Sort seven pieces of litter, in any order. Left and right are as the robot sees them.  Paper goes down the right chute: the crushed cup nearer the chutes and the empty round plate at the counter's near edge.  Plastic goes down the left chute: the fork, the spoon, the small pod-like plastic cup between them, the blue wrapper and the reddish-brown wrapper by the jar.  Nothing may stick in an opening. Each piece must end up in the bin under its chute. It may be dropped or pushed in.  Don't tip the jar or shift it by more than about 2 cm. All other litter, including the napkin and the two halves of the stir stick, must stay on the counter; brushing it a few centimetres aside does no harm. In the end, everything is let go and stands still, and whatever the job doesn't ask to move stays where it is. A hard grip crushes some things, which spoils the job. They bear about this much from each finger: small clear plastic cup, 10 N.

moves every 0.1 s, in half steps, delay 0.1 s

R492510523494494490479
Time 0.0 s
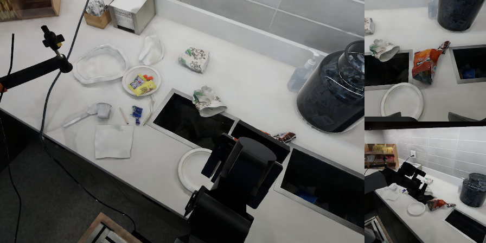C560 R530631290540567563583503444068

R485522546488488483480
R480534567484484473493
R483550578477482468508
R499548557478490472500
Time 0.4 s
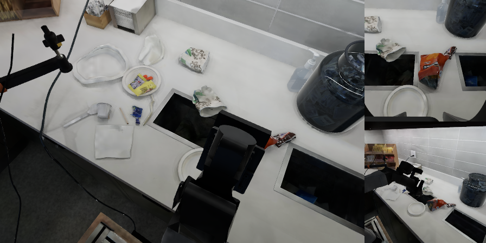C560 R525633299540565565588493453052

R501550554476492470500
R501548556477490468500
R498544551480492471500
R494546558478488470500
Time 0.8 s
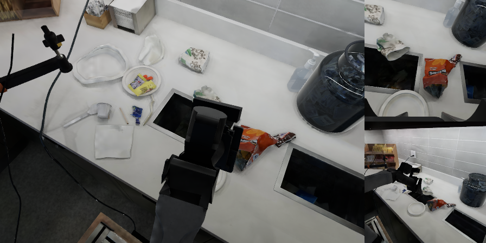C560 R522639308543566562590477462052

R495542563479488466500
R498534553482490471500
R494536560481488469500
R495534565480486464500
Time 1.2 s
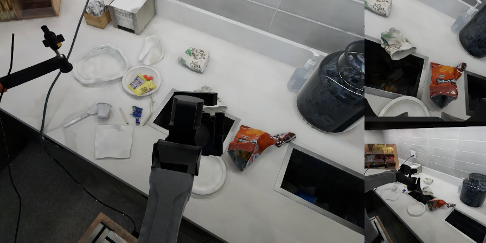C560 R520645317548565560588461472052

R496528559483488469500
R491536562481486469500
R489540563479486466500
R493534556483488469500
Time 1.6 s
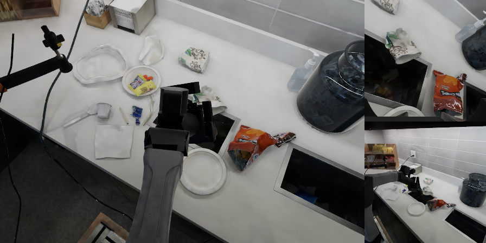C560 R518648326551562559584449481052

R487540561481486469500
R487542563477484466500
R491534555482488471500
R485540560479486468500
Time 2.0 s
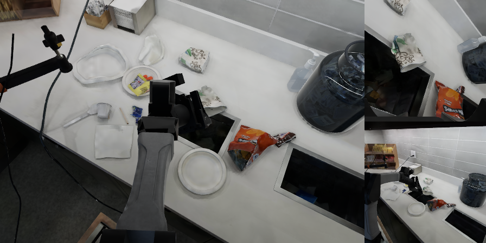C560 R514653337554560559577437493052

R484544560477484466500
R489538555480486471500
R485544554478486470500
R486544548478486470500
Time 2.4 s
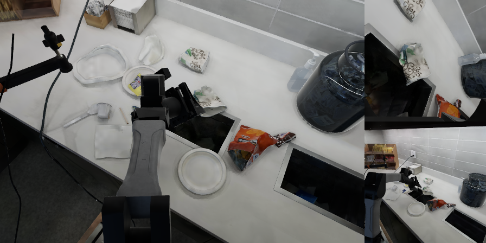C560 R512657345556557559570428503052

R485542552479486468500
R488538534483490475500
R491536527482492479500
R494532523484494482500
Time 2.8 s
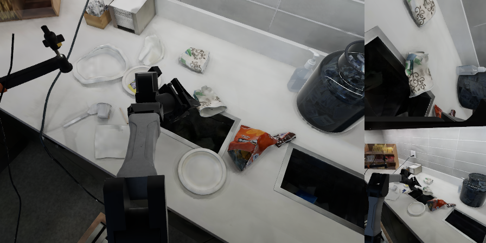C560 R510659353559554560561421512052

R493532527486494482500
R491538520486494482500
R488542516483494484500
R488542514485494486500
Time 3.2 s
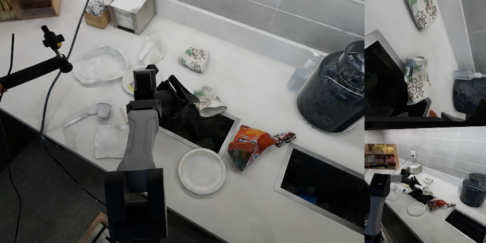C560 R509660356560553560556419515052

R490538516487494487500
R492536515487496487500
R492536515486496488500
R493534511488498491500
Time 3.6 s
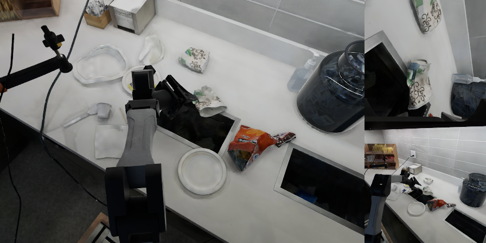C560 R508661359560552561553417518052

R493536502489498493500
R495536497489500493500
R495536497489500493500
R495536497489500493500
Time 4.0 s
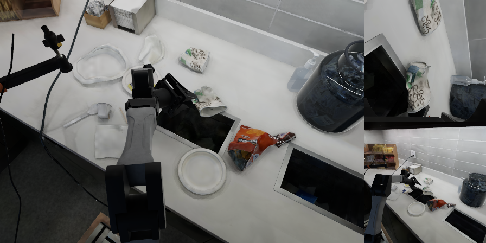C560 R508661359561551561552416518052

R495538497489500495500
R495534497491500496500
R497524497493500496500
R501510496
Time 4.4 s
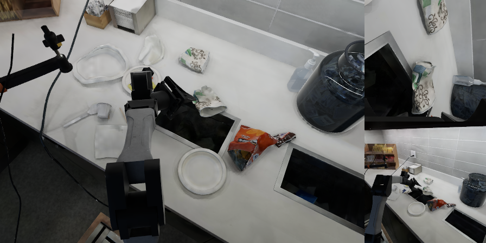C560 R507665359561552559550416522052

hold
hold
hold
hold
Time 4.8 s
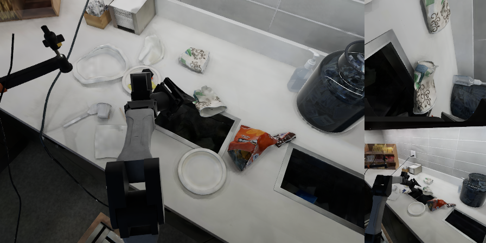C560 R508666359562552559549416523052

R512514509
R526528519500498502500
R536542529
R541552535
R546542538
R544526541505496505500
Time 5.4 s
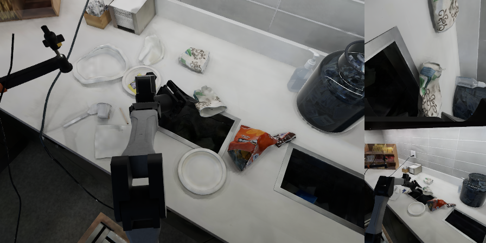C560 R513674362563553557548416525052

R535508541507494506500
R527498541507492506500
R520496536507492506500
R517500531505494505500
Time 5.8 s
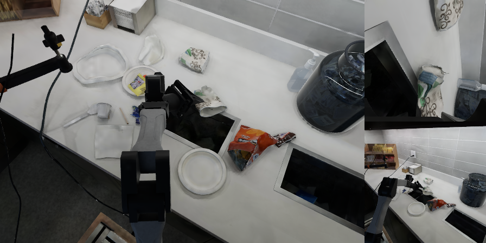C560 R516674366562552558548416524052

R513504522503496505500
R510506517503496505500
R506516510501496504481
R501522506501496504481
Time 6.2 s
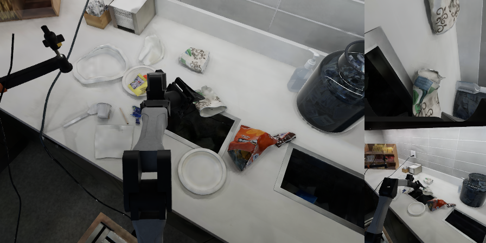C560 R517674367562551559548415524042

R501524506501496506460
R501526504499498506475
R501528502499498506480
R502528500499498506494
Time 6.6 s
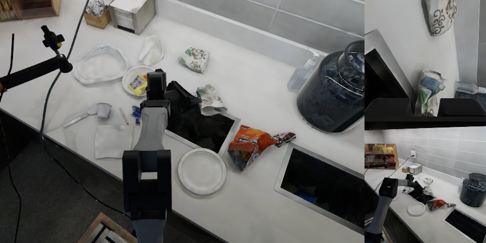C560 R517673368562550560547415522006

R500530500497496505494
R500530500497496505494
R502504500501496506494
R506476499503498505495
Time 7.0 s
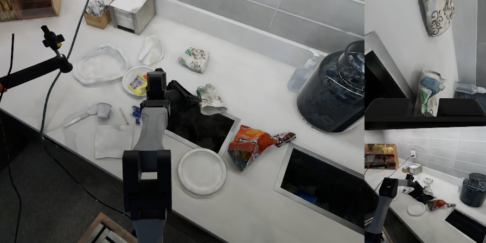C560 R517673368562549561547414521005

R508442502509498506495
R509410504515498506495
R509410504515498506495
R509412504513498505495
R508416502514498503495
R506420501512498503495
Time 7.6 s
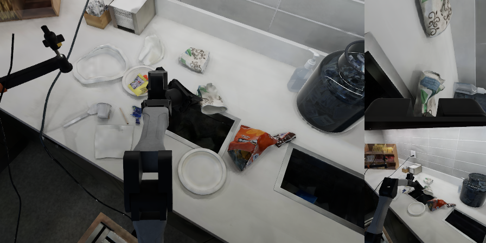C560 R517672369561549562548415521005

R506420501512498503495
R504422501512500503495
R504426501512500503495
R504436501510502500496
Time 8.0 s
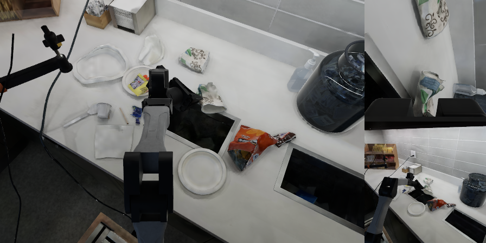C560 R518668369559550563549415521004

R504454501508502500496
R504478499
R503502497
R503514497
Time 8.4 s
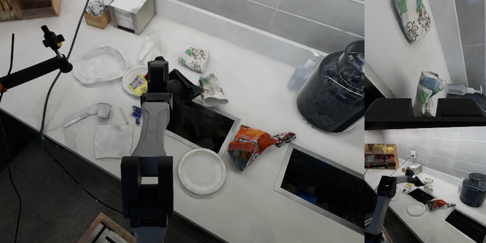C560 R518660370559547566549415516004

R501516496
R500514498
R502514499
R502512499
R502512499
R502512499
R502512499
R502512499
R500512498
R500512498
R500512500
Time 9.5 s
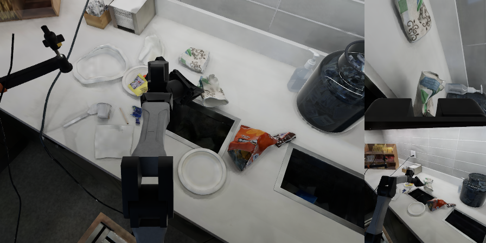C560 R518660369560547565550415516004

R500512500
R500512500
R500512500
R530486487
R562460474500498502496
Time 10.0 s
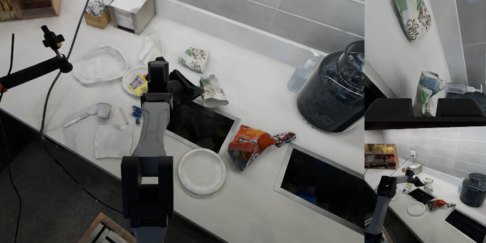C560 R518661369560547565549415516004

R582452460499498504496
R587436453499496506496
R576412459502492507496
R534408477507488504496
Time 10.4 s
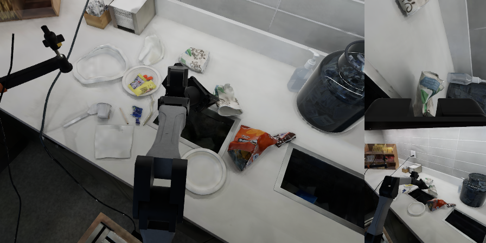C560 R535662362563552558552417518004

R523416475505484505496
R529434466499484506496
R539446458494484507496
R554448445490488508496
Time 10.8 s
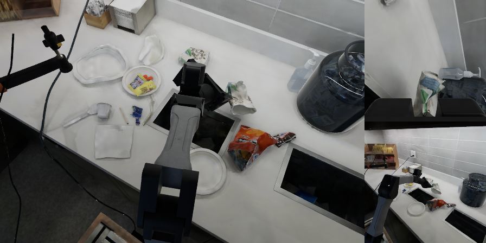C560 R544655357560553559554418519004

R561446436490488508496
R555444435490488508496
R544446437490486508496
R538450437490484508496
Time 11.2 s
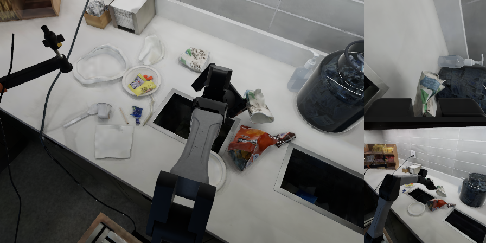C560 R556653348560558556557421522004

R536456437489484510496
R537466433487484511496
R537474431485484511496
R535478430485484511496
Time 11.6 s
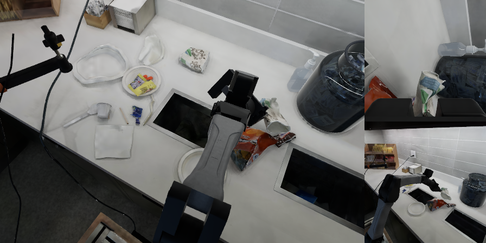C560 R566652338556565552560425528004

R531476429485484511496
R529474429487484511496
R528470427487484511496
R510464451494486509496
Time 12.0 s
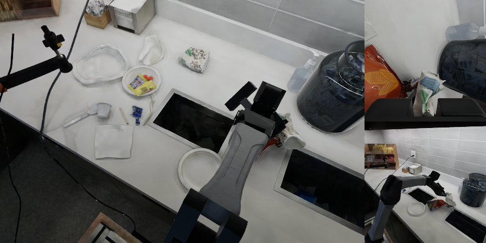C560 R576655326552572545564432535004

R509466453494486509496
R513468454494484509496
R523468446494484509496
R535474441491486510496
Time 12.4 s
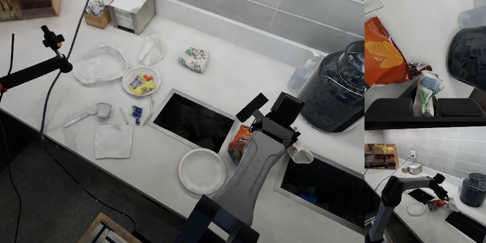C560 R581658317547579540568439541004

R541480440491488510496
R541488448491486510496
R518494476494486509496
R514520483491484512496
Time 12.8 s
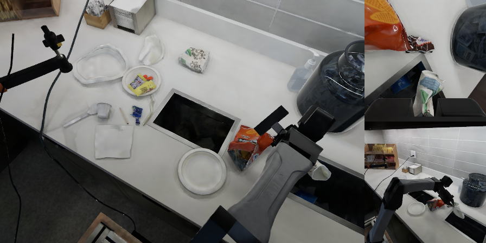C560 R591657305545582536570443543004

R512536484488486514496
R516538485488486514496
R519530482491488512496
R515512487496490509496
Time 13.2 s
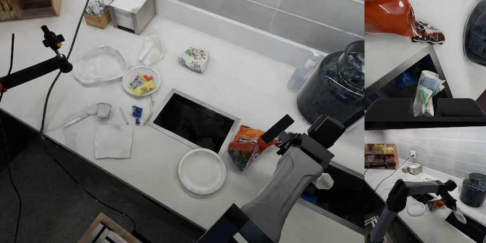C560 R595665301539587529572452549004

R509504496498490508496
R505500503501490506496
R502502507501488506496
R503504505501490506496
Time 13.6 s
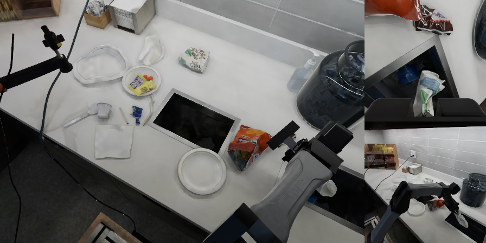C560 R597667299537589528573454551004

R503504503501490506496
R505502503501492506496
R505500505501492506496
R502498507501492504496
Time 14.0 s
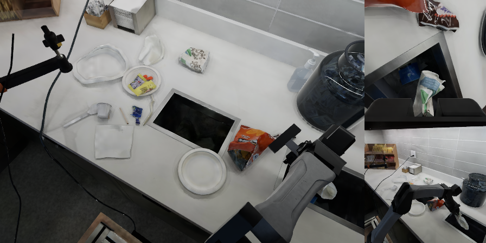C560 R599670298535590526573456552004

R498496508503492505532
R494492509503492505532
R493492511503492503526
R493490511503492503505
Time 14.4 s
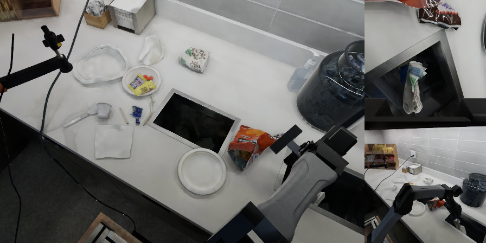C560 R600670297535590525573457553037

R493492511505492503500
R496490509503494503500
R496492507
R499492504
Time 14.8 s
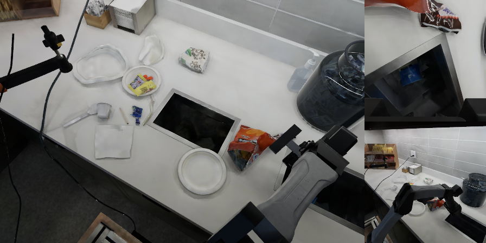C560 R599669299533590528572457554035

hold
hold
hold
hold
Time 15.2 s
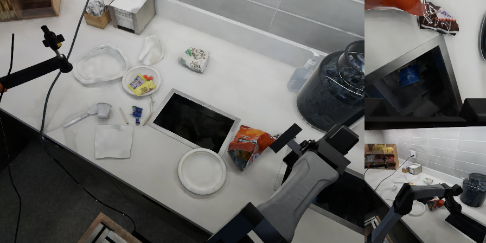C560 R599669299532590528572457554035

hold
hold
hold
R467464498500502498500
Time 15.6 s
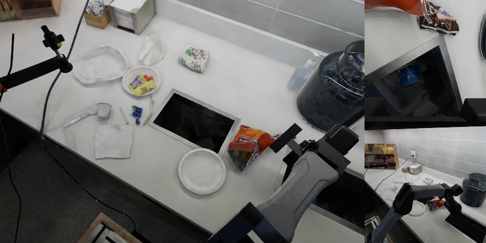C560 R599669299532590528572457554035

R435428497503504497500
R411416495501506496500
R398402498503506495500
R401402503502508490500
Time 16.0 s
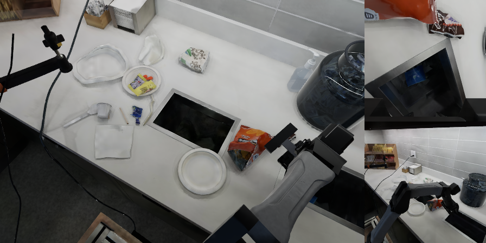C560 R590663298531591528573459554035

R429432495502510492500
R430456485498512493500
R423472477495514495500
R413472477496514493500
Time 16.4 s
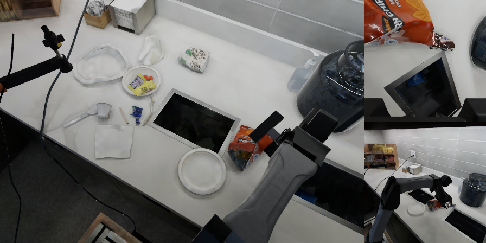C560 R579656299533590527574458553035

R406462490499512487500
R405456492502512484500
R408458490505514481500
R441466490506514483500
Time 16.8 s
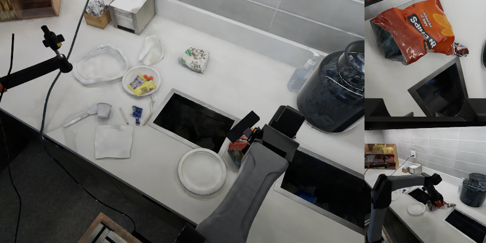C560 R563654298534591523573458554035

R446478493509514481500
R443488497510516478500
R427496495508516475500
R441488504510512478500
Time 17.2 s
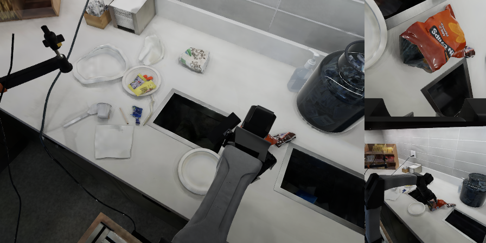C560 R551657296539590519573457553035

R447488508514514477500
R449492506517516473500
R436502499515516471500
R441498504514512475500
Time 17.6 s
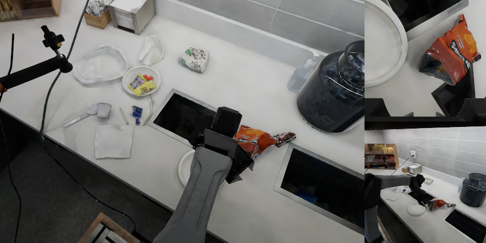C560 R541660297546587517571452552035

R443496507519514472500
R445494505524516469500
R434498501524516467500
R446494503525514473500
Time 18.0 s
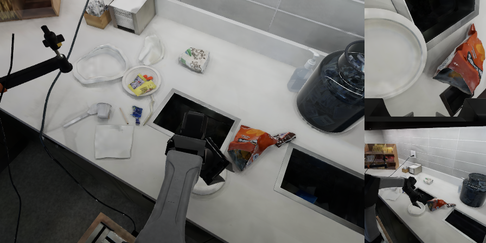C560 R527665297556581517565444552035

R445492505529514472500
R443492505534516469500
R432500500535516467500
R444498503531512475500
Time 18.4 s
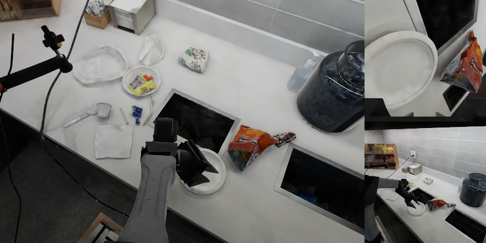C560 R518666298564574521560434546035

R446504501531514475500
R444512501533518473500
R436524499532518471500
R441524496526512476500
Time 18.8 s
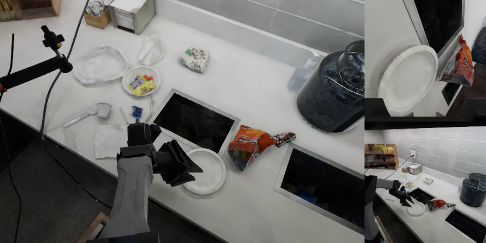C560 R508667300573563526553424536035

R455516491526512479500
R468506488523514481500
R470506489521512482500
R469506492518508484500
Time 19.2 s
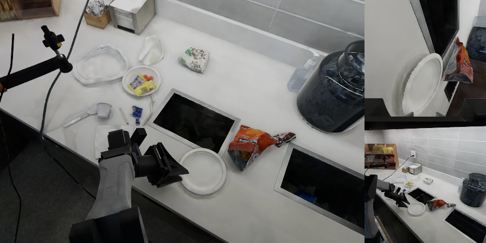C560 R501671299578556528549417528035

R469498499520506486500
R474492504519506488500
R478490507519506490500
R478492505517504490500
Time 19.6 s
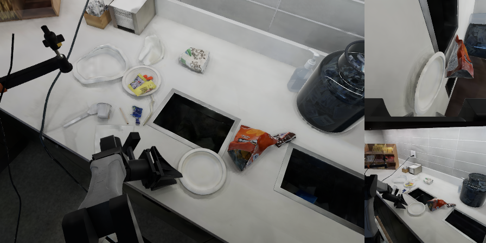C560 R497673298582551528546414522035

R479492503515502489500
R479494503514502491500
R483492504512500493500
R488490505510500494500
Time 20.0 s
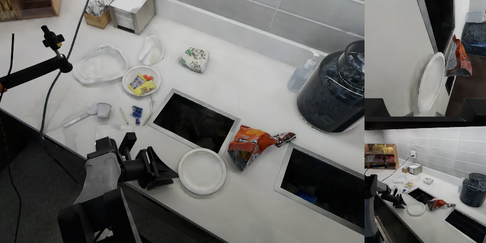C560 R495674298583548529544412519035

R493490504510500494500
R492490506510500494500
R492490506508498494500
R492490506508498494500
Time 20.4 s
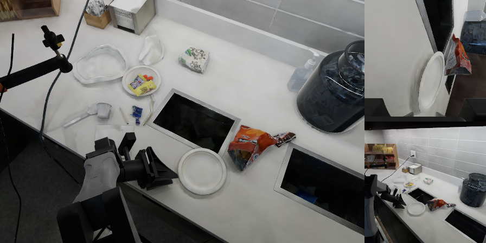C560 R495673298583547528544412518035

R492492506507498496500
R497494505
hold
hold
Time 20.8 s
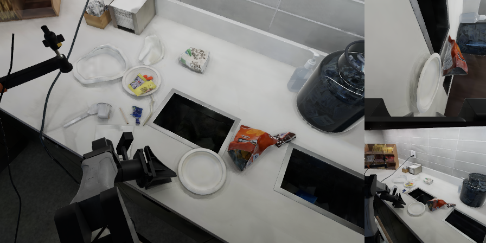C560 R494672299584544531542410516035

hold
hold
R517514506
R532524512
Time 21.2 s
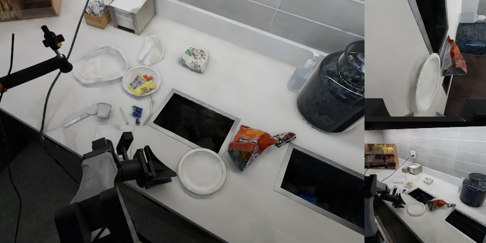C560 R494672300584544531542410515035

R544532515
R555536511
R551530510
R542524512
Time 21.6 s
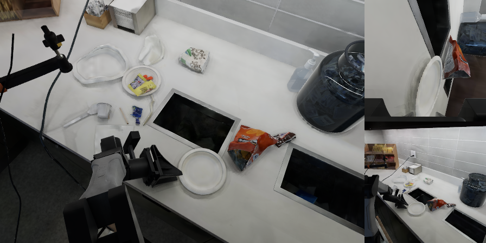C560 R500676301584544530542410516035

R532516512
R527512509
R520510503
R515508497
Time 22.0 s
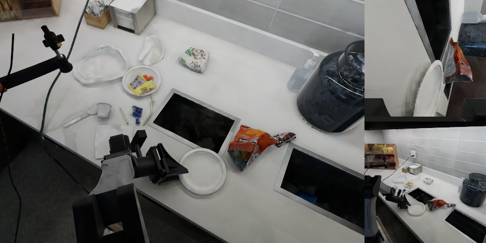C560 R503677304584544531541410515035

R508516492498498501481
R505524489498500501481
R505522487498500501475
R505520487498500501492
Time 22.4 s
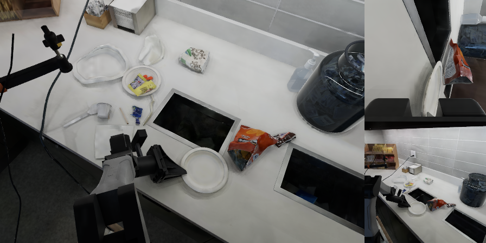C560 R503678304584544531541410516004

R507518487498500501494
R507518487
R507518487
R507518487
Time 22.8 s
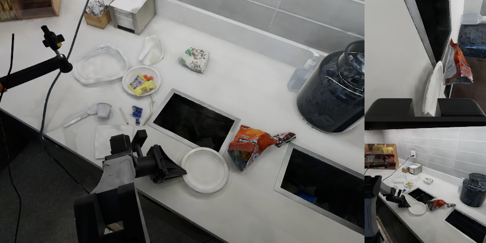C560 R503678304584543532541410515004

R498490481
R487462476
R479430468
R473402460
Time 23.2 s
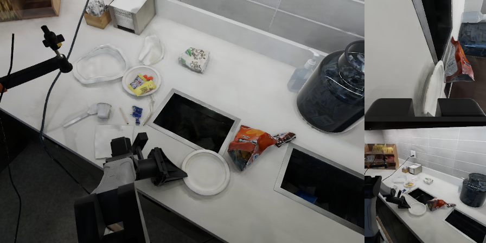C560 R503677300585543530540410517003

R476414472
R485436486505502505497
R493462494503502505497
R495474497
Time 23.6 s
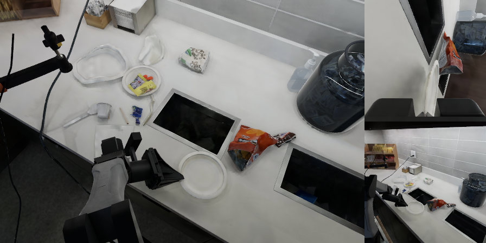C560 R501669297585543530540410518003

R494476501503500505497
R493476502505500505497
R493476504505500505497
R495480505507500506497
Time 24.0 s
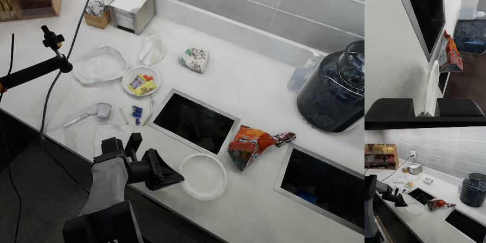C560 R501667297585544529541410518003

R495488503
hold
hold
R500504500
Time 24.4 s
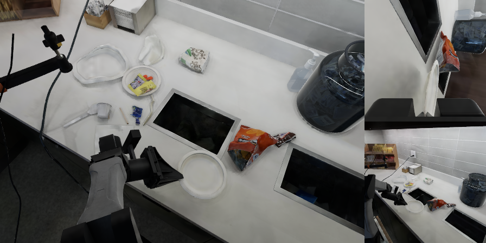C560 R500666297584545531542411516003

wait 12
R517470479501500504497
R533438458504498509497
R558418432498498516497
R580412414491498519497
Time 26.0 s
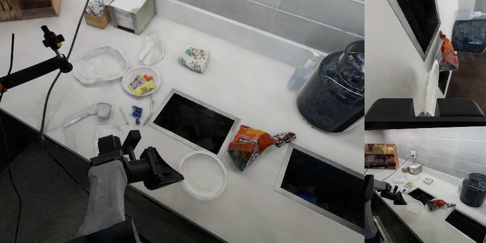C560 R503659293581548533547412513003

R591444423477496517497
R588480435463492516497
R576508450455488514497
R574516464461486517497
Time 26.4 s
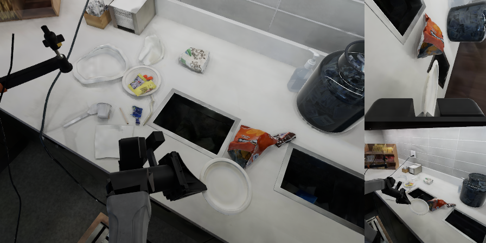C560 R518649283577557528555418516003

R576510475471486520497
R582502483480486522497
R553500494488486516497
R551500508492484517497
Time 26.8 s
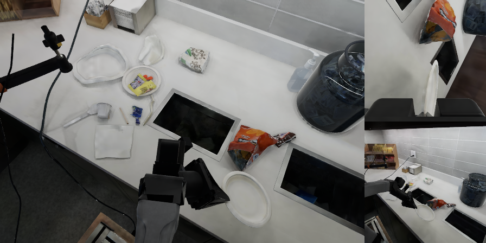C560 R531650277571568519563427526003

R559496518496484517497
R582492520500488518497
R565490520502492511497
R561500529499488512497
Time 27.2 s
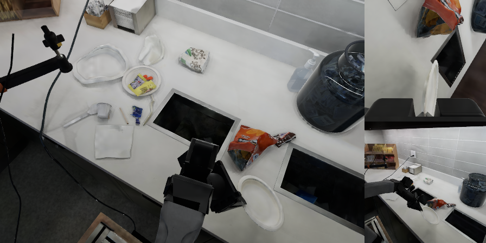C560 R542650276565574519569433528003

R564510532497486514497
R583510532498490516497
R566504524500492510497
R565504530502490511497
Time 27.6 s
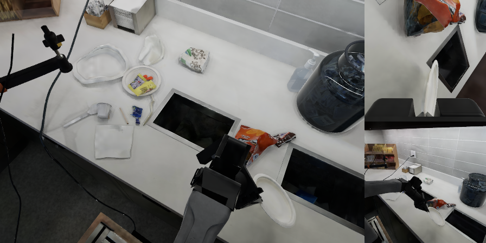C560 R553652279558579519573439531003

R569508531500488510497
R585514533499490512497
R567512520498494510497
R564514524500492510497
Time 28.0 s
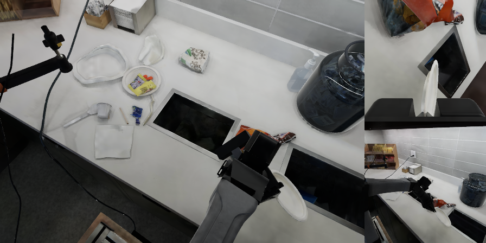C560 R563653282553582519576443532003

R568514527500490510497
R582518528497492512497
R561520513496494509497
R557524510493494513497
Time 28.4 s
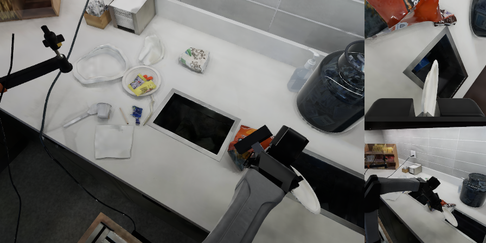C560 R575654286551583522577445532003

R557528512492492515497
R578528519494494515497
R556528505493496513497
R550532498490494514497
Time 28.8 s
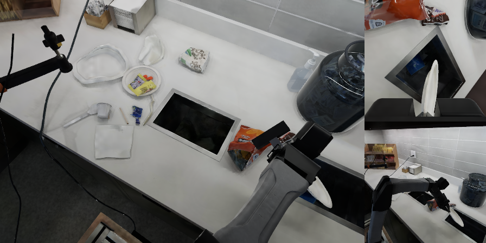C560 R586656290548585523578447532003

R541532500490494516497
R550530506492494515497
R548532499493496513497
R533532491490496514497
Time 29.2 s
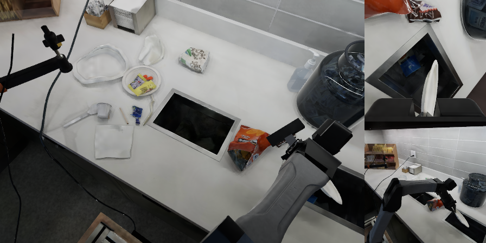C560 R594658293545586523579449534003

R523530489490496514497
R519528490491496512497
R515528489493496511497
R513528487491498510497
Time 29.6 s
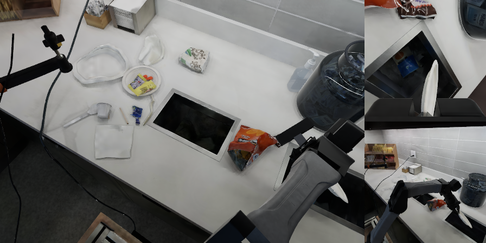C560 R598659294543587523580451535003

R515528487491498510497
R517528490493498511497
R517528490493498511497
R510528486493498511497
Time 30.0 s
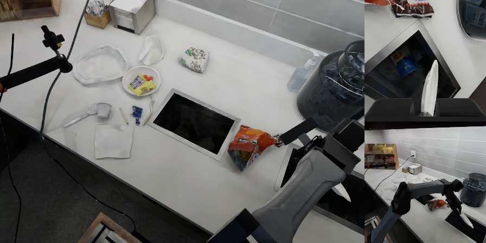C560 R601659294542588524580452536003

R504528484491498510533
R498526483491498510533
R499526485492500508527
R501526486494500507505
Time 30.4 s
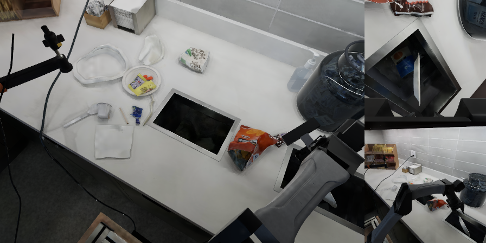C560 R602659294541588523581453536037

R501526488494500507500
R501524488494500507500
R500518490495500505500
R499506496
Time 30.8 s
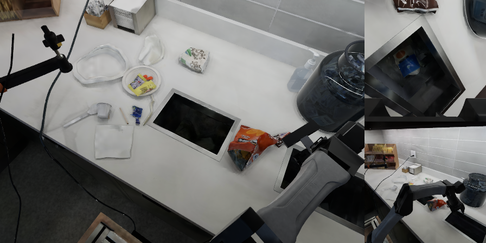C560 R602663292538590521582457538035

R500496500
R501490502
R501490502
R501492502
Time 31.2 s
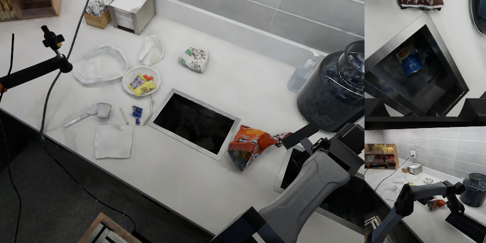C560 R602663292537591520582458538035

R500494502
R500494502
R500494502
R500494502
R500494502
R500494502
R500494502
R500496502
R500496500
R500496500
R500496500
R500496500
R500496500
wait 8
R497496512510510502527
R494496523518520502527
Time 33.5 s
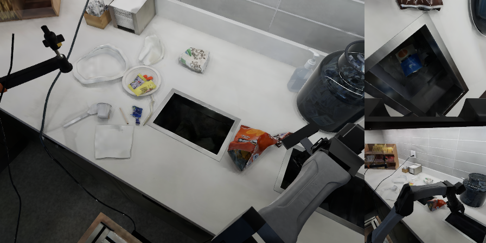C560 R601663292537590520583458536057

R491494537526530504515
R490494549532536506500
R487492561535540506500
R489496569539540507500
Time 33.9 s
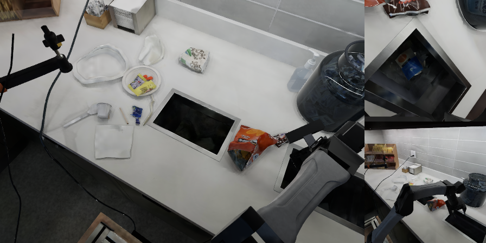C560 R600661295540588524588455519062

R489510569539542509500
R488526565536542513500
R488534565534544514500
R490540568533544516500
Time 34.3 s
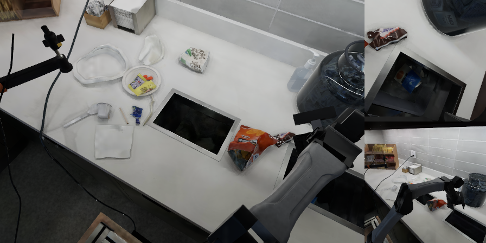C560 R598657304545583533589456489062

R489542569533544516500
R488546567533544516500
R486546565533544516500
R488544565533544516500
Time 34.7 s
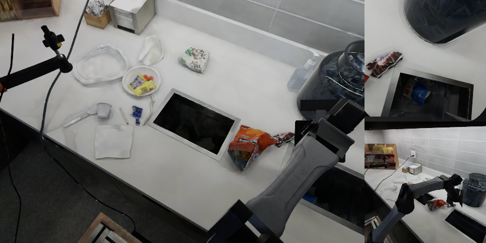C560 R596657311547580538587464467062

R488546565533544516500
R488548565531546516500
R488550565530546513500
R487552563530548513500
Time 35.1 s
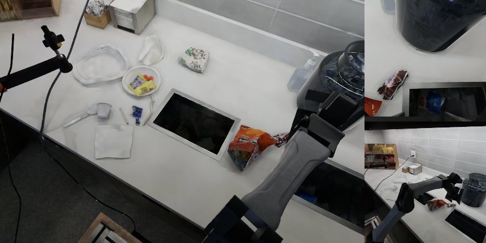C560 R592657319550576542580477445062

R487556561528546513500
R488562551523542514500
R489570538517538514500
R491570531511532513500
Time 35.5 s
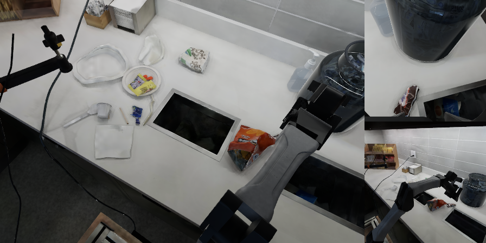C560 R590657327555571544569490429062

R492568525508528510500
R492564523506524510500
R491566520504520509500
R491560519502518507500
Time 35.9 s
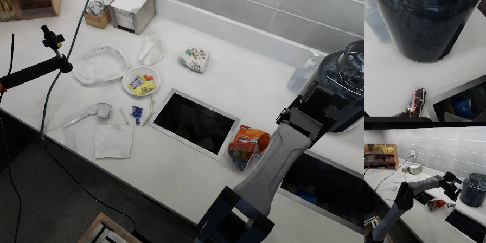C560 R588659331558569543562498421062

R493558519502518507500
R494552515501516506500
R497546512499512504500
R500548508497508503500
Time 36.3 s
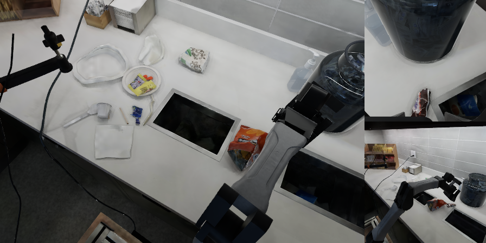C560 R587661333559569543557502418062

R501550504493506504500
R500548502493506504500
R500546502493504504500
R500546502493504504500
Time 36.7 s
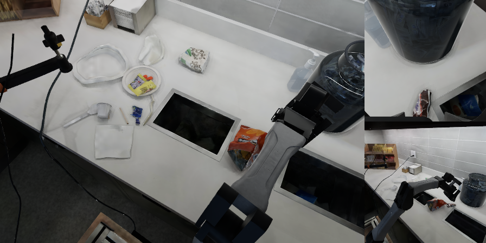C560 R587662333560569542556502417062

R497540503493502504500
R500526502
hold
R502482500
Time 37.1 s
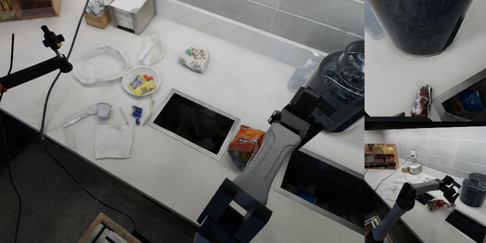C560 R587670333558572538555500416062

R502478500
R500482498
R499488496
R499492496
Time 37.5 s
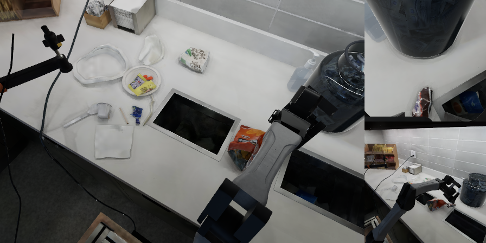C560 R587668333559571539555500416062

R499492496
R499490498
R499490498
R500490498
R500492498
R500494500
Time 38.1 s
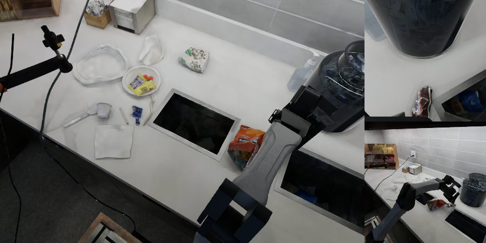C560 R587668333559571538555500416062

R500492500
R500492500
R500494500
R500492500
R500492500
R510508509
R519524515502498499500
R526540521
R527570523
R523594522495496503500
R522606518492496506500
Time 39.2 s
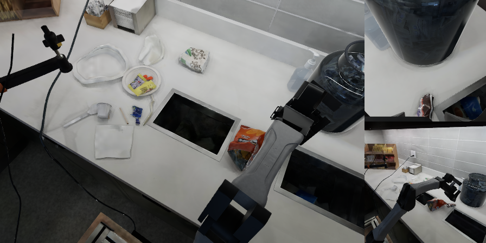C560 R590667336560569541555501416062

R518600512493494504500
R516584512497496503500
R513574507
R513578507
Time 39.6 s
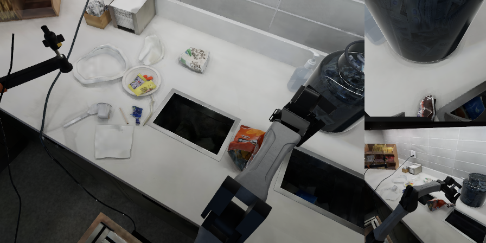C560 R591671338560568541555501417062

R508582502495496505500
R506578499495496505500
R506574499495496505500
R506576499495496505500
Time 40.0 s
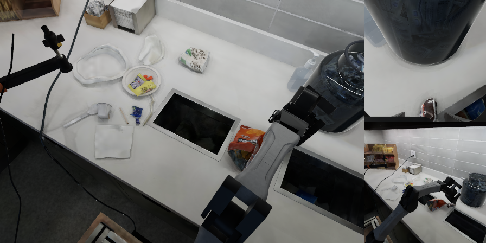C560 R591672338561568541555501417062

R505574497494496507495
R505574497494496507495
R503568495492496506495
R501556494492498506495
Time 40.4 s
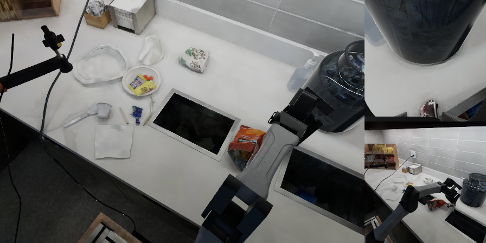C560 R592677338560569541556501417057

R499532496497498503495
R500504502500500500495
R500500500
R500500500500500500504
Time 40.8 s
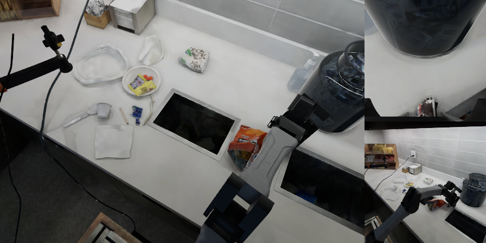C560 R592682338558571540557500418039

R498500500500500500510
R496500501
R493500502
R496500501
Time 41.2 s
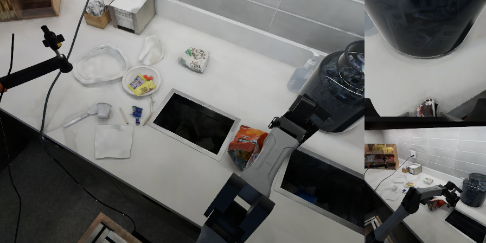C560 R592682337558571541557501418049

R496498501498500501495
R496496501500500502495
R496496501500500502495
R496496499498502501495
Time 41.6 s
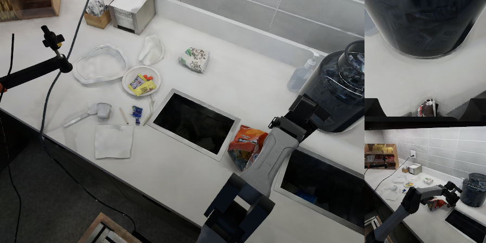C560 R592682338558571541557501418043

R496464501503502497495
R495434503508502494495
R497394503513502489495
R497356503518502486495
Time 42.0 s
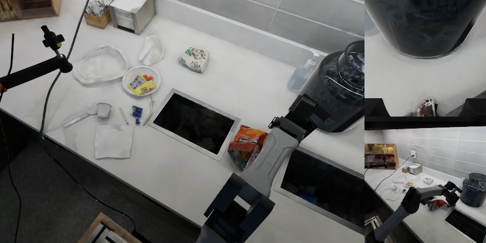C560 R592681338558570541557501418033

R497358503518502486495
R497368503516502485495
R497390503513502489495
R496414501510502492507
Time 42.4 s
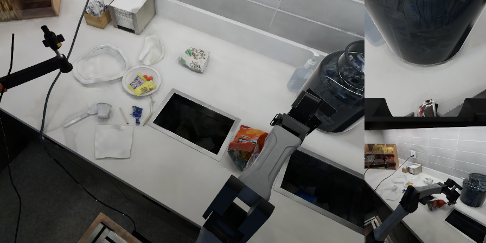C560 R593673338560567544557502418032

R496426501508502492500
R496426501508502492500
R496428501508502492500
R498434501508502494500
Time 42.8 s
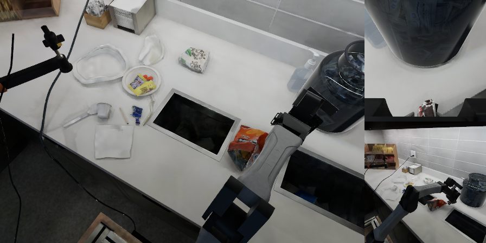C560 R592668338561565545557503418032

R498456501505502495500
R498484501
R498508501
R500516500
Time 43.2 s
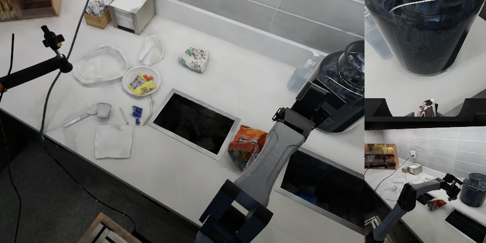C560 R592662338563563546557503418032

R502514500
R503512503
R503514503
R502518500
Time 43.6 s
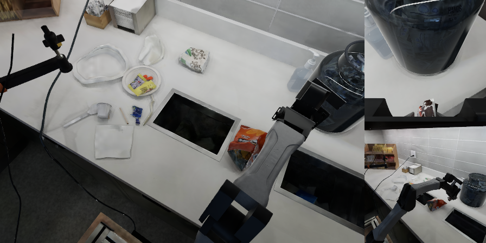C560 R592661338563562546557504418032

R500524500
R500526500
R500526500
R500524500
R500524500
R500518500
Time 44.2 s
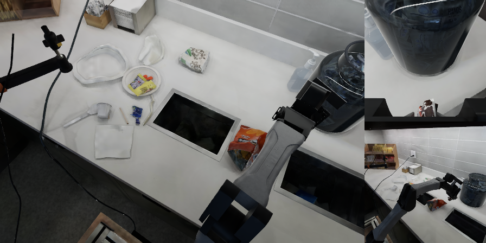C560 R592662338563563546556503418032

R500510500
R500504500
hold
hold
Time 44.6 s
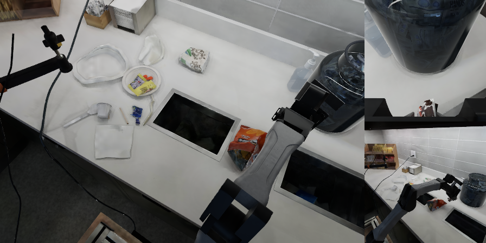C560 R592663338563563545556503418032

R479472501500494500500
R456440502500490500500
R422418508500484500500
R390392511498478500500
R410388507502482499500
R418382507505482495500
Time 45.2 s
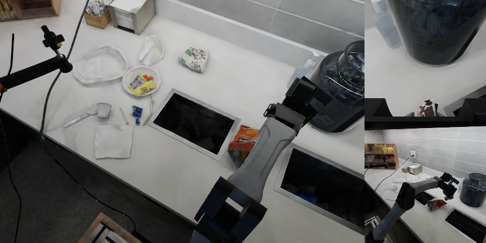C560 R579659343557566548563502422032

R424394498505484495500
R424410492503484497500
R416432492500482498500
R403448501500480500500
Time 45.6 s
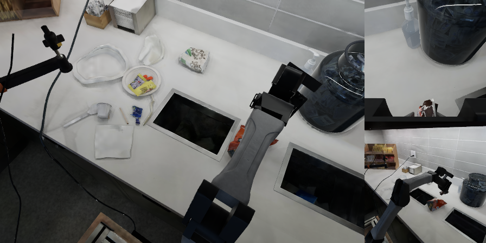C560 R570653343555566551567502426032

R408456505500480498500
R413466510502480499500
R421472512505482497500
R424474515507482496500
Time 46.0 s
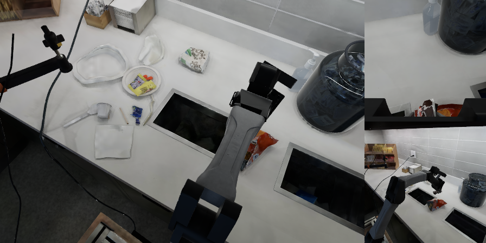C560 R555657344548571551573500432032

R427474521510484494500
R428472526512484495500
R431470529514484493500
R458456523516490494500
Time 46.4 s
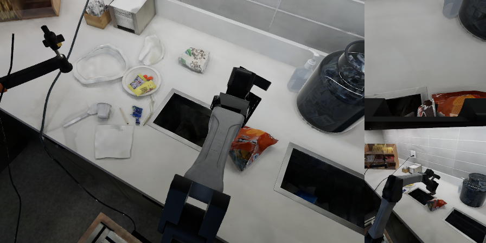C560 R542666347541575552579498439032

R460456521518492494500
R457460525518492492500
R443474523518490494500
R434480527515488496500
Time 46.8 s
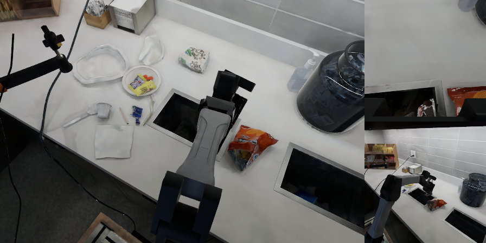C560 R532673348538576553583498444032

R438474528517490496500
R452464530520492494500
R467460527522496495500
R480454522520498494500
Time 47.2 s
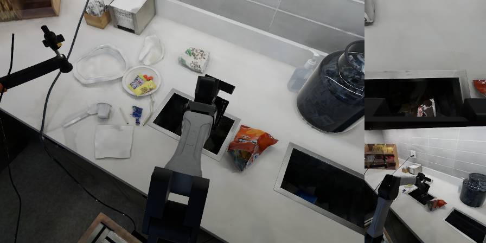C560 R523678350535576555586498449032

R485450521519498496500
R487448521519498496500
R487450520517498496500
R486454515515498496500
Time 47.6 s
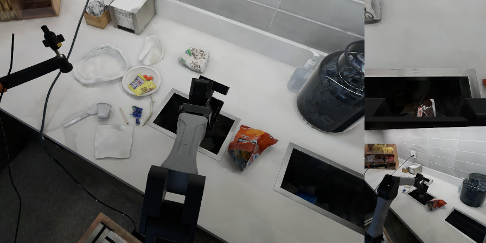C560 R521679351534575556586498449032

R486456515515498497500
R486458515515498497500
R486458515515498497500
R490456514515498497500
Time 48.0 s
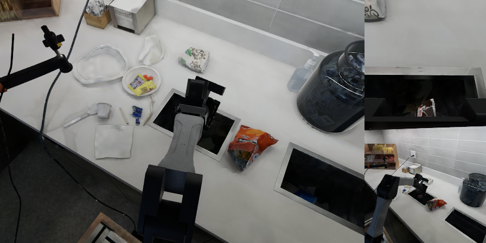C560 R518680352534575557587498451032

R495454513513500497524
R499452512513500497524
R501452513513500497514
R501452513513500497500
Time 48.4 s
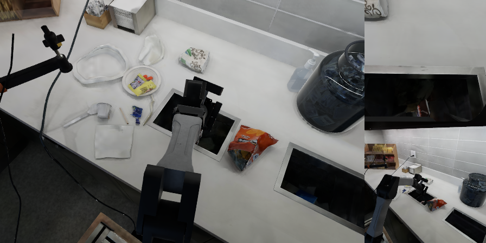C560 R517680352534575557587498451056

R499452512513500497500
R500454510513500497500
R500456510513500499500
R501468506508500500500
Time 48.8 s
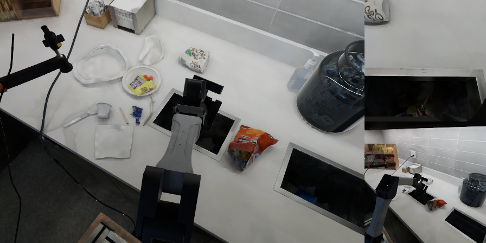C560 R517676353535572560587500451056

R500486502
R500506498
R499512496
R499512496
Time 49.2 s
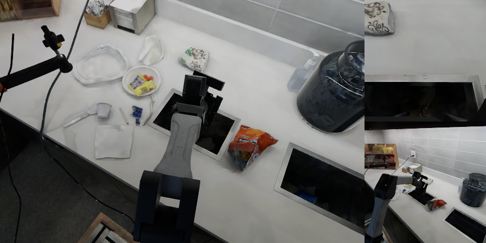C560 R518673354535570562587501450056

R499512496
R499512496
R499512496
R499512496
R499512496
R499512496
R499510496
R499510496
R499510498
R499510498
R500510498
R500508498
R500508500
R500506500
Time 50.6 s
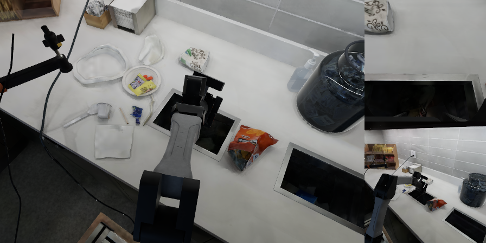C560 R517673353535570562587500450056

R502506500
R502506500
hold
hold
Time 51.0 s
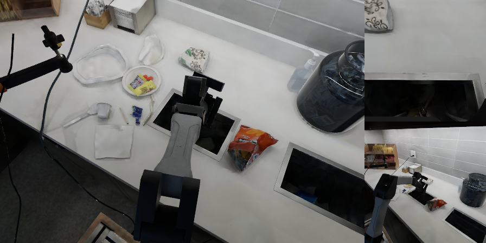C560 R517674353535571561587500450056

hold
R500496502
R469492507502490499476
R440490510502480499476
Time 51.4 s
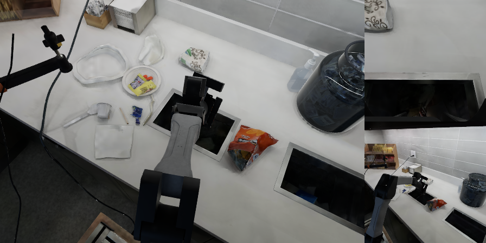C560 R517674353535571561587500450043

R427488511504476499488
R406488512502470499509
R403488511504468499500
R402480513507466498500
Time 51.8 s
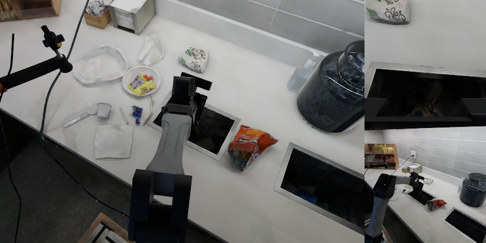C560 R505676355527573563592500461031

R428478509507472498500
R429472514509472498500
R426466517511472497500
R418466517511470497500
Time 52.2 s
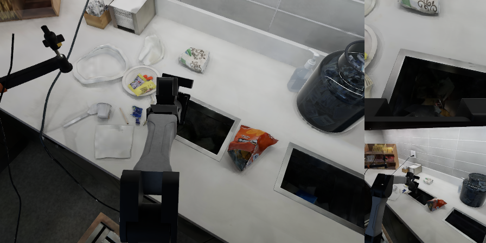C560 R492677355517574565597500475031

R426466517511472498500
R432466519513474499500
R444466517513478499500
R452466519513480499500
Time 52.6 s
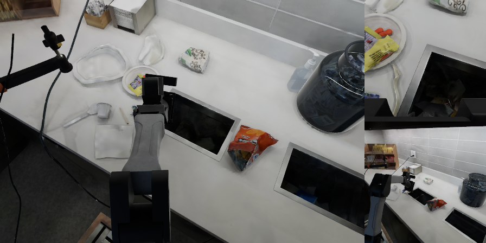C560 R482677355509574566599500486031

R454466520513482499500
R458466521513484499500
R464466522513486499500
R468466523515486499500
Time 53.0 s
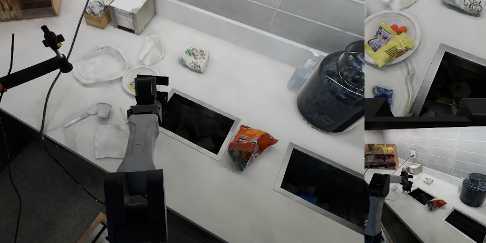C560 R477677355506575566600501491031

R472464524515488499500
R471466526515488499500
R469466525515488499500
R473466526515488499500
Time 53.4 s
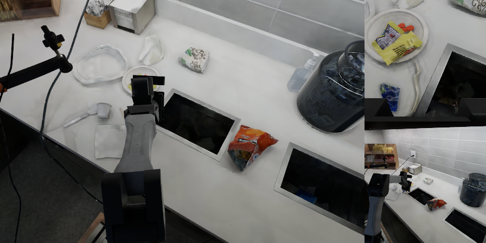C560 R475677355503575566600501494031

R479466528515490499500
R485464527515492499500
R487464528515494499500
R488466526515494499500
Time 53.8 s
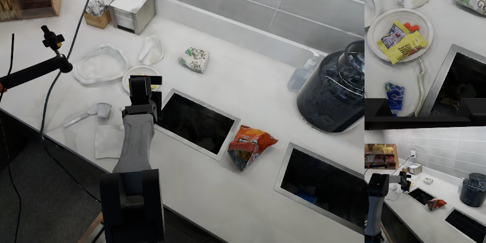C560 R474677355502574567600501496031

R488468526513494499500
R488470524513496499500
R491476519511498498500
R496488509506498499500
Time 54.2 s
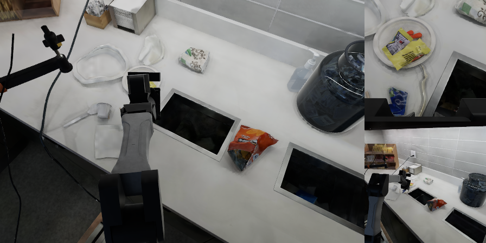C560 R472673358501571571600501498031

hold
R504500499
R505500497
R503500497
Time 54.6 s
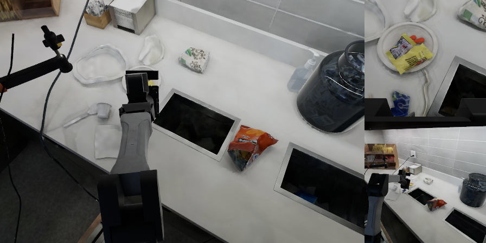C560 R472673359500570571600500499031

R503502497
R503500497
R503502497
R503500497
R503502497
R503500497
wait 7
R500512518
R500522541498502500500
R500528551
R499538553496504499500
R503548530492504500500
R506548520492504500500
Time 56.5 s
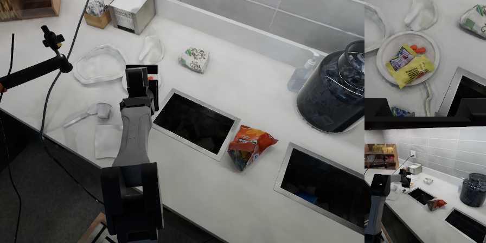C560 R471674367500568573600501499031

R506548508492504500500
R507544506492504498500
R506536508494504499500
R506532508
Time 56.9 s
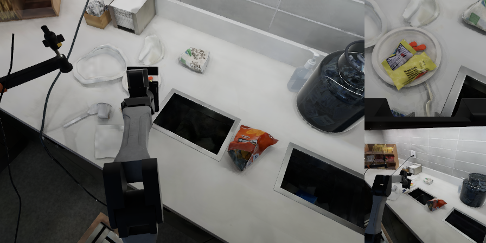C560 R471678367500569572600501499031

R506530508
R506526508
R506526508496502499469
R506526508496502499469
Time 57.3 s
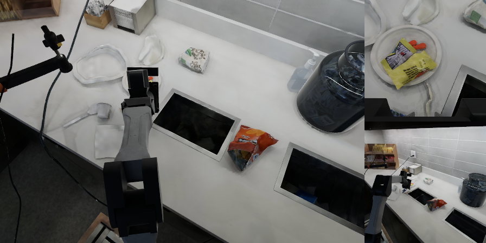C560 R471679367500570572600501499017

R504522507498502501482
R503516503
R504516499
R505516497
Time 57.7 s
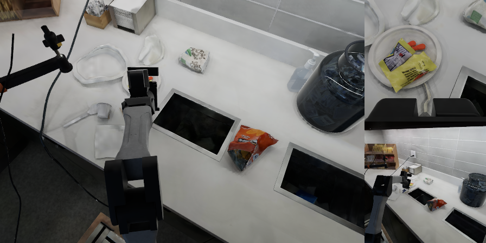C560 R471680368501569572600500498000

R504494499500502500500
R505472497504502501500
R502446499508502500500
R502420500514502501500
R502420500514500501500
R502422500512500501500
R502422500512500501500
R502422500512500501500
R502422500512500501500
R502422500512500501500
R501424502512500501500
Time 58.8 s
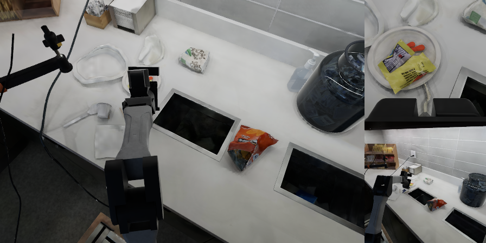C560 R472678368501569573600501498000

R499430504512500501500
R497448503510500500500
R497474503506500501500
hold
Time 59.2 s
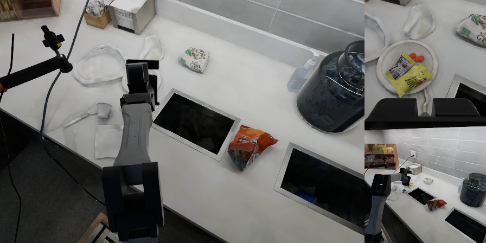C560 R472668369501564577600502498000

R498514500
R498516500
R498516500
R498516500
R498516500
R498514500
R498514500
R498514500
R500514500
R498514500
R498514500
R498514500
R500514500
R500512500
R498508500
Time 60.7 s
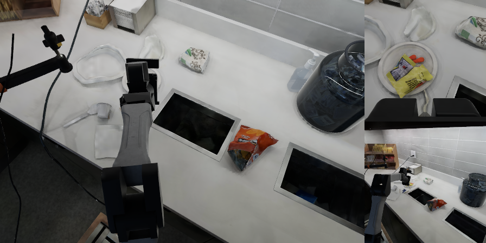C560 R472669369501565576600502497000

hold
hold
hold
R500510500494496499532
R498524500486494499532
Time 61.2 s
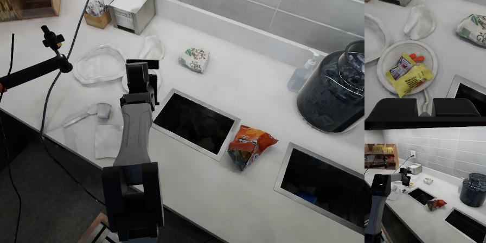C560 R472670369501565576600502497006

R498532500482490498525
R497536495478490497500
R499532487480488497500
R503526486482490498500
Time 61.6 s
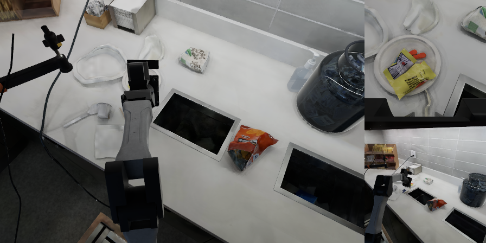C560 R471676371499570571600501500031

R503522486484490498500
R504520491488492497500
R506518493492494498500
R508518494494494499500
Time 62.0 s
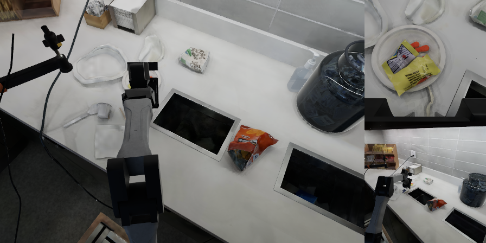C560 R470679370498574567600501502031

R507520496494496499500
R507524496496496499500
R509522496
R509516496
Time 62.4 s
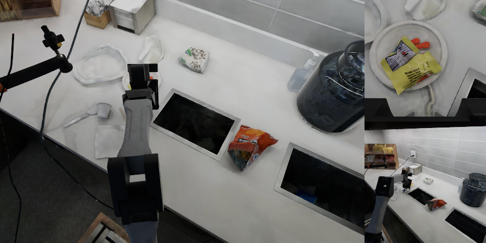C560 R470681369497575566600501503031

R509516496
R509516496
R509516496499496498468
R509512498499496498468
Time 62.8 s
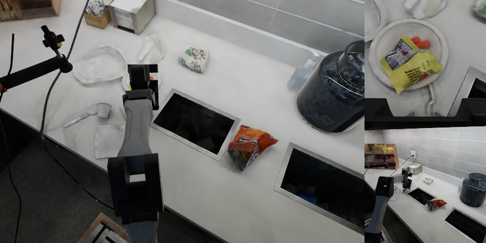C560 R470681369497575566600501503017

R509512498499496498483
R509512498
R507512496
R505510495
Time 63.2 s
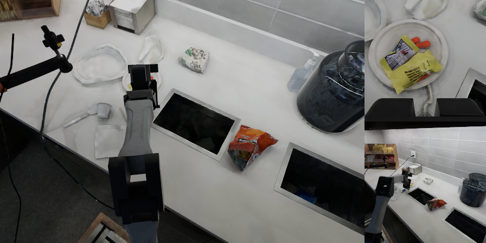C560 R471681370496574567600501504003

R503494488498500500497
R502478482500500500497
R503476472
R503476464
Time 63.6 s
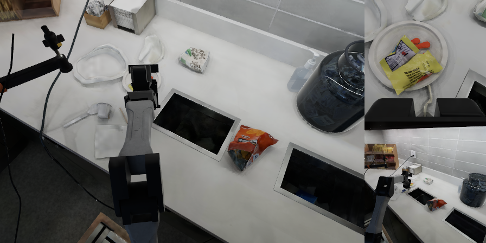C560 R471681370496573568600501505003

R502458466500502500497
R501440471504502501497
R501426478508502502497
R500412484514502501497
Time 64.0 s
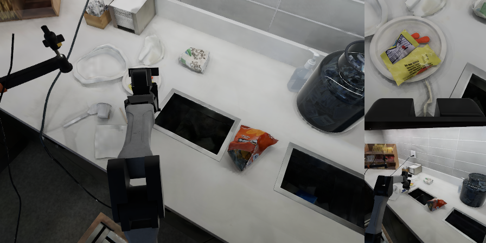C560 R471681365496574567600501505002

R499412494516502502497
R497412503516502502497
R497414512518502502497
R497416514518502502497
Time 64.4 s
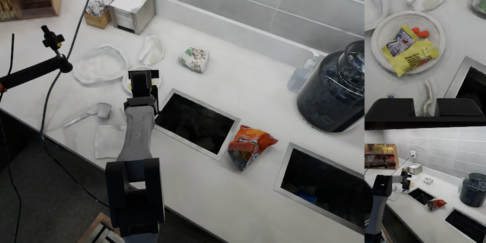C560 R472681363496575566600501505002

R497416514518502502497
R497416514518502502497
R497420512516502502497
R498436510514502501497
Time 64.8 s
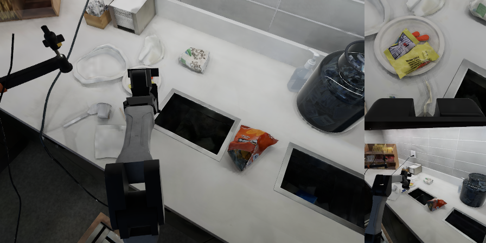C560 R471675363496572569600501505002

R498462508508500500497
R497488505
R497504505
R497506505
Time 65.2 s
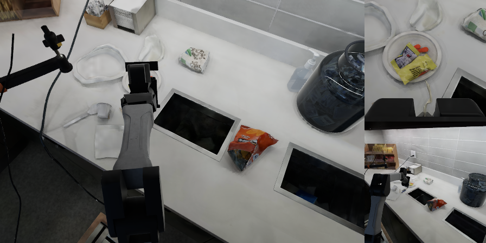C560 R471669364496569572600501505002

R497506503
R498512501
R499516498
R499518498
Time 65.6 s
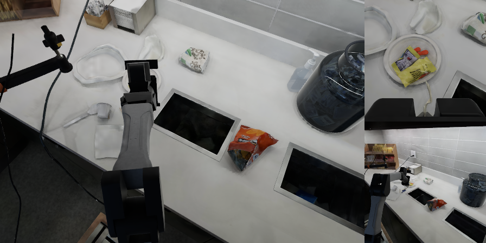C560 R471668365496568573600501505002

R500516498
R500516498
R500516498
R500516498
R500514498
R500512498
R500504498
hold
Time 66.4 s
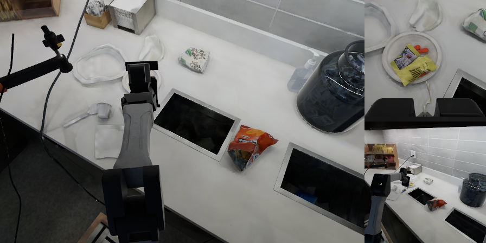C560 R471670365496569572600501505002

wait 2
R530502497500492502498
R559506496498484500498
R557506493498484500498
R574508491498482500498
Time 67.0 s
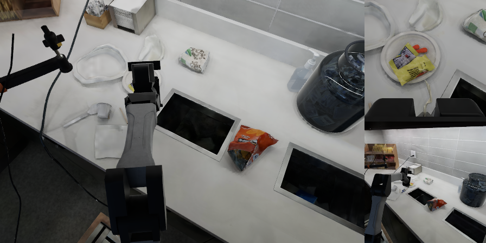C560 R477670365494569572600501508002

R573512487498476500498
R563514484496470501498
R564518482496468501498
R558520481496470501498
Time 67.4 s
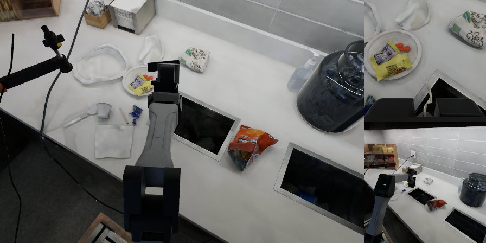C560 R490670364489569571599501515002

R547518485496472501498
R536514488498474501498
R522508493500476502498
R516504494500480502498
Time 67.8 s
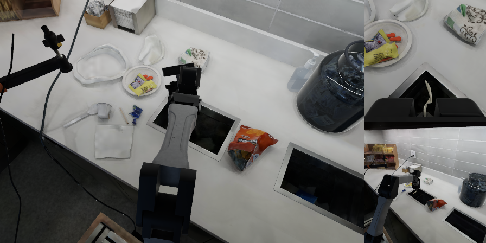C560 R499673363482570569597501524002

R514504493500482502498
R514506493500486502498
R516508492498488501498
R518508492498490501498
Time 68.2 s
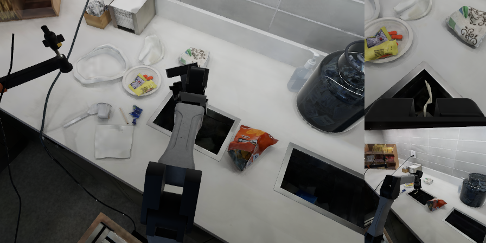C560 R501673363478570568595501530002

R518508494498490501498
R516508494500490502498
R510506494500492502530
R504506493500494502530
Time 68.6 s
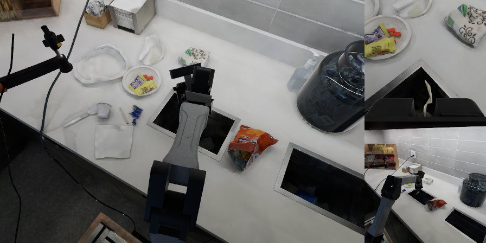C560 R504673363477570567595501532008

R501504494498494501524
R499504494497494503500
R499504494
R501506494
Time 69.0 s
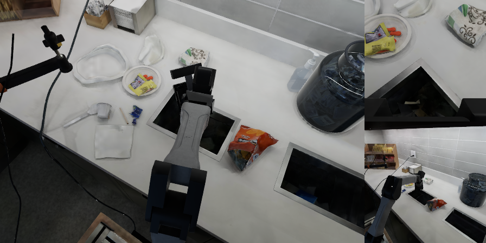C560 R504673363475570567594501534032

R503506495
R503504497
hold
hold
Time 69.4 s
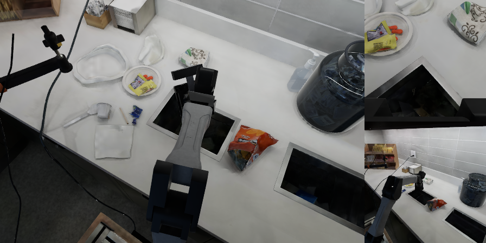C560 R504674362474571565594503535032

R499498504
R499498504
hold
hold
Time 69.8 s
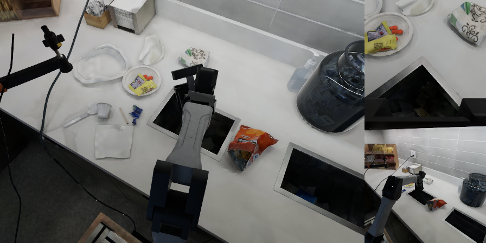C560 R504674362473571566594503535032

hold
hold
R465468502508508500529
R429434504516514500529
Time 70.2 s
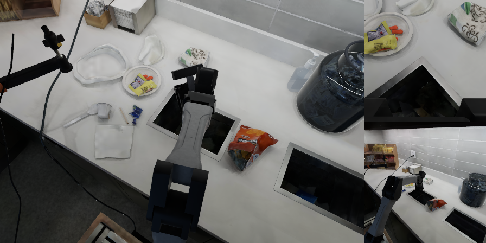C560 R503674362474571566594503534054

R410426497521518499516
R396408497525520498500
R402396505532522497500
R444406511532522497500
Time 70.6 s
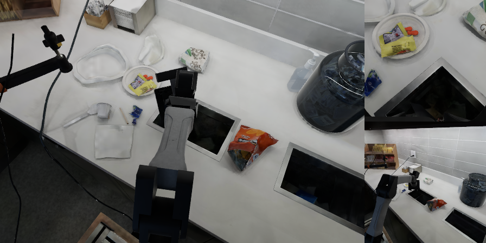C560 R485670359475569568595503531060

R456436504527526498500
R452466495521528499500
R440484484516530500500
R443478488516522502500
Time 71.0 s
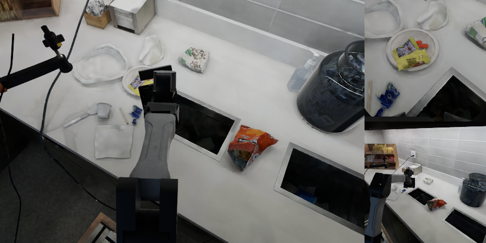C560 R476671357482567572597501523060

R436470491520522501500
R442464492522524501500
R439466487525528500500
R447464491522524501500
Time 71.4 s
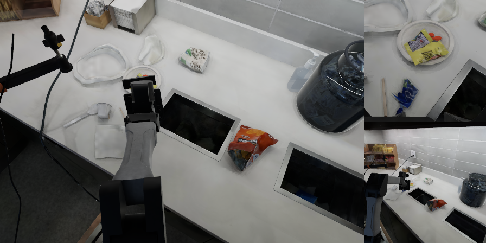C560 R467675354487566574598500518060

R440460492524524502500
R438454493526526502500
R430452491528528503500
R446450493526524504500
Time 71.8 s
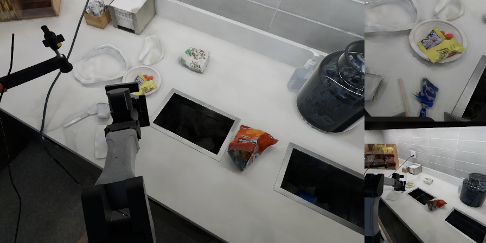C560 R455677352493564577599498511060

R443448497526524504500
R445450499525526506500
R440454500526528504500
R451458500523522506500
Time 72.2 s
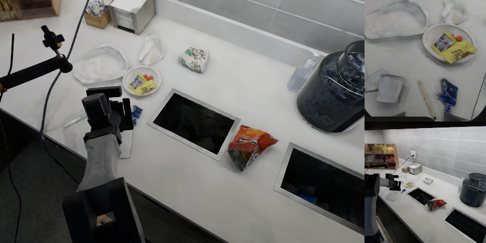C560 R443675350499559581600497504060

R451462507521520505500
R462464513519520507500
R465468518519520507500
R468474515517518504500
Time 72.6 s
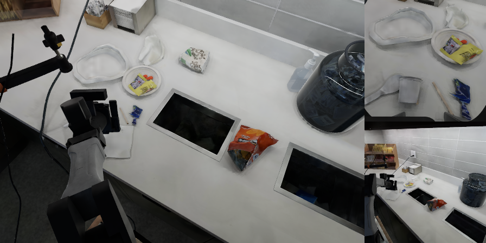C560 R437672350502555584600498499060

R469480511514516503500
R471482509512514503500
R477480511511512505500
R480482507509512504500
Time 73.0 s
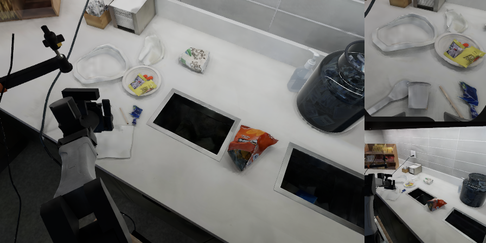C560 R432671352505552586600498495060

R482486506510510502500
R479488503508510502500
R480490499506508501500
R485490501506508501500
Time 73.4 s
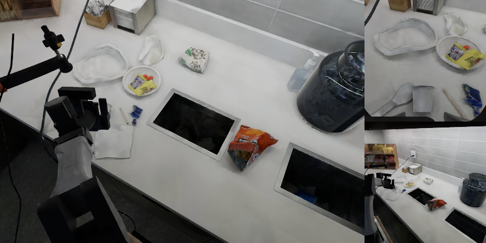C560 R430671353506550586600499494060

R492490498506508501500
R497492497504508501500
R497494497504506501500
R497494497504506501500
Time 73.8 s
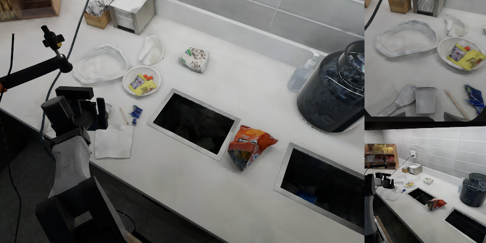C560 R430671353507549587600499492060

R497494497
R496496499
R498496500
hold
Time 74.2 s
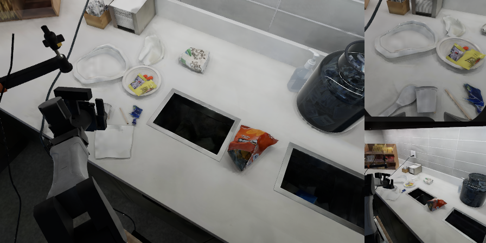C560 R429670352509548587600499491060

hold
hold
hold
R503508521
R507518541
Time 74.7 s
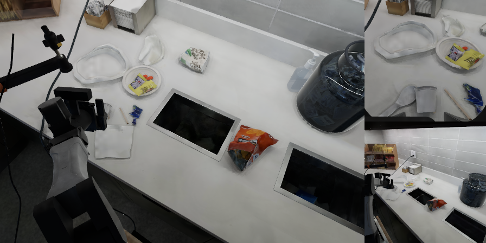C560 R429670352509548587600499490060

R509526556
R512530561
R519526558
R520520554
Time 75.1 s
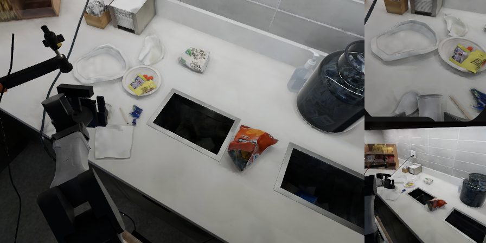C560 R429675360511548587599499488060

R513514546500494502500
R507512539500492502500
R505510532500492500500
R507512524498492500500
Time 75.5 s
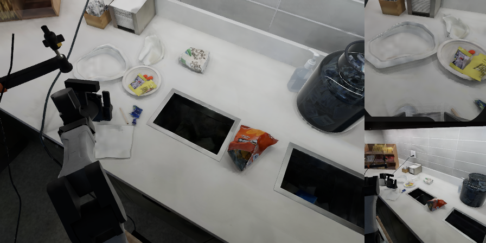C560 R430677366510547587599500488060

R506510516498494500500
R507508512498494500500
R508506510498494500495
R508506510498494500495
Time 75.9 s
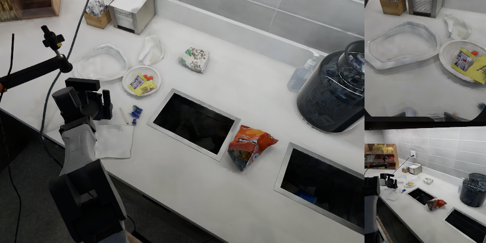C560 R430677367510547588599500489057

R508506510
R510506511
R510506509
R507504506
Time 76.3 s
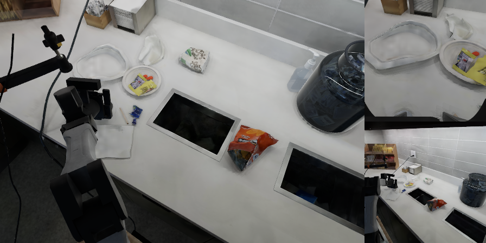C560 R431678368508548587600500490056

hold
R494498501500500500495
R494496499500500500495
R496498499
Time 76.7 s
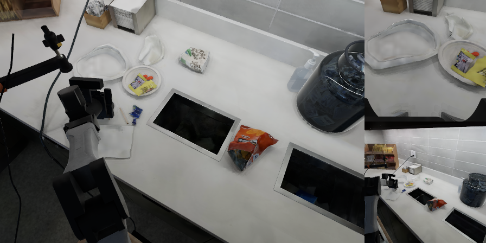C560 R431678368508548587600500491050

R497502495
R497502495
R499502496
R501502496500502500495
R503502497500502500495
hold
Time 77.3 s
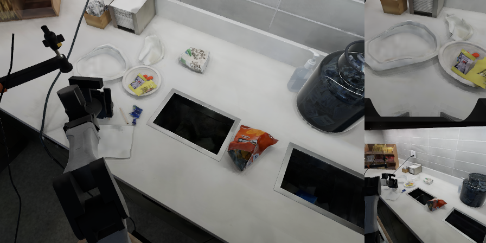C560 R431678368508548587600500491048

hold
R503502497
R502486499502500500500
R500468498506500501500
R500448500507500504500
R500426502511500505500
R500426502511502505500
R500428502511502505500
R500428502511500505500
R500428502511500505500
R500428502511500505500
R500428500511502505500
R500436500511502505500
R502456500507500504500
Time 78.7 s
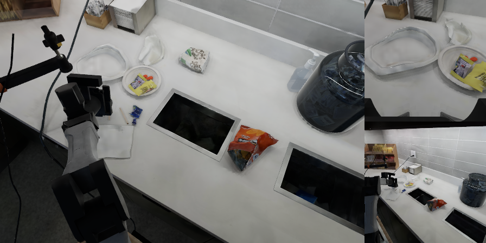C560 R431671369507544589600502491048

R500486498
R500514498
R500526498
R500526498
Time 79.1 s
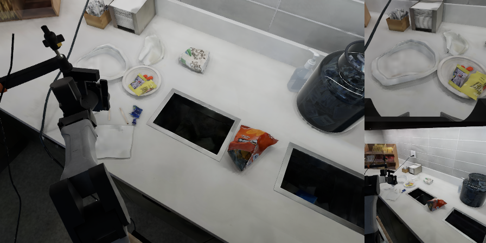C560 R431666369506542591600504491048

R500526498
R500526498
R500526498
R500524498
R500522498
R500520500
R500518500
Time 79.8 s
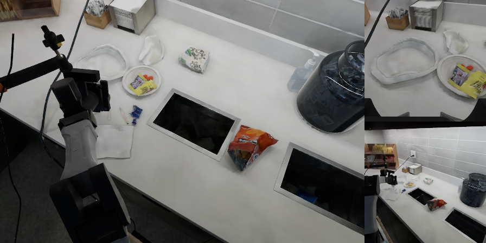C560 R431667369507543590600504491048

R500514500
R500510502
hold
hold
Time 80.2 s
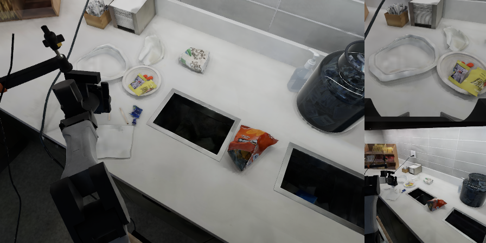C560 R431669368507544590600503491048

R498494501
R498494501
R500494502
R527482509506500501500
R552470515509498504500
R549470512509498504500
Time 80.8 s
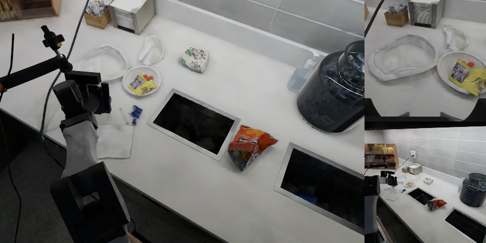C560 R432671368506544589600503492048

R570456517512498503500
R577434523517496504500
R573422522519492505500
R577412521519492505500
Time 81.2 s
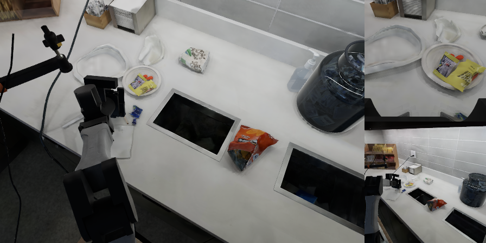C560 R447677370508547588599503490048

R579408521520490503500
R566410516518490502500
R569414513516490500500
R570416509515490499500
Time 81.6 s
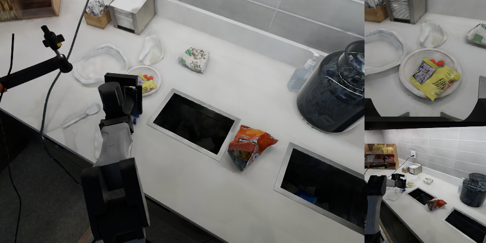C560 R460675371506545589600504491048

R562420507513490499500
R569422502511490498500
R574424499509490498500
R580428494507490498500
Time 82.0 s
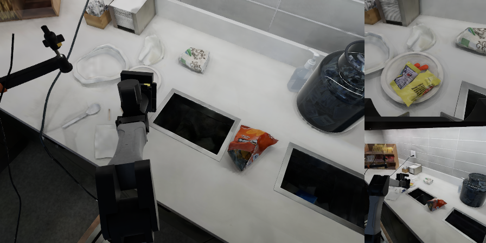C560 R470673372505545589600504493048

R585436490503490497500
R587446482499490496500
R583456473495488495500
R576468465491488496500
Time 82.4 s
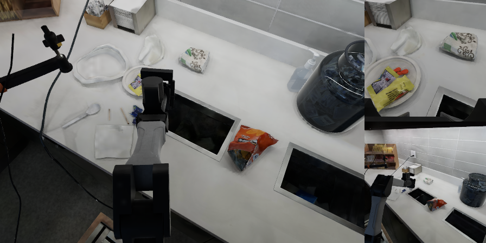C560 R486671372504546589600503494048

R567474463491488496500
R556474464491488496500
R543472465493490496500
R529466472495490497500
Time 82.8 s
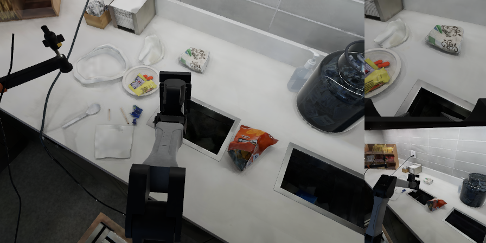C560 R497674369502551586600502496048

R523464475497492497500
R518460476499492498500
R520460476499494498500
R520460476
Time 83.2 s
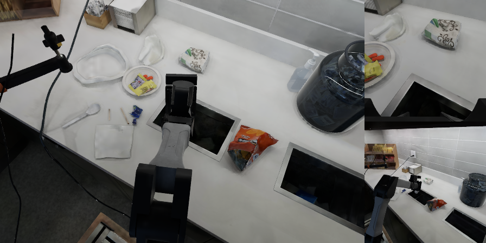C560 R500676367500553585600502499048

R520458478499496498500
R519456480
R519456480
R516454483500496498500
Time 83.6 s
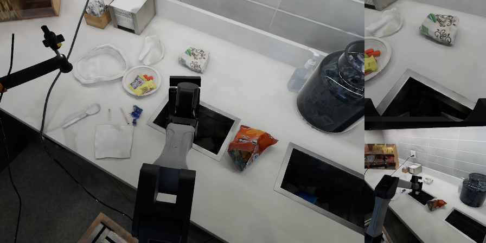C560 R503677365500555583600502499048

R512452484502496499516
R508452485502496499516
R505448489502496499509
R505450489
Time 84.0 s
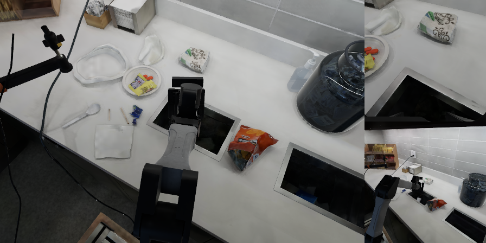C560 R503678365499556583600502500063

R505448489
R506448493507500498500
R504458499507500498500
R502480500
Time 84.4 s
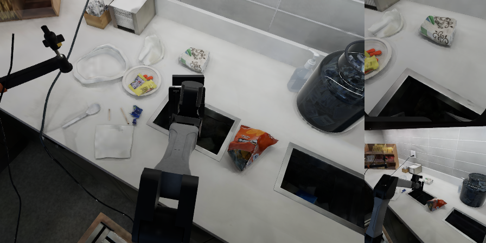C560 R504670363499554584600502501063

R500506500
R500518498
R500516498
R500516500
R500516500
R500516500
R500516500
R500516500
R500514500
R500514500
R500514500
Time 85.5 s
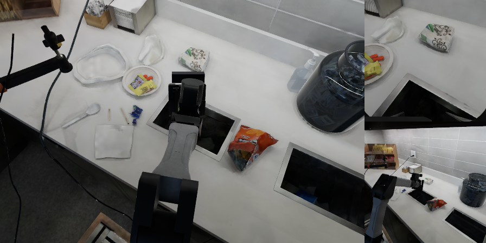C560 R504669363499553585600501501063

R500512500
R500506500
hold
hold
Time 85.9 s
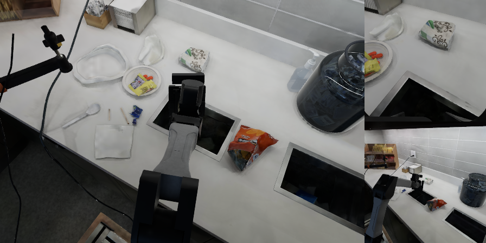C560 R504671363499554584600501501063

hold
R471492493498506501500
R443490488496510501500
R442488486496512501500
R420490481493514502500
R415488475493518502500
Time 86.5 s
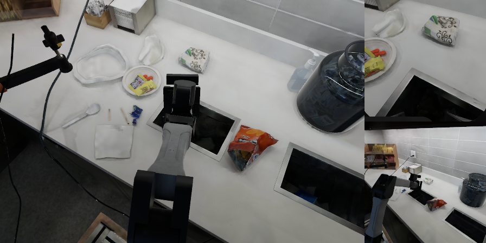C560 R496674362500558581600502499063

R420484474493522502500
R418476474493524502500
R418468474495526503500
R424462475498526501500
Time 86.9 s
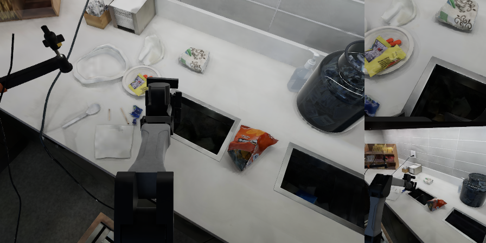C560 R480679357505566575600503491063

R423454479500528502500
R424448484501528502500
R428442491503528503500
R448440502508522502500
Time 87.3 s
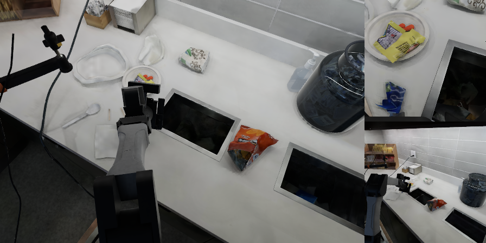C560 R467679353511570571598502482063

R458450502506520501500
R467462500504518501500
R467470498502518500500
R463476499502514500500
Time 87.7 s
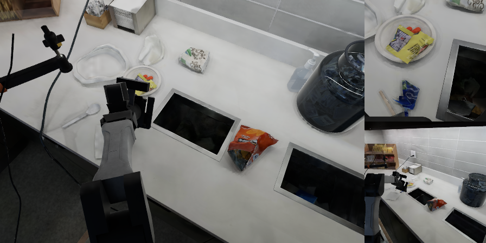C560 R463675353515570570597503476063

R463482499502512500500
R469488499502510500500
R475486500502510499500
R474484504502510499500
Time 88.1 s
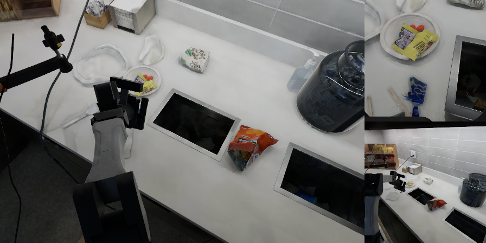C560 R459676351517572568596502473063

R472480506504508499500
R471478508506508501500
R478480505506506501500
R486480509506506499500
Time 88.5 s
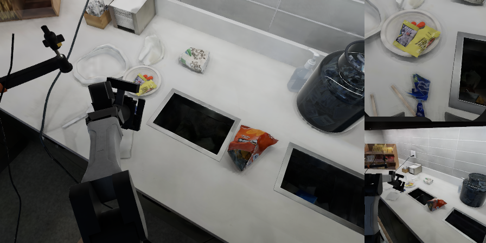C560 R456676350519572566596502471063

R489480510506504499500
R489480512506504499500
R487478511506502499500
R487480511506502499500
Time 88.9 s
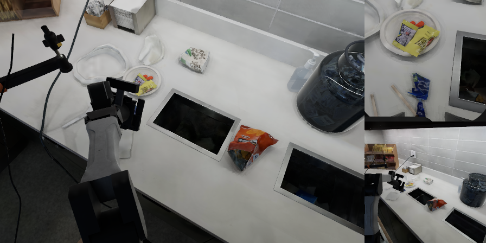C560 R456675351520572567595502470063

R490488506
R496496501
hold
R504502499
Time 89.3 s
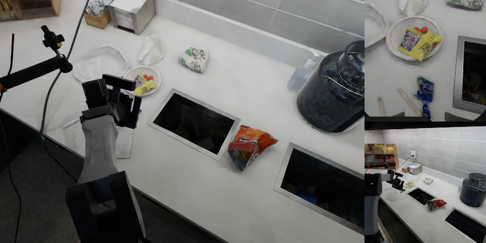C560 R455673352520570568595502469063

hold
hold
R508512525500504500500
R514520551500506500500
R517526560500508500500
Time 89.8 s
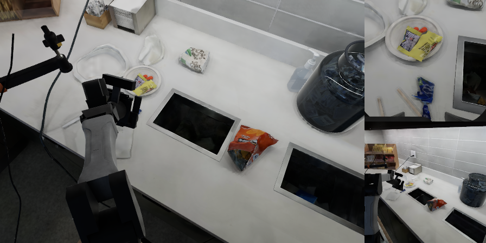C560 R454674355520570568595502469063

R523526551500508500500
R530522536498510500500
R529516534500510500500
R523514524500506500500
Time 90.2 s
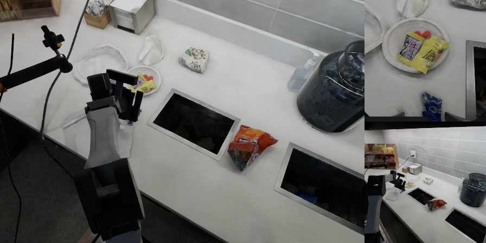C560 R455679363523570567594502466063

R518516511
R516518502
R514520503
R514520503
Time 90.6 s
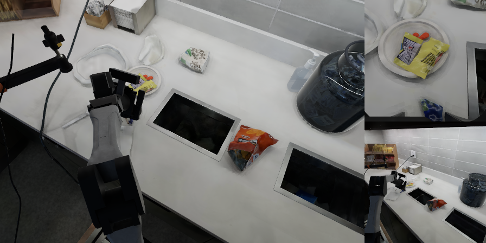C560 R456680364523570567594502466063

R514522503
R514518503
R514514503
R514514503502504500495
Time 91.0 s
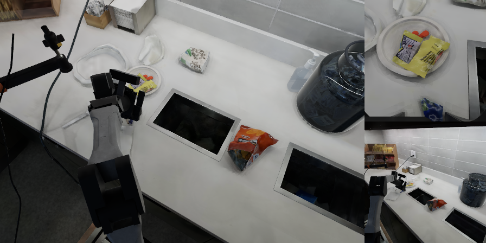C560 R456681364523571567594502466063

R514514503502504500495
R512514503502502500495
R512512501500502500495
R513512499500502500495
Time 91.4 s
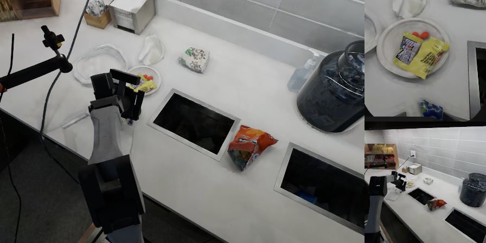C560 R456681364525570567593502464050

R508512500500500502495
R505512497498500501495
R505512495495500503495
R501512496495498503495
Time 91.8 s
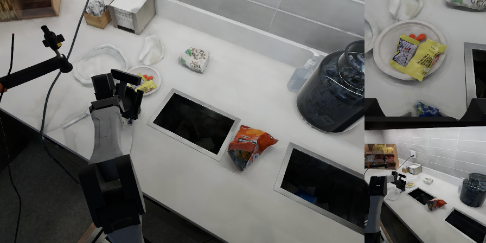C560 R457682365526569568593502464043

R501512496495498503495
R501512496495498503495
R501512496495498503495
R501512496495498503495
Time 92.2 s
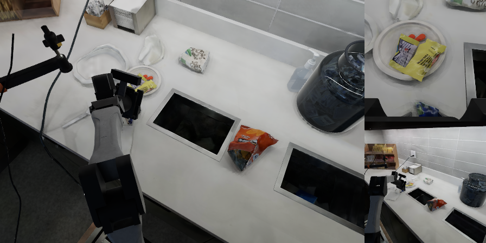C560 R457682365526569568593502463039

R501512496495498503495
R500488498501498504507
R500466500505498505500
R500436502511498507500
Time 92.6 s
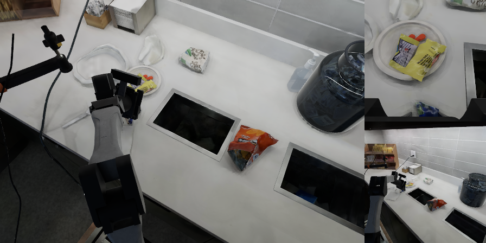C560 R457682365526569568593502463039

R499408504515498508500
R499408504515498508500
R495410503515498508500
R489414502515496508500
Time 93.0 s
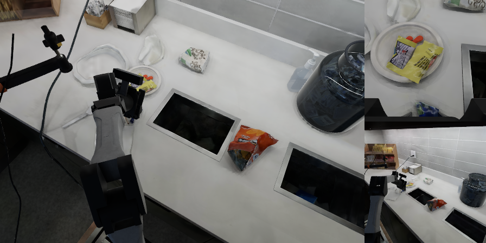C560 R459680365526568568593503462039

R484420500513494507500
R484424500513494507500
R483426502513494507500
R485430501511496505500
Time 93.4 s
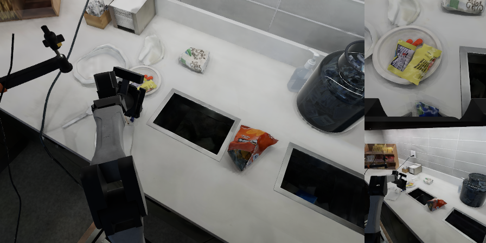C560 R459677365524568570593504463039

R487446501509496504500
R490472500
R494498499
R496512499
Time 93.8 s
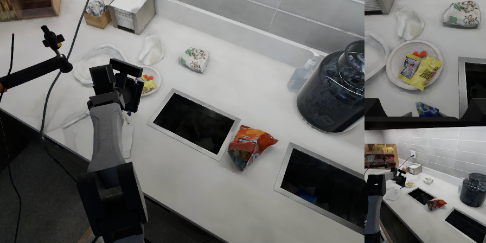C560 R458668366522564574593509464039

R499514498
R500514498
R500514498
R500514498
R500512498
R500512500
R500512498
R500512500
R500512500
R500512500
R500512500
R500512500
R500510500
R500506500
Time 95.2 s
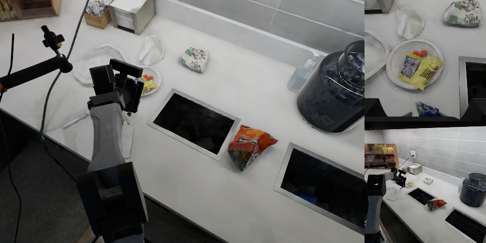C560 R458670366522565573593508464039

hold
hold
R529488501
R557480503503500497500
R563478503
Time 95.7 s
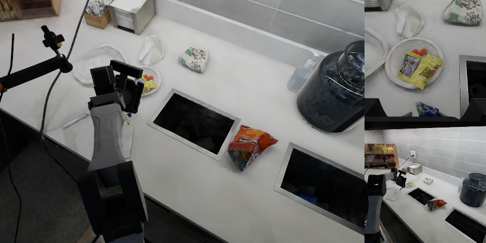C560 R458671366522565573593508465039

R588476501
R598466503507500496500
R598454505511498497500
R566436510517496498500
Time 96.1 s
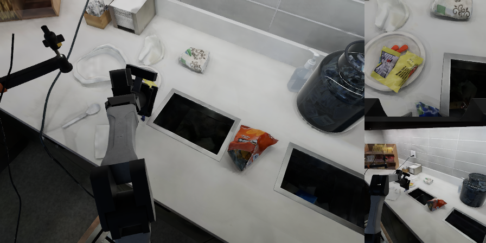C560 R473677363525570567593501463039

R561428513521494499500
R563432513523494499500
R578442509521494497500
R566444510521496499500
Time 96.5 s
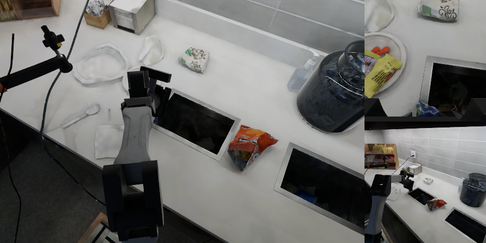C560 R482677363524570567594501465039

R574450510519498496500
R568448510519496496500
R562448509519494496500
R558446508519496496500
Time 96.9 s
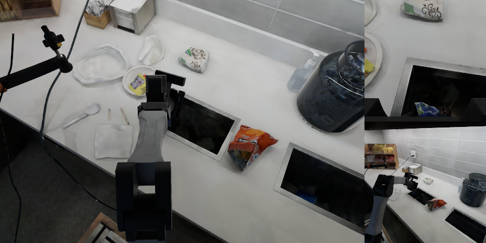C560 R493681361526570566594499465039

R549440512521498497500
R540436514521496497500
R534434514521496497500
R530432511521498497500
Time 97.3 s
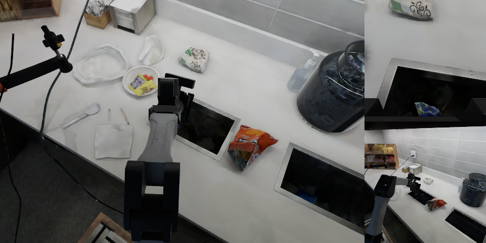C560 R500682361526570567594498466039

R531434509521498499500
R531434509521500499500
R530434511521500497500
R530434511519500496500
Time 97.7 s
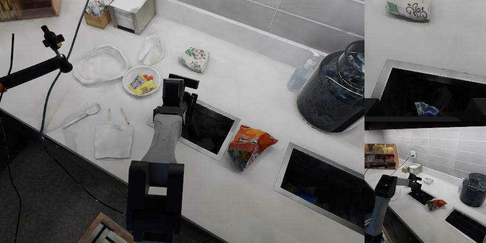C560 R503682361525569568594499466039

R526436510519498496500
R522434511519500498517
R518434511519500498517
R514434510519500498510
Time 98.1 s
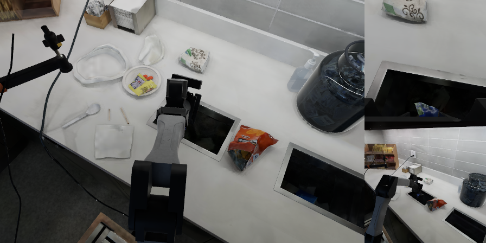C560 R504682361525569568594499466059

R512434511519500498500
R512434511519500498500
R514434510519500496500
R514438512517500498500
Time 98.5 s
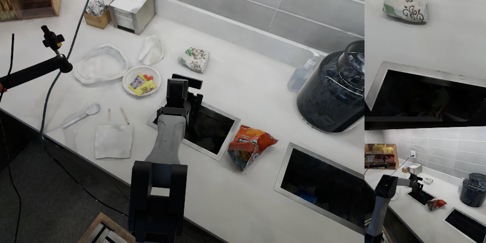C560 R505680361525567569594499467055

R510454511513500497500
R504478507506500499500
hold
R497512497
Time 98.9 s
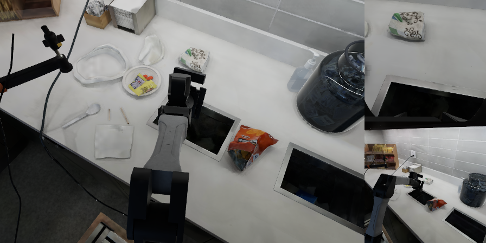C560 R506672363526562574594501467055

R497512497
R497512495
R499512496
R499512498
R497512497
R499512498
R499510498
R499510498
R499510498
R498508500
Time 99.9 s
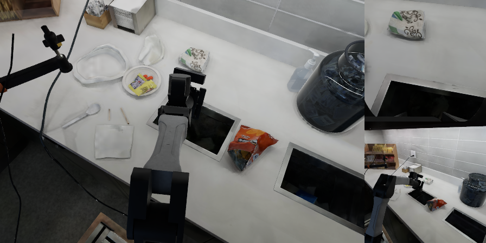C560 R506673362526563573594501467055

R500506502
R500506502
R500504502
R500504502
R500502502
hold
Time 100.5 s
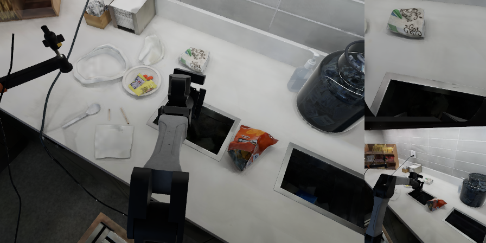C560 R506674362526563573594500467055

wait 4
R471494508504502499500
R443488515509502498500
R438484518511502497500
R421482522513504497500
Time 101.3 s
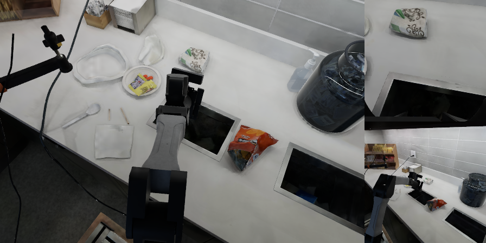C560 R501673363524563574595501468055

R420480524517508496500
R424478527519512496500
R453480524519512496500
R454486522519512498500
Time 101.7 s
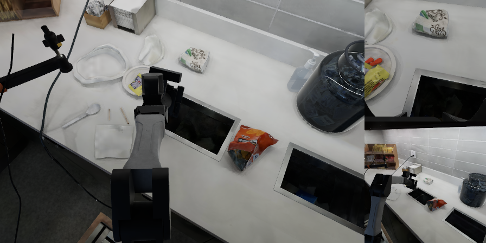C560 R486673364523560576595501470055

R449486523519514498500
R435490523519514496500
R448490520517512498500
R439490516517510498500
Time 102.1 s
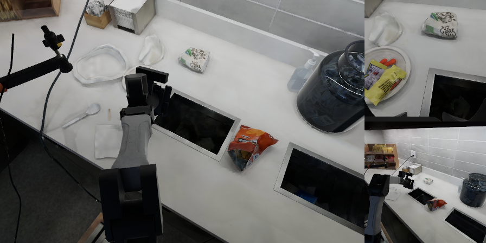C560 R476674366525558578595501469055

R440486517519512498500
R432486519519514498500
R449484516518512500500
R442488511516510500500
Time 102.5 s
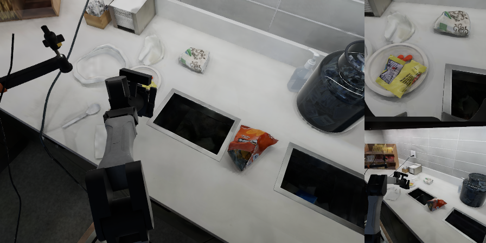C560 R465675367526555579595501468055

R441490506516512500500
R431492506516514500500
R445492507515512499500
R440492500513510499500
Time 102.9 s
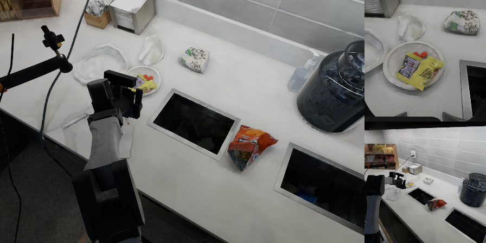C560 R452676366527552581594502467055

R442492494511512498500
R434494490511514498500
R451498490506512499500
R447504479503510497500
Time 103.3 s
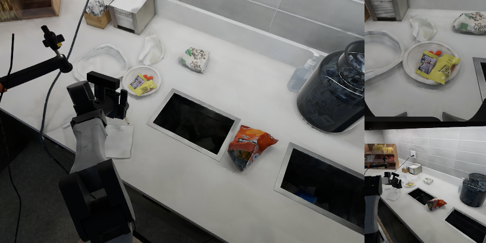C560 R442674366528549583594504466055

R446506475501512496500
R439504471501512494500
R455504475501510496500
R452502470499510494500
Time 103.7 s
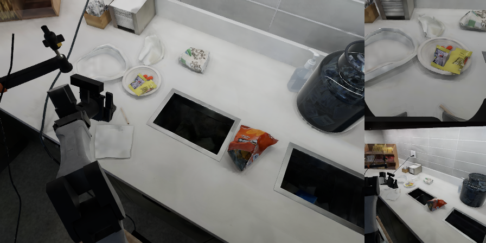C560 R431675363529548583594504465055

R460500470499512494500
R463498475499512494500
R466500471499510494500
R481504477499510494500
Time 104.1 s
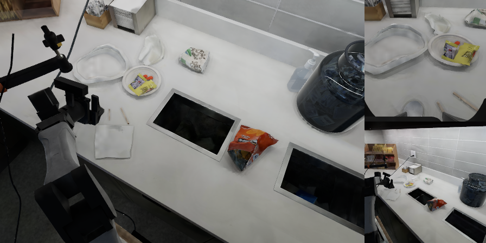C560 R422674360530548582593503464055

R489504479499510494500
R494504482499510494500
R492502484499508494500
R488498483501506494500
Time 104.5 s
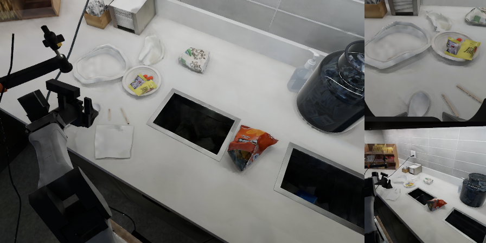C560 R420674358532549581593501463055

R486498482501506494500
R487498485501506494500
R487498487501506496500
R491500486501506496500
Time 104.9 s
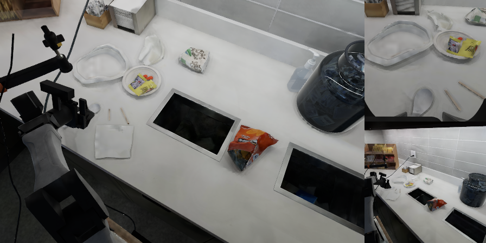C560 R417673357532549581593501463055

R498502489501506496500
R502502490501506494500
R504502493503506495500
R503500495503506497500
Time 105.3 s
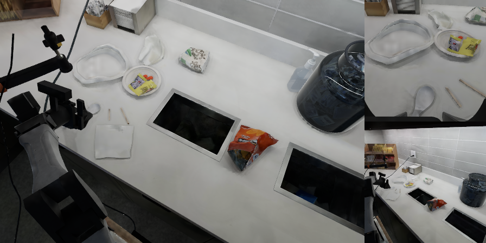C560 R417673356533549581593500462055

R501500494503506497500
R501502496
hold
hold
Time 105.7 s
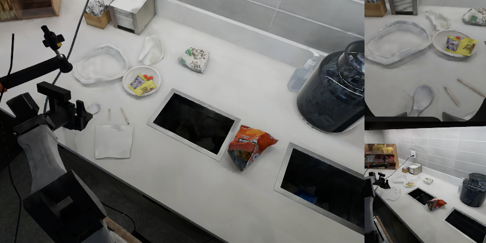C560 R417674355535548580592499460055

hold
R500496502
hold
hold
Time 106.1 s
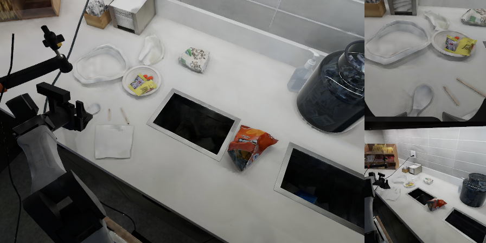C560 R417673355536547580591499460055

hold
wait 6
R510510527500498500500
R518522552
R522528563500496500500
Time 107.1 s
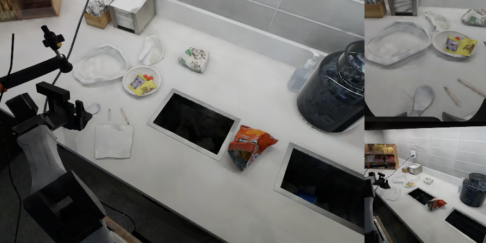C560 R416675358536547581592499460055

R528530562
R527524550
R513514538501494504500
R500510525503492505500
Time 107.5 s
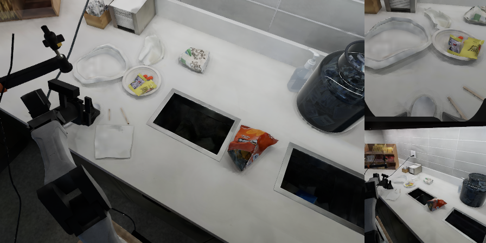C560 R421681364538548579591496459055

R489510520504492507500
R492512517505494505500
R497516514501494504500
R500518510500494502500
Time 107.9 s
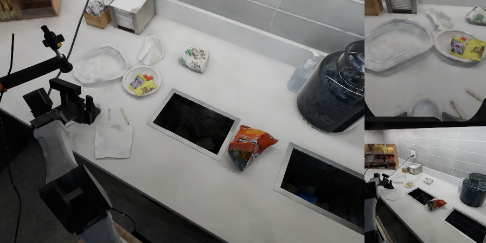C560 R420680365536547581592499460055

R500520508
R501520506500496502495
R502520507500496502495
R503520505498496501495
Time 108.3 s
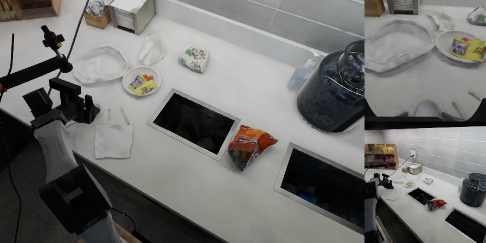C560 R419681366535547581592499461047

R505510505498498501495
R505510503498498501495
R508508502498500500495
R508508500499500498495
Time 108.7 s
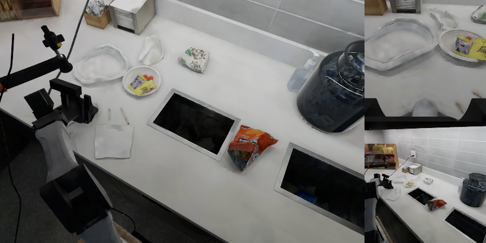C560 R418681366533547582593501463041

R511508498497502497495
R511508497497502497495
R511508497497502497495
R511508497497502497495
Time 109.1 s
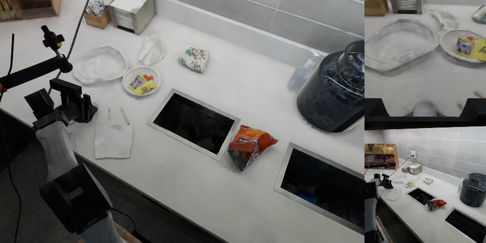C560 R418681367532547582593501463035

R510508494497502497507
R506508493
R505486495498500500500
R505464497502500500500
R503434497507500504500
R502408499511500507500
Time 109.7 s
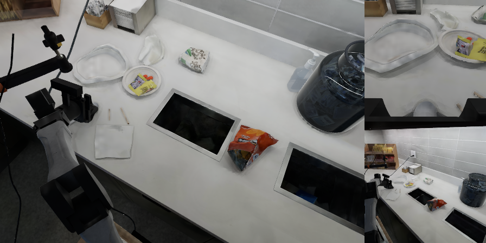C560 R419681367533547582593501463035

R502408500511500507500
R500410502511500507500
R494410501511500507500
R492410500513500507500
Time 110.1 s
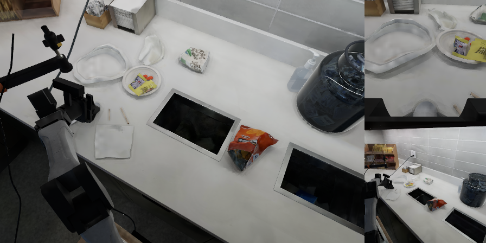C560 R421681367533547582592501462035

R490410500513500507500
R490410500513500507500
R489412502513500507500
R489422503513500507500
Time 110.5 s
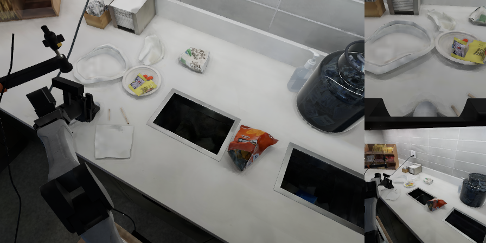C560 R421677366533547582592501462035

R488446505511500507500
R490472506507500504500
R495494503
R498506501
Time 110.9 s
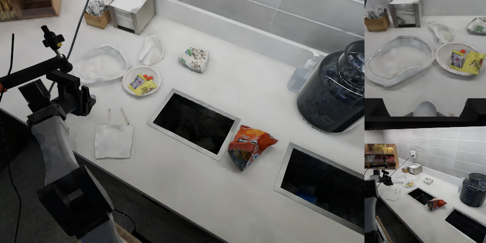C560 R420669367532544584592506462035

R498506501
R498506501
R498506501
R498506501
R498506501
R498506501
R496506501
R496506501
R496508501
R496510499
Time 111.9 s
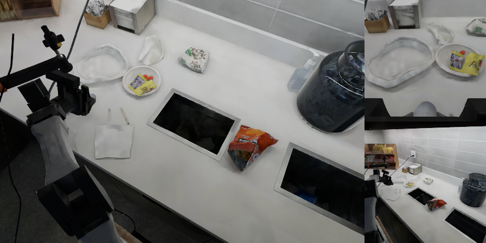C560 R420668368532543584592506462035

R498512500
R498512500
R498512500
R500510500
R500512500
R513492499501500502500
R526474496505502505500
R541480493
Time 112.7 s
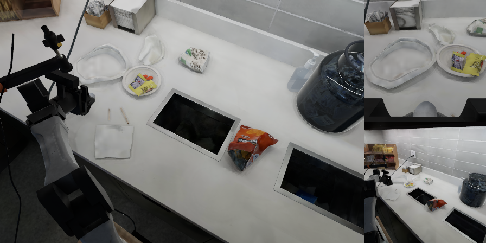C560 R421672367532544584592505462035

R551466492505504505500
R558444500510504509500
R566434508514504510500
R576434510514504510500
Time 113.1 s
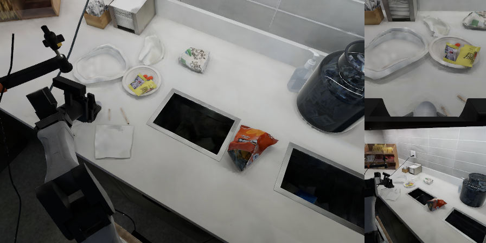C560 R427674364534544583591504460035

R576442508512504509500
R579450505510502509500
R580454501508502508500
R586456500508502508500
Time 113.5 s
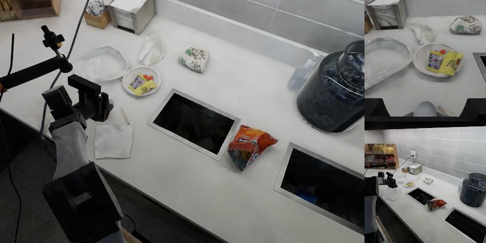C560 R439673364538543582589506456035

R592454502508502508500
R576454502509500506500
R578456502507500506500
R578460502505500505500
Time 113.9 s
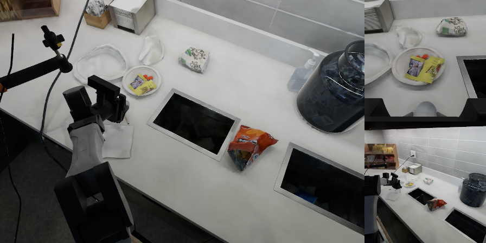C560 R453672364541542581587508452035

R587464498501500504500
R570466498
R575468497501500502500
R575470497500500502500
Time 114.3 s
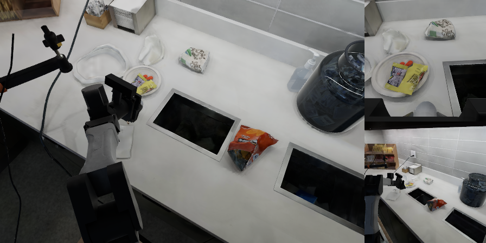C560 R465673364544543579586507449035

R583472495498502501500
R571470496
R576466494500502502500
R578464492497500503500
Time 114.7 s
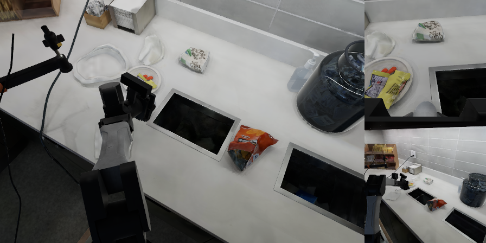C560 R475673365547544576583505445035

R586460492497500503500
R572462493
R577468490496502501500
R575474487493500502500
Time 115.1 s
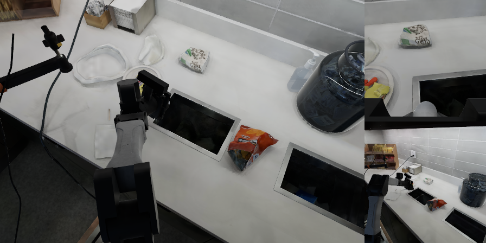C560 R488672365550546574581505442035

R583478487491500502500
R569476488491500502500
R574482485489502502500
R567486487489500502500
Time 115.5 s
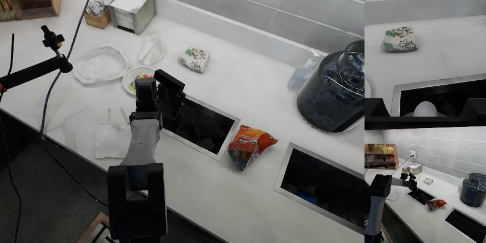C560 R499673364553548570579503439035

R562488490491498504500
R562490492491500504500
R547494491491498504500
R537500492489498503500
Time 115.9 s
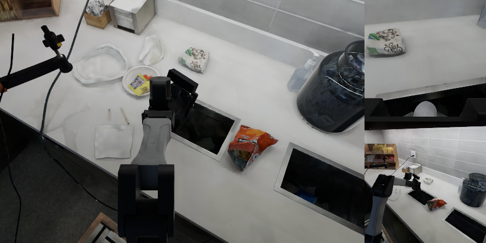C560 R508672364555549568577503436035

R527510490489496503500
R525514490487496503500
R528520488487496503500
R529522489487498503500
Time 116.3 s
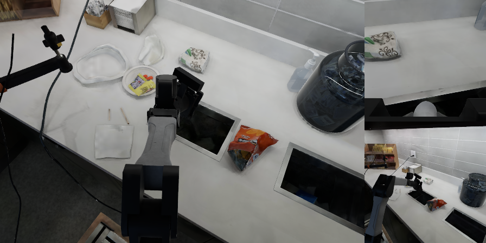C560 R510671364554549568577503436035

R529522489487498503500
R528524488487498503500
R523524489487496503500
R519520490489496503521
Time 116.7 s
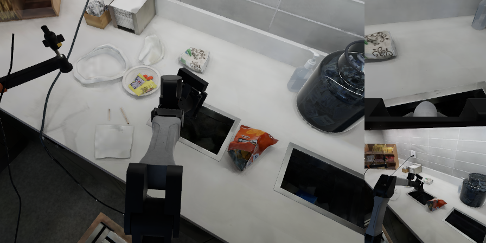C560 R514673364555550567576502435039

R513518491489496503521
R511516490489496503512
R511516490489496503500
R511516490489496503500
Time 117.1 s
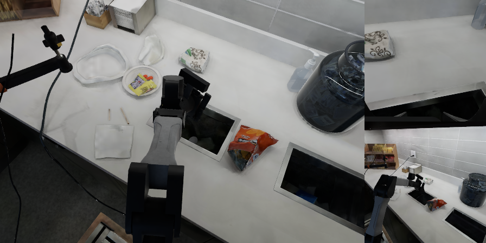C560 R514673364555551567577502436055

R509514490491498502500
R506512491493498502500
R501508496
R498504500
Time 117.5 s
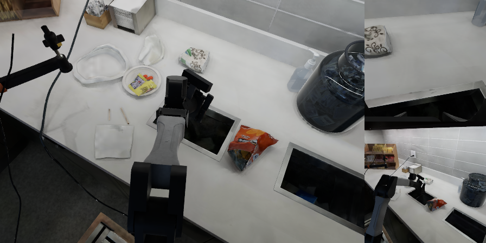C560 R515675362553554565577500437055

hold
hold
R500496502
R500496502
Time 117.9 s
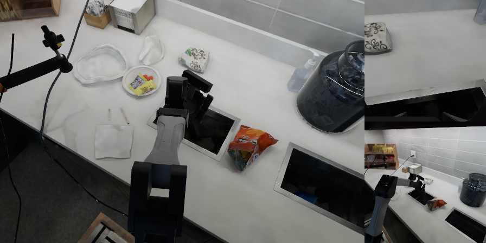C560 R515675362553555565578500437055

R500496502
R500496502
R500496502
R500496502
R500496502
R500496502
R501496502
R500496502
R500496502
R501496502
R500496502
R500496502
R500496502
R500496502
R501496502
R500496502
hold
R501496502
hold
R496456483506500499518
R492414463511502498518
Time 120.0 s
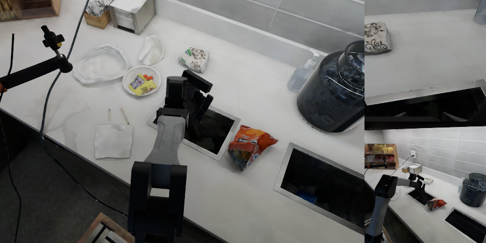C560 R515675362553555565578500437066

R488390438509502498508
R487374417509502498500
R486404421502502499500
R486456429494502501500
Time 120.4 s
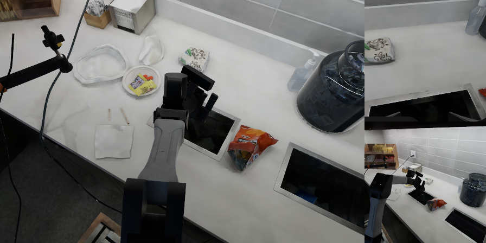C560 R515656356554548570577505437074

R486508439483500502500
R483540440475500502500
R484542439475500502500
R483524442481500502500
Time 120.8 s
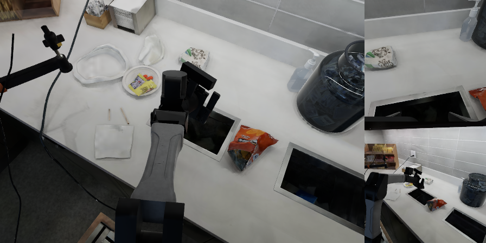C560 R514655352554549568577504437074

R484512445485500501500
R486502449487500501500
R488496458489500502500
R489498462492502500500
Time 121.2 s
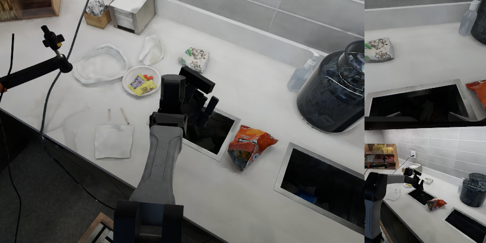C560 R514656350553551567578502437074

R490502465492502500500
R490504465492502500500
R490504465491500502500
R492502471492500500500
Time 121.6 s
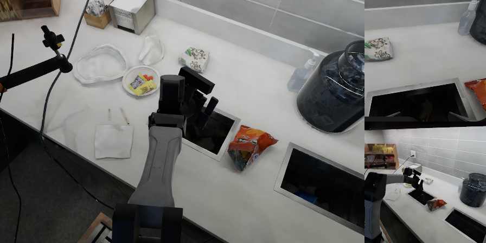C560 R513656347553553566577501437074

R496502483
R498506491
R499508494
R499506496
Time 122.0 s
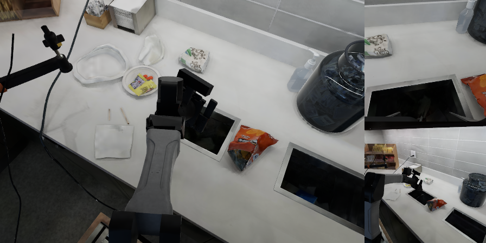C560 R512656345554554565577499437074

R500502500
hold
R501498504
R499498504
R499498504
R499498504
R501498504
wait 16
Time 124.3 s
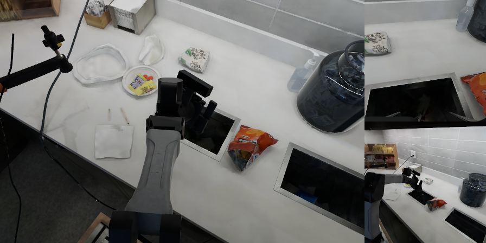C560 R512656345554554565577499437074

hold
hold
hold
hold
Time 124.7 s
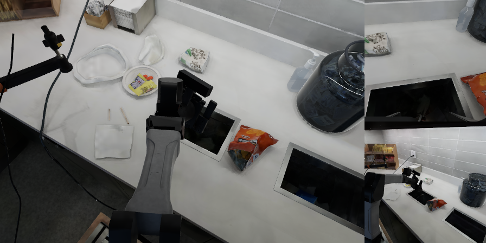C560 R512656345554554565577499437074

done
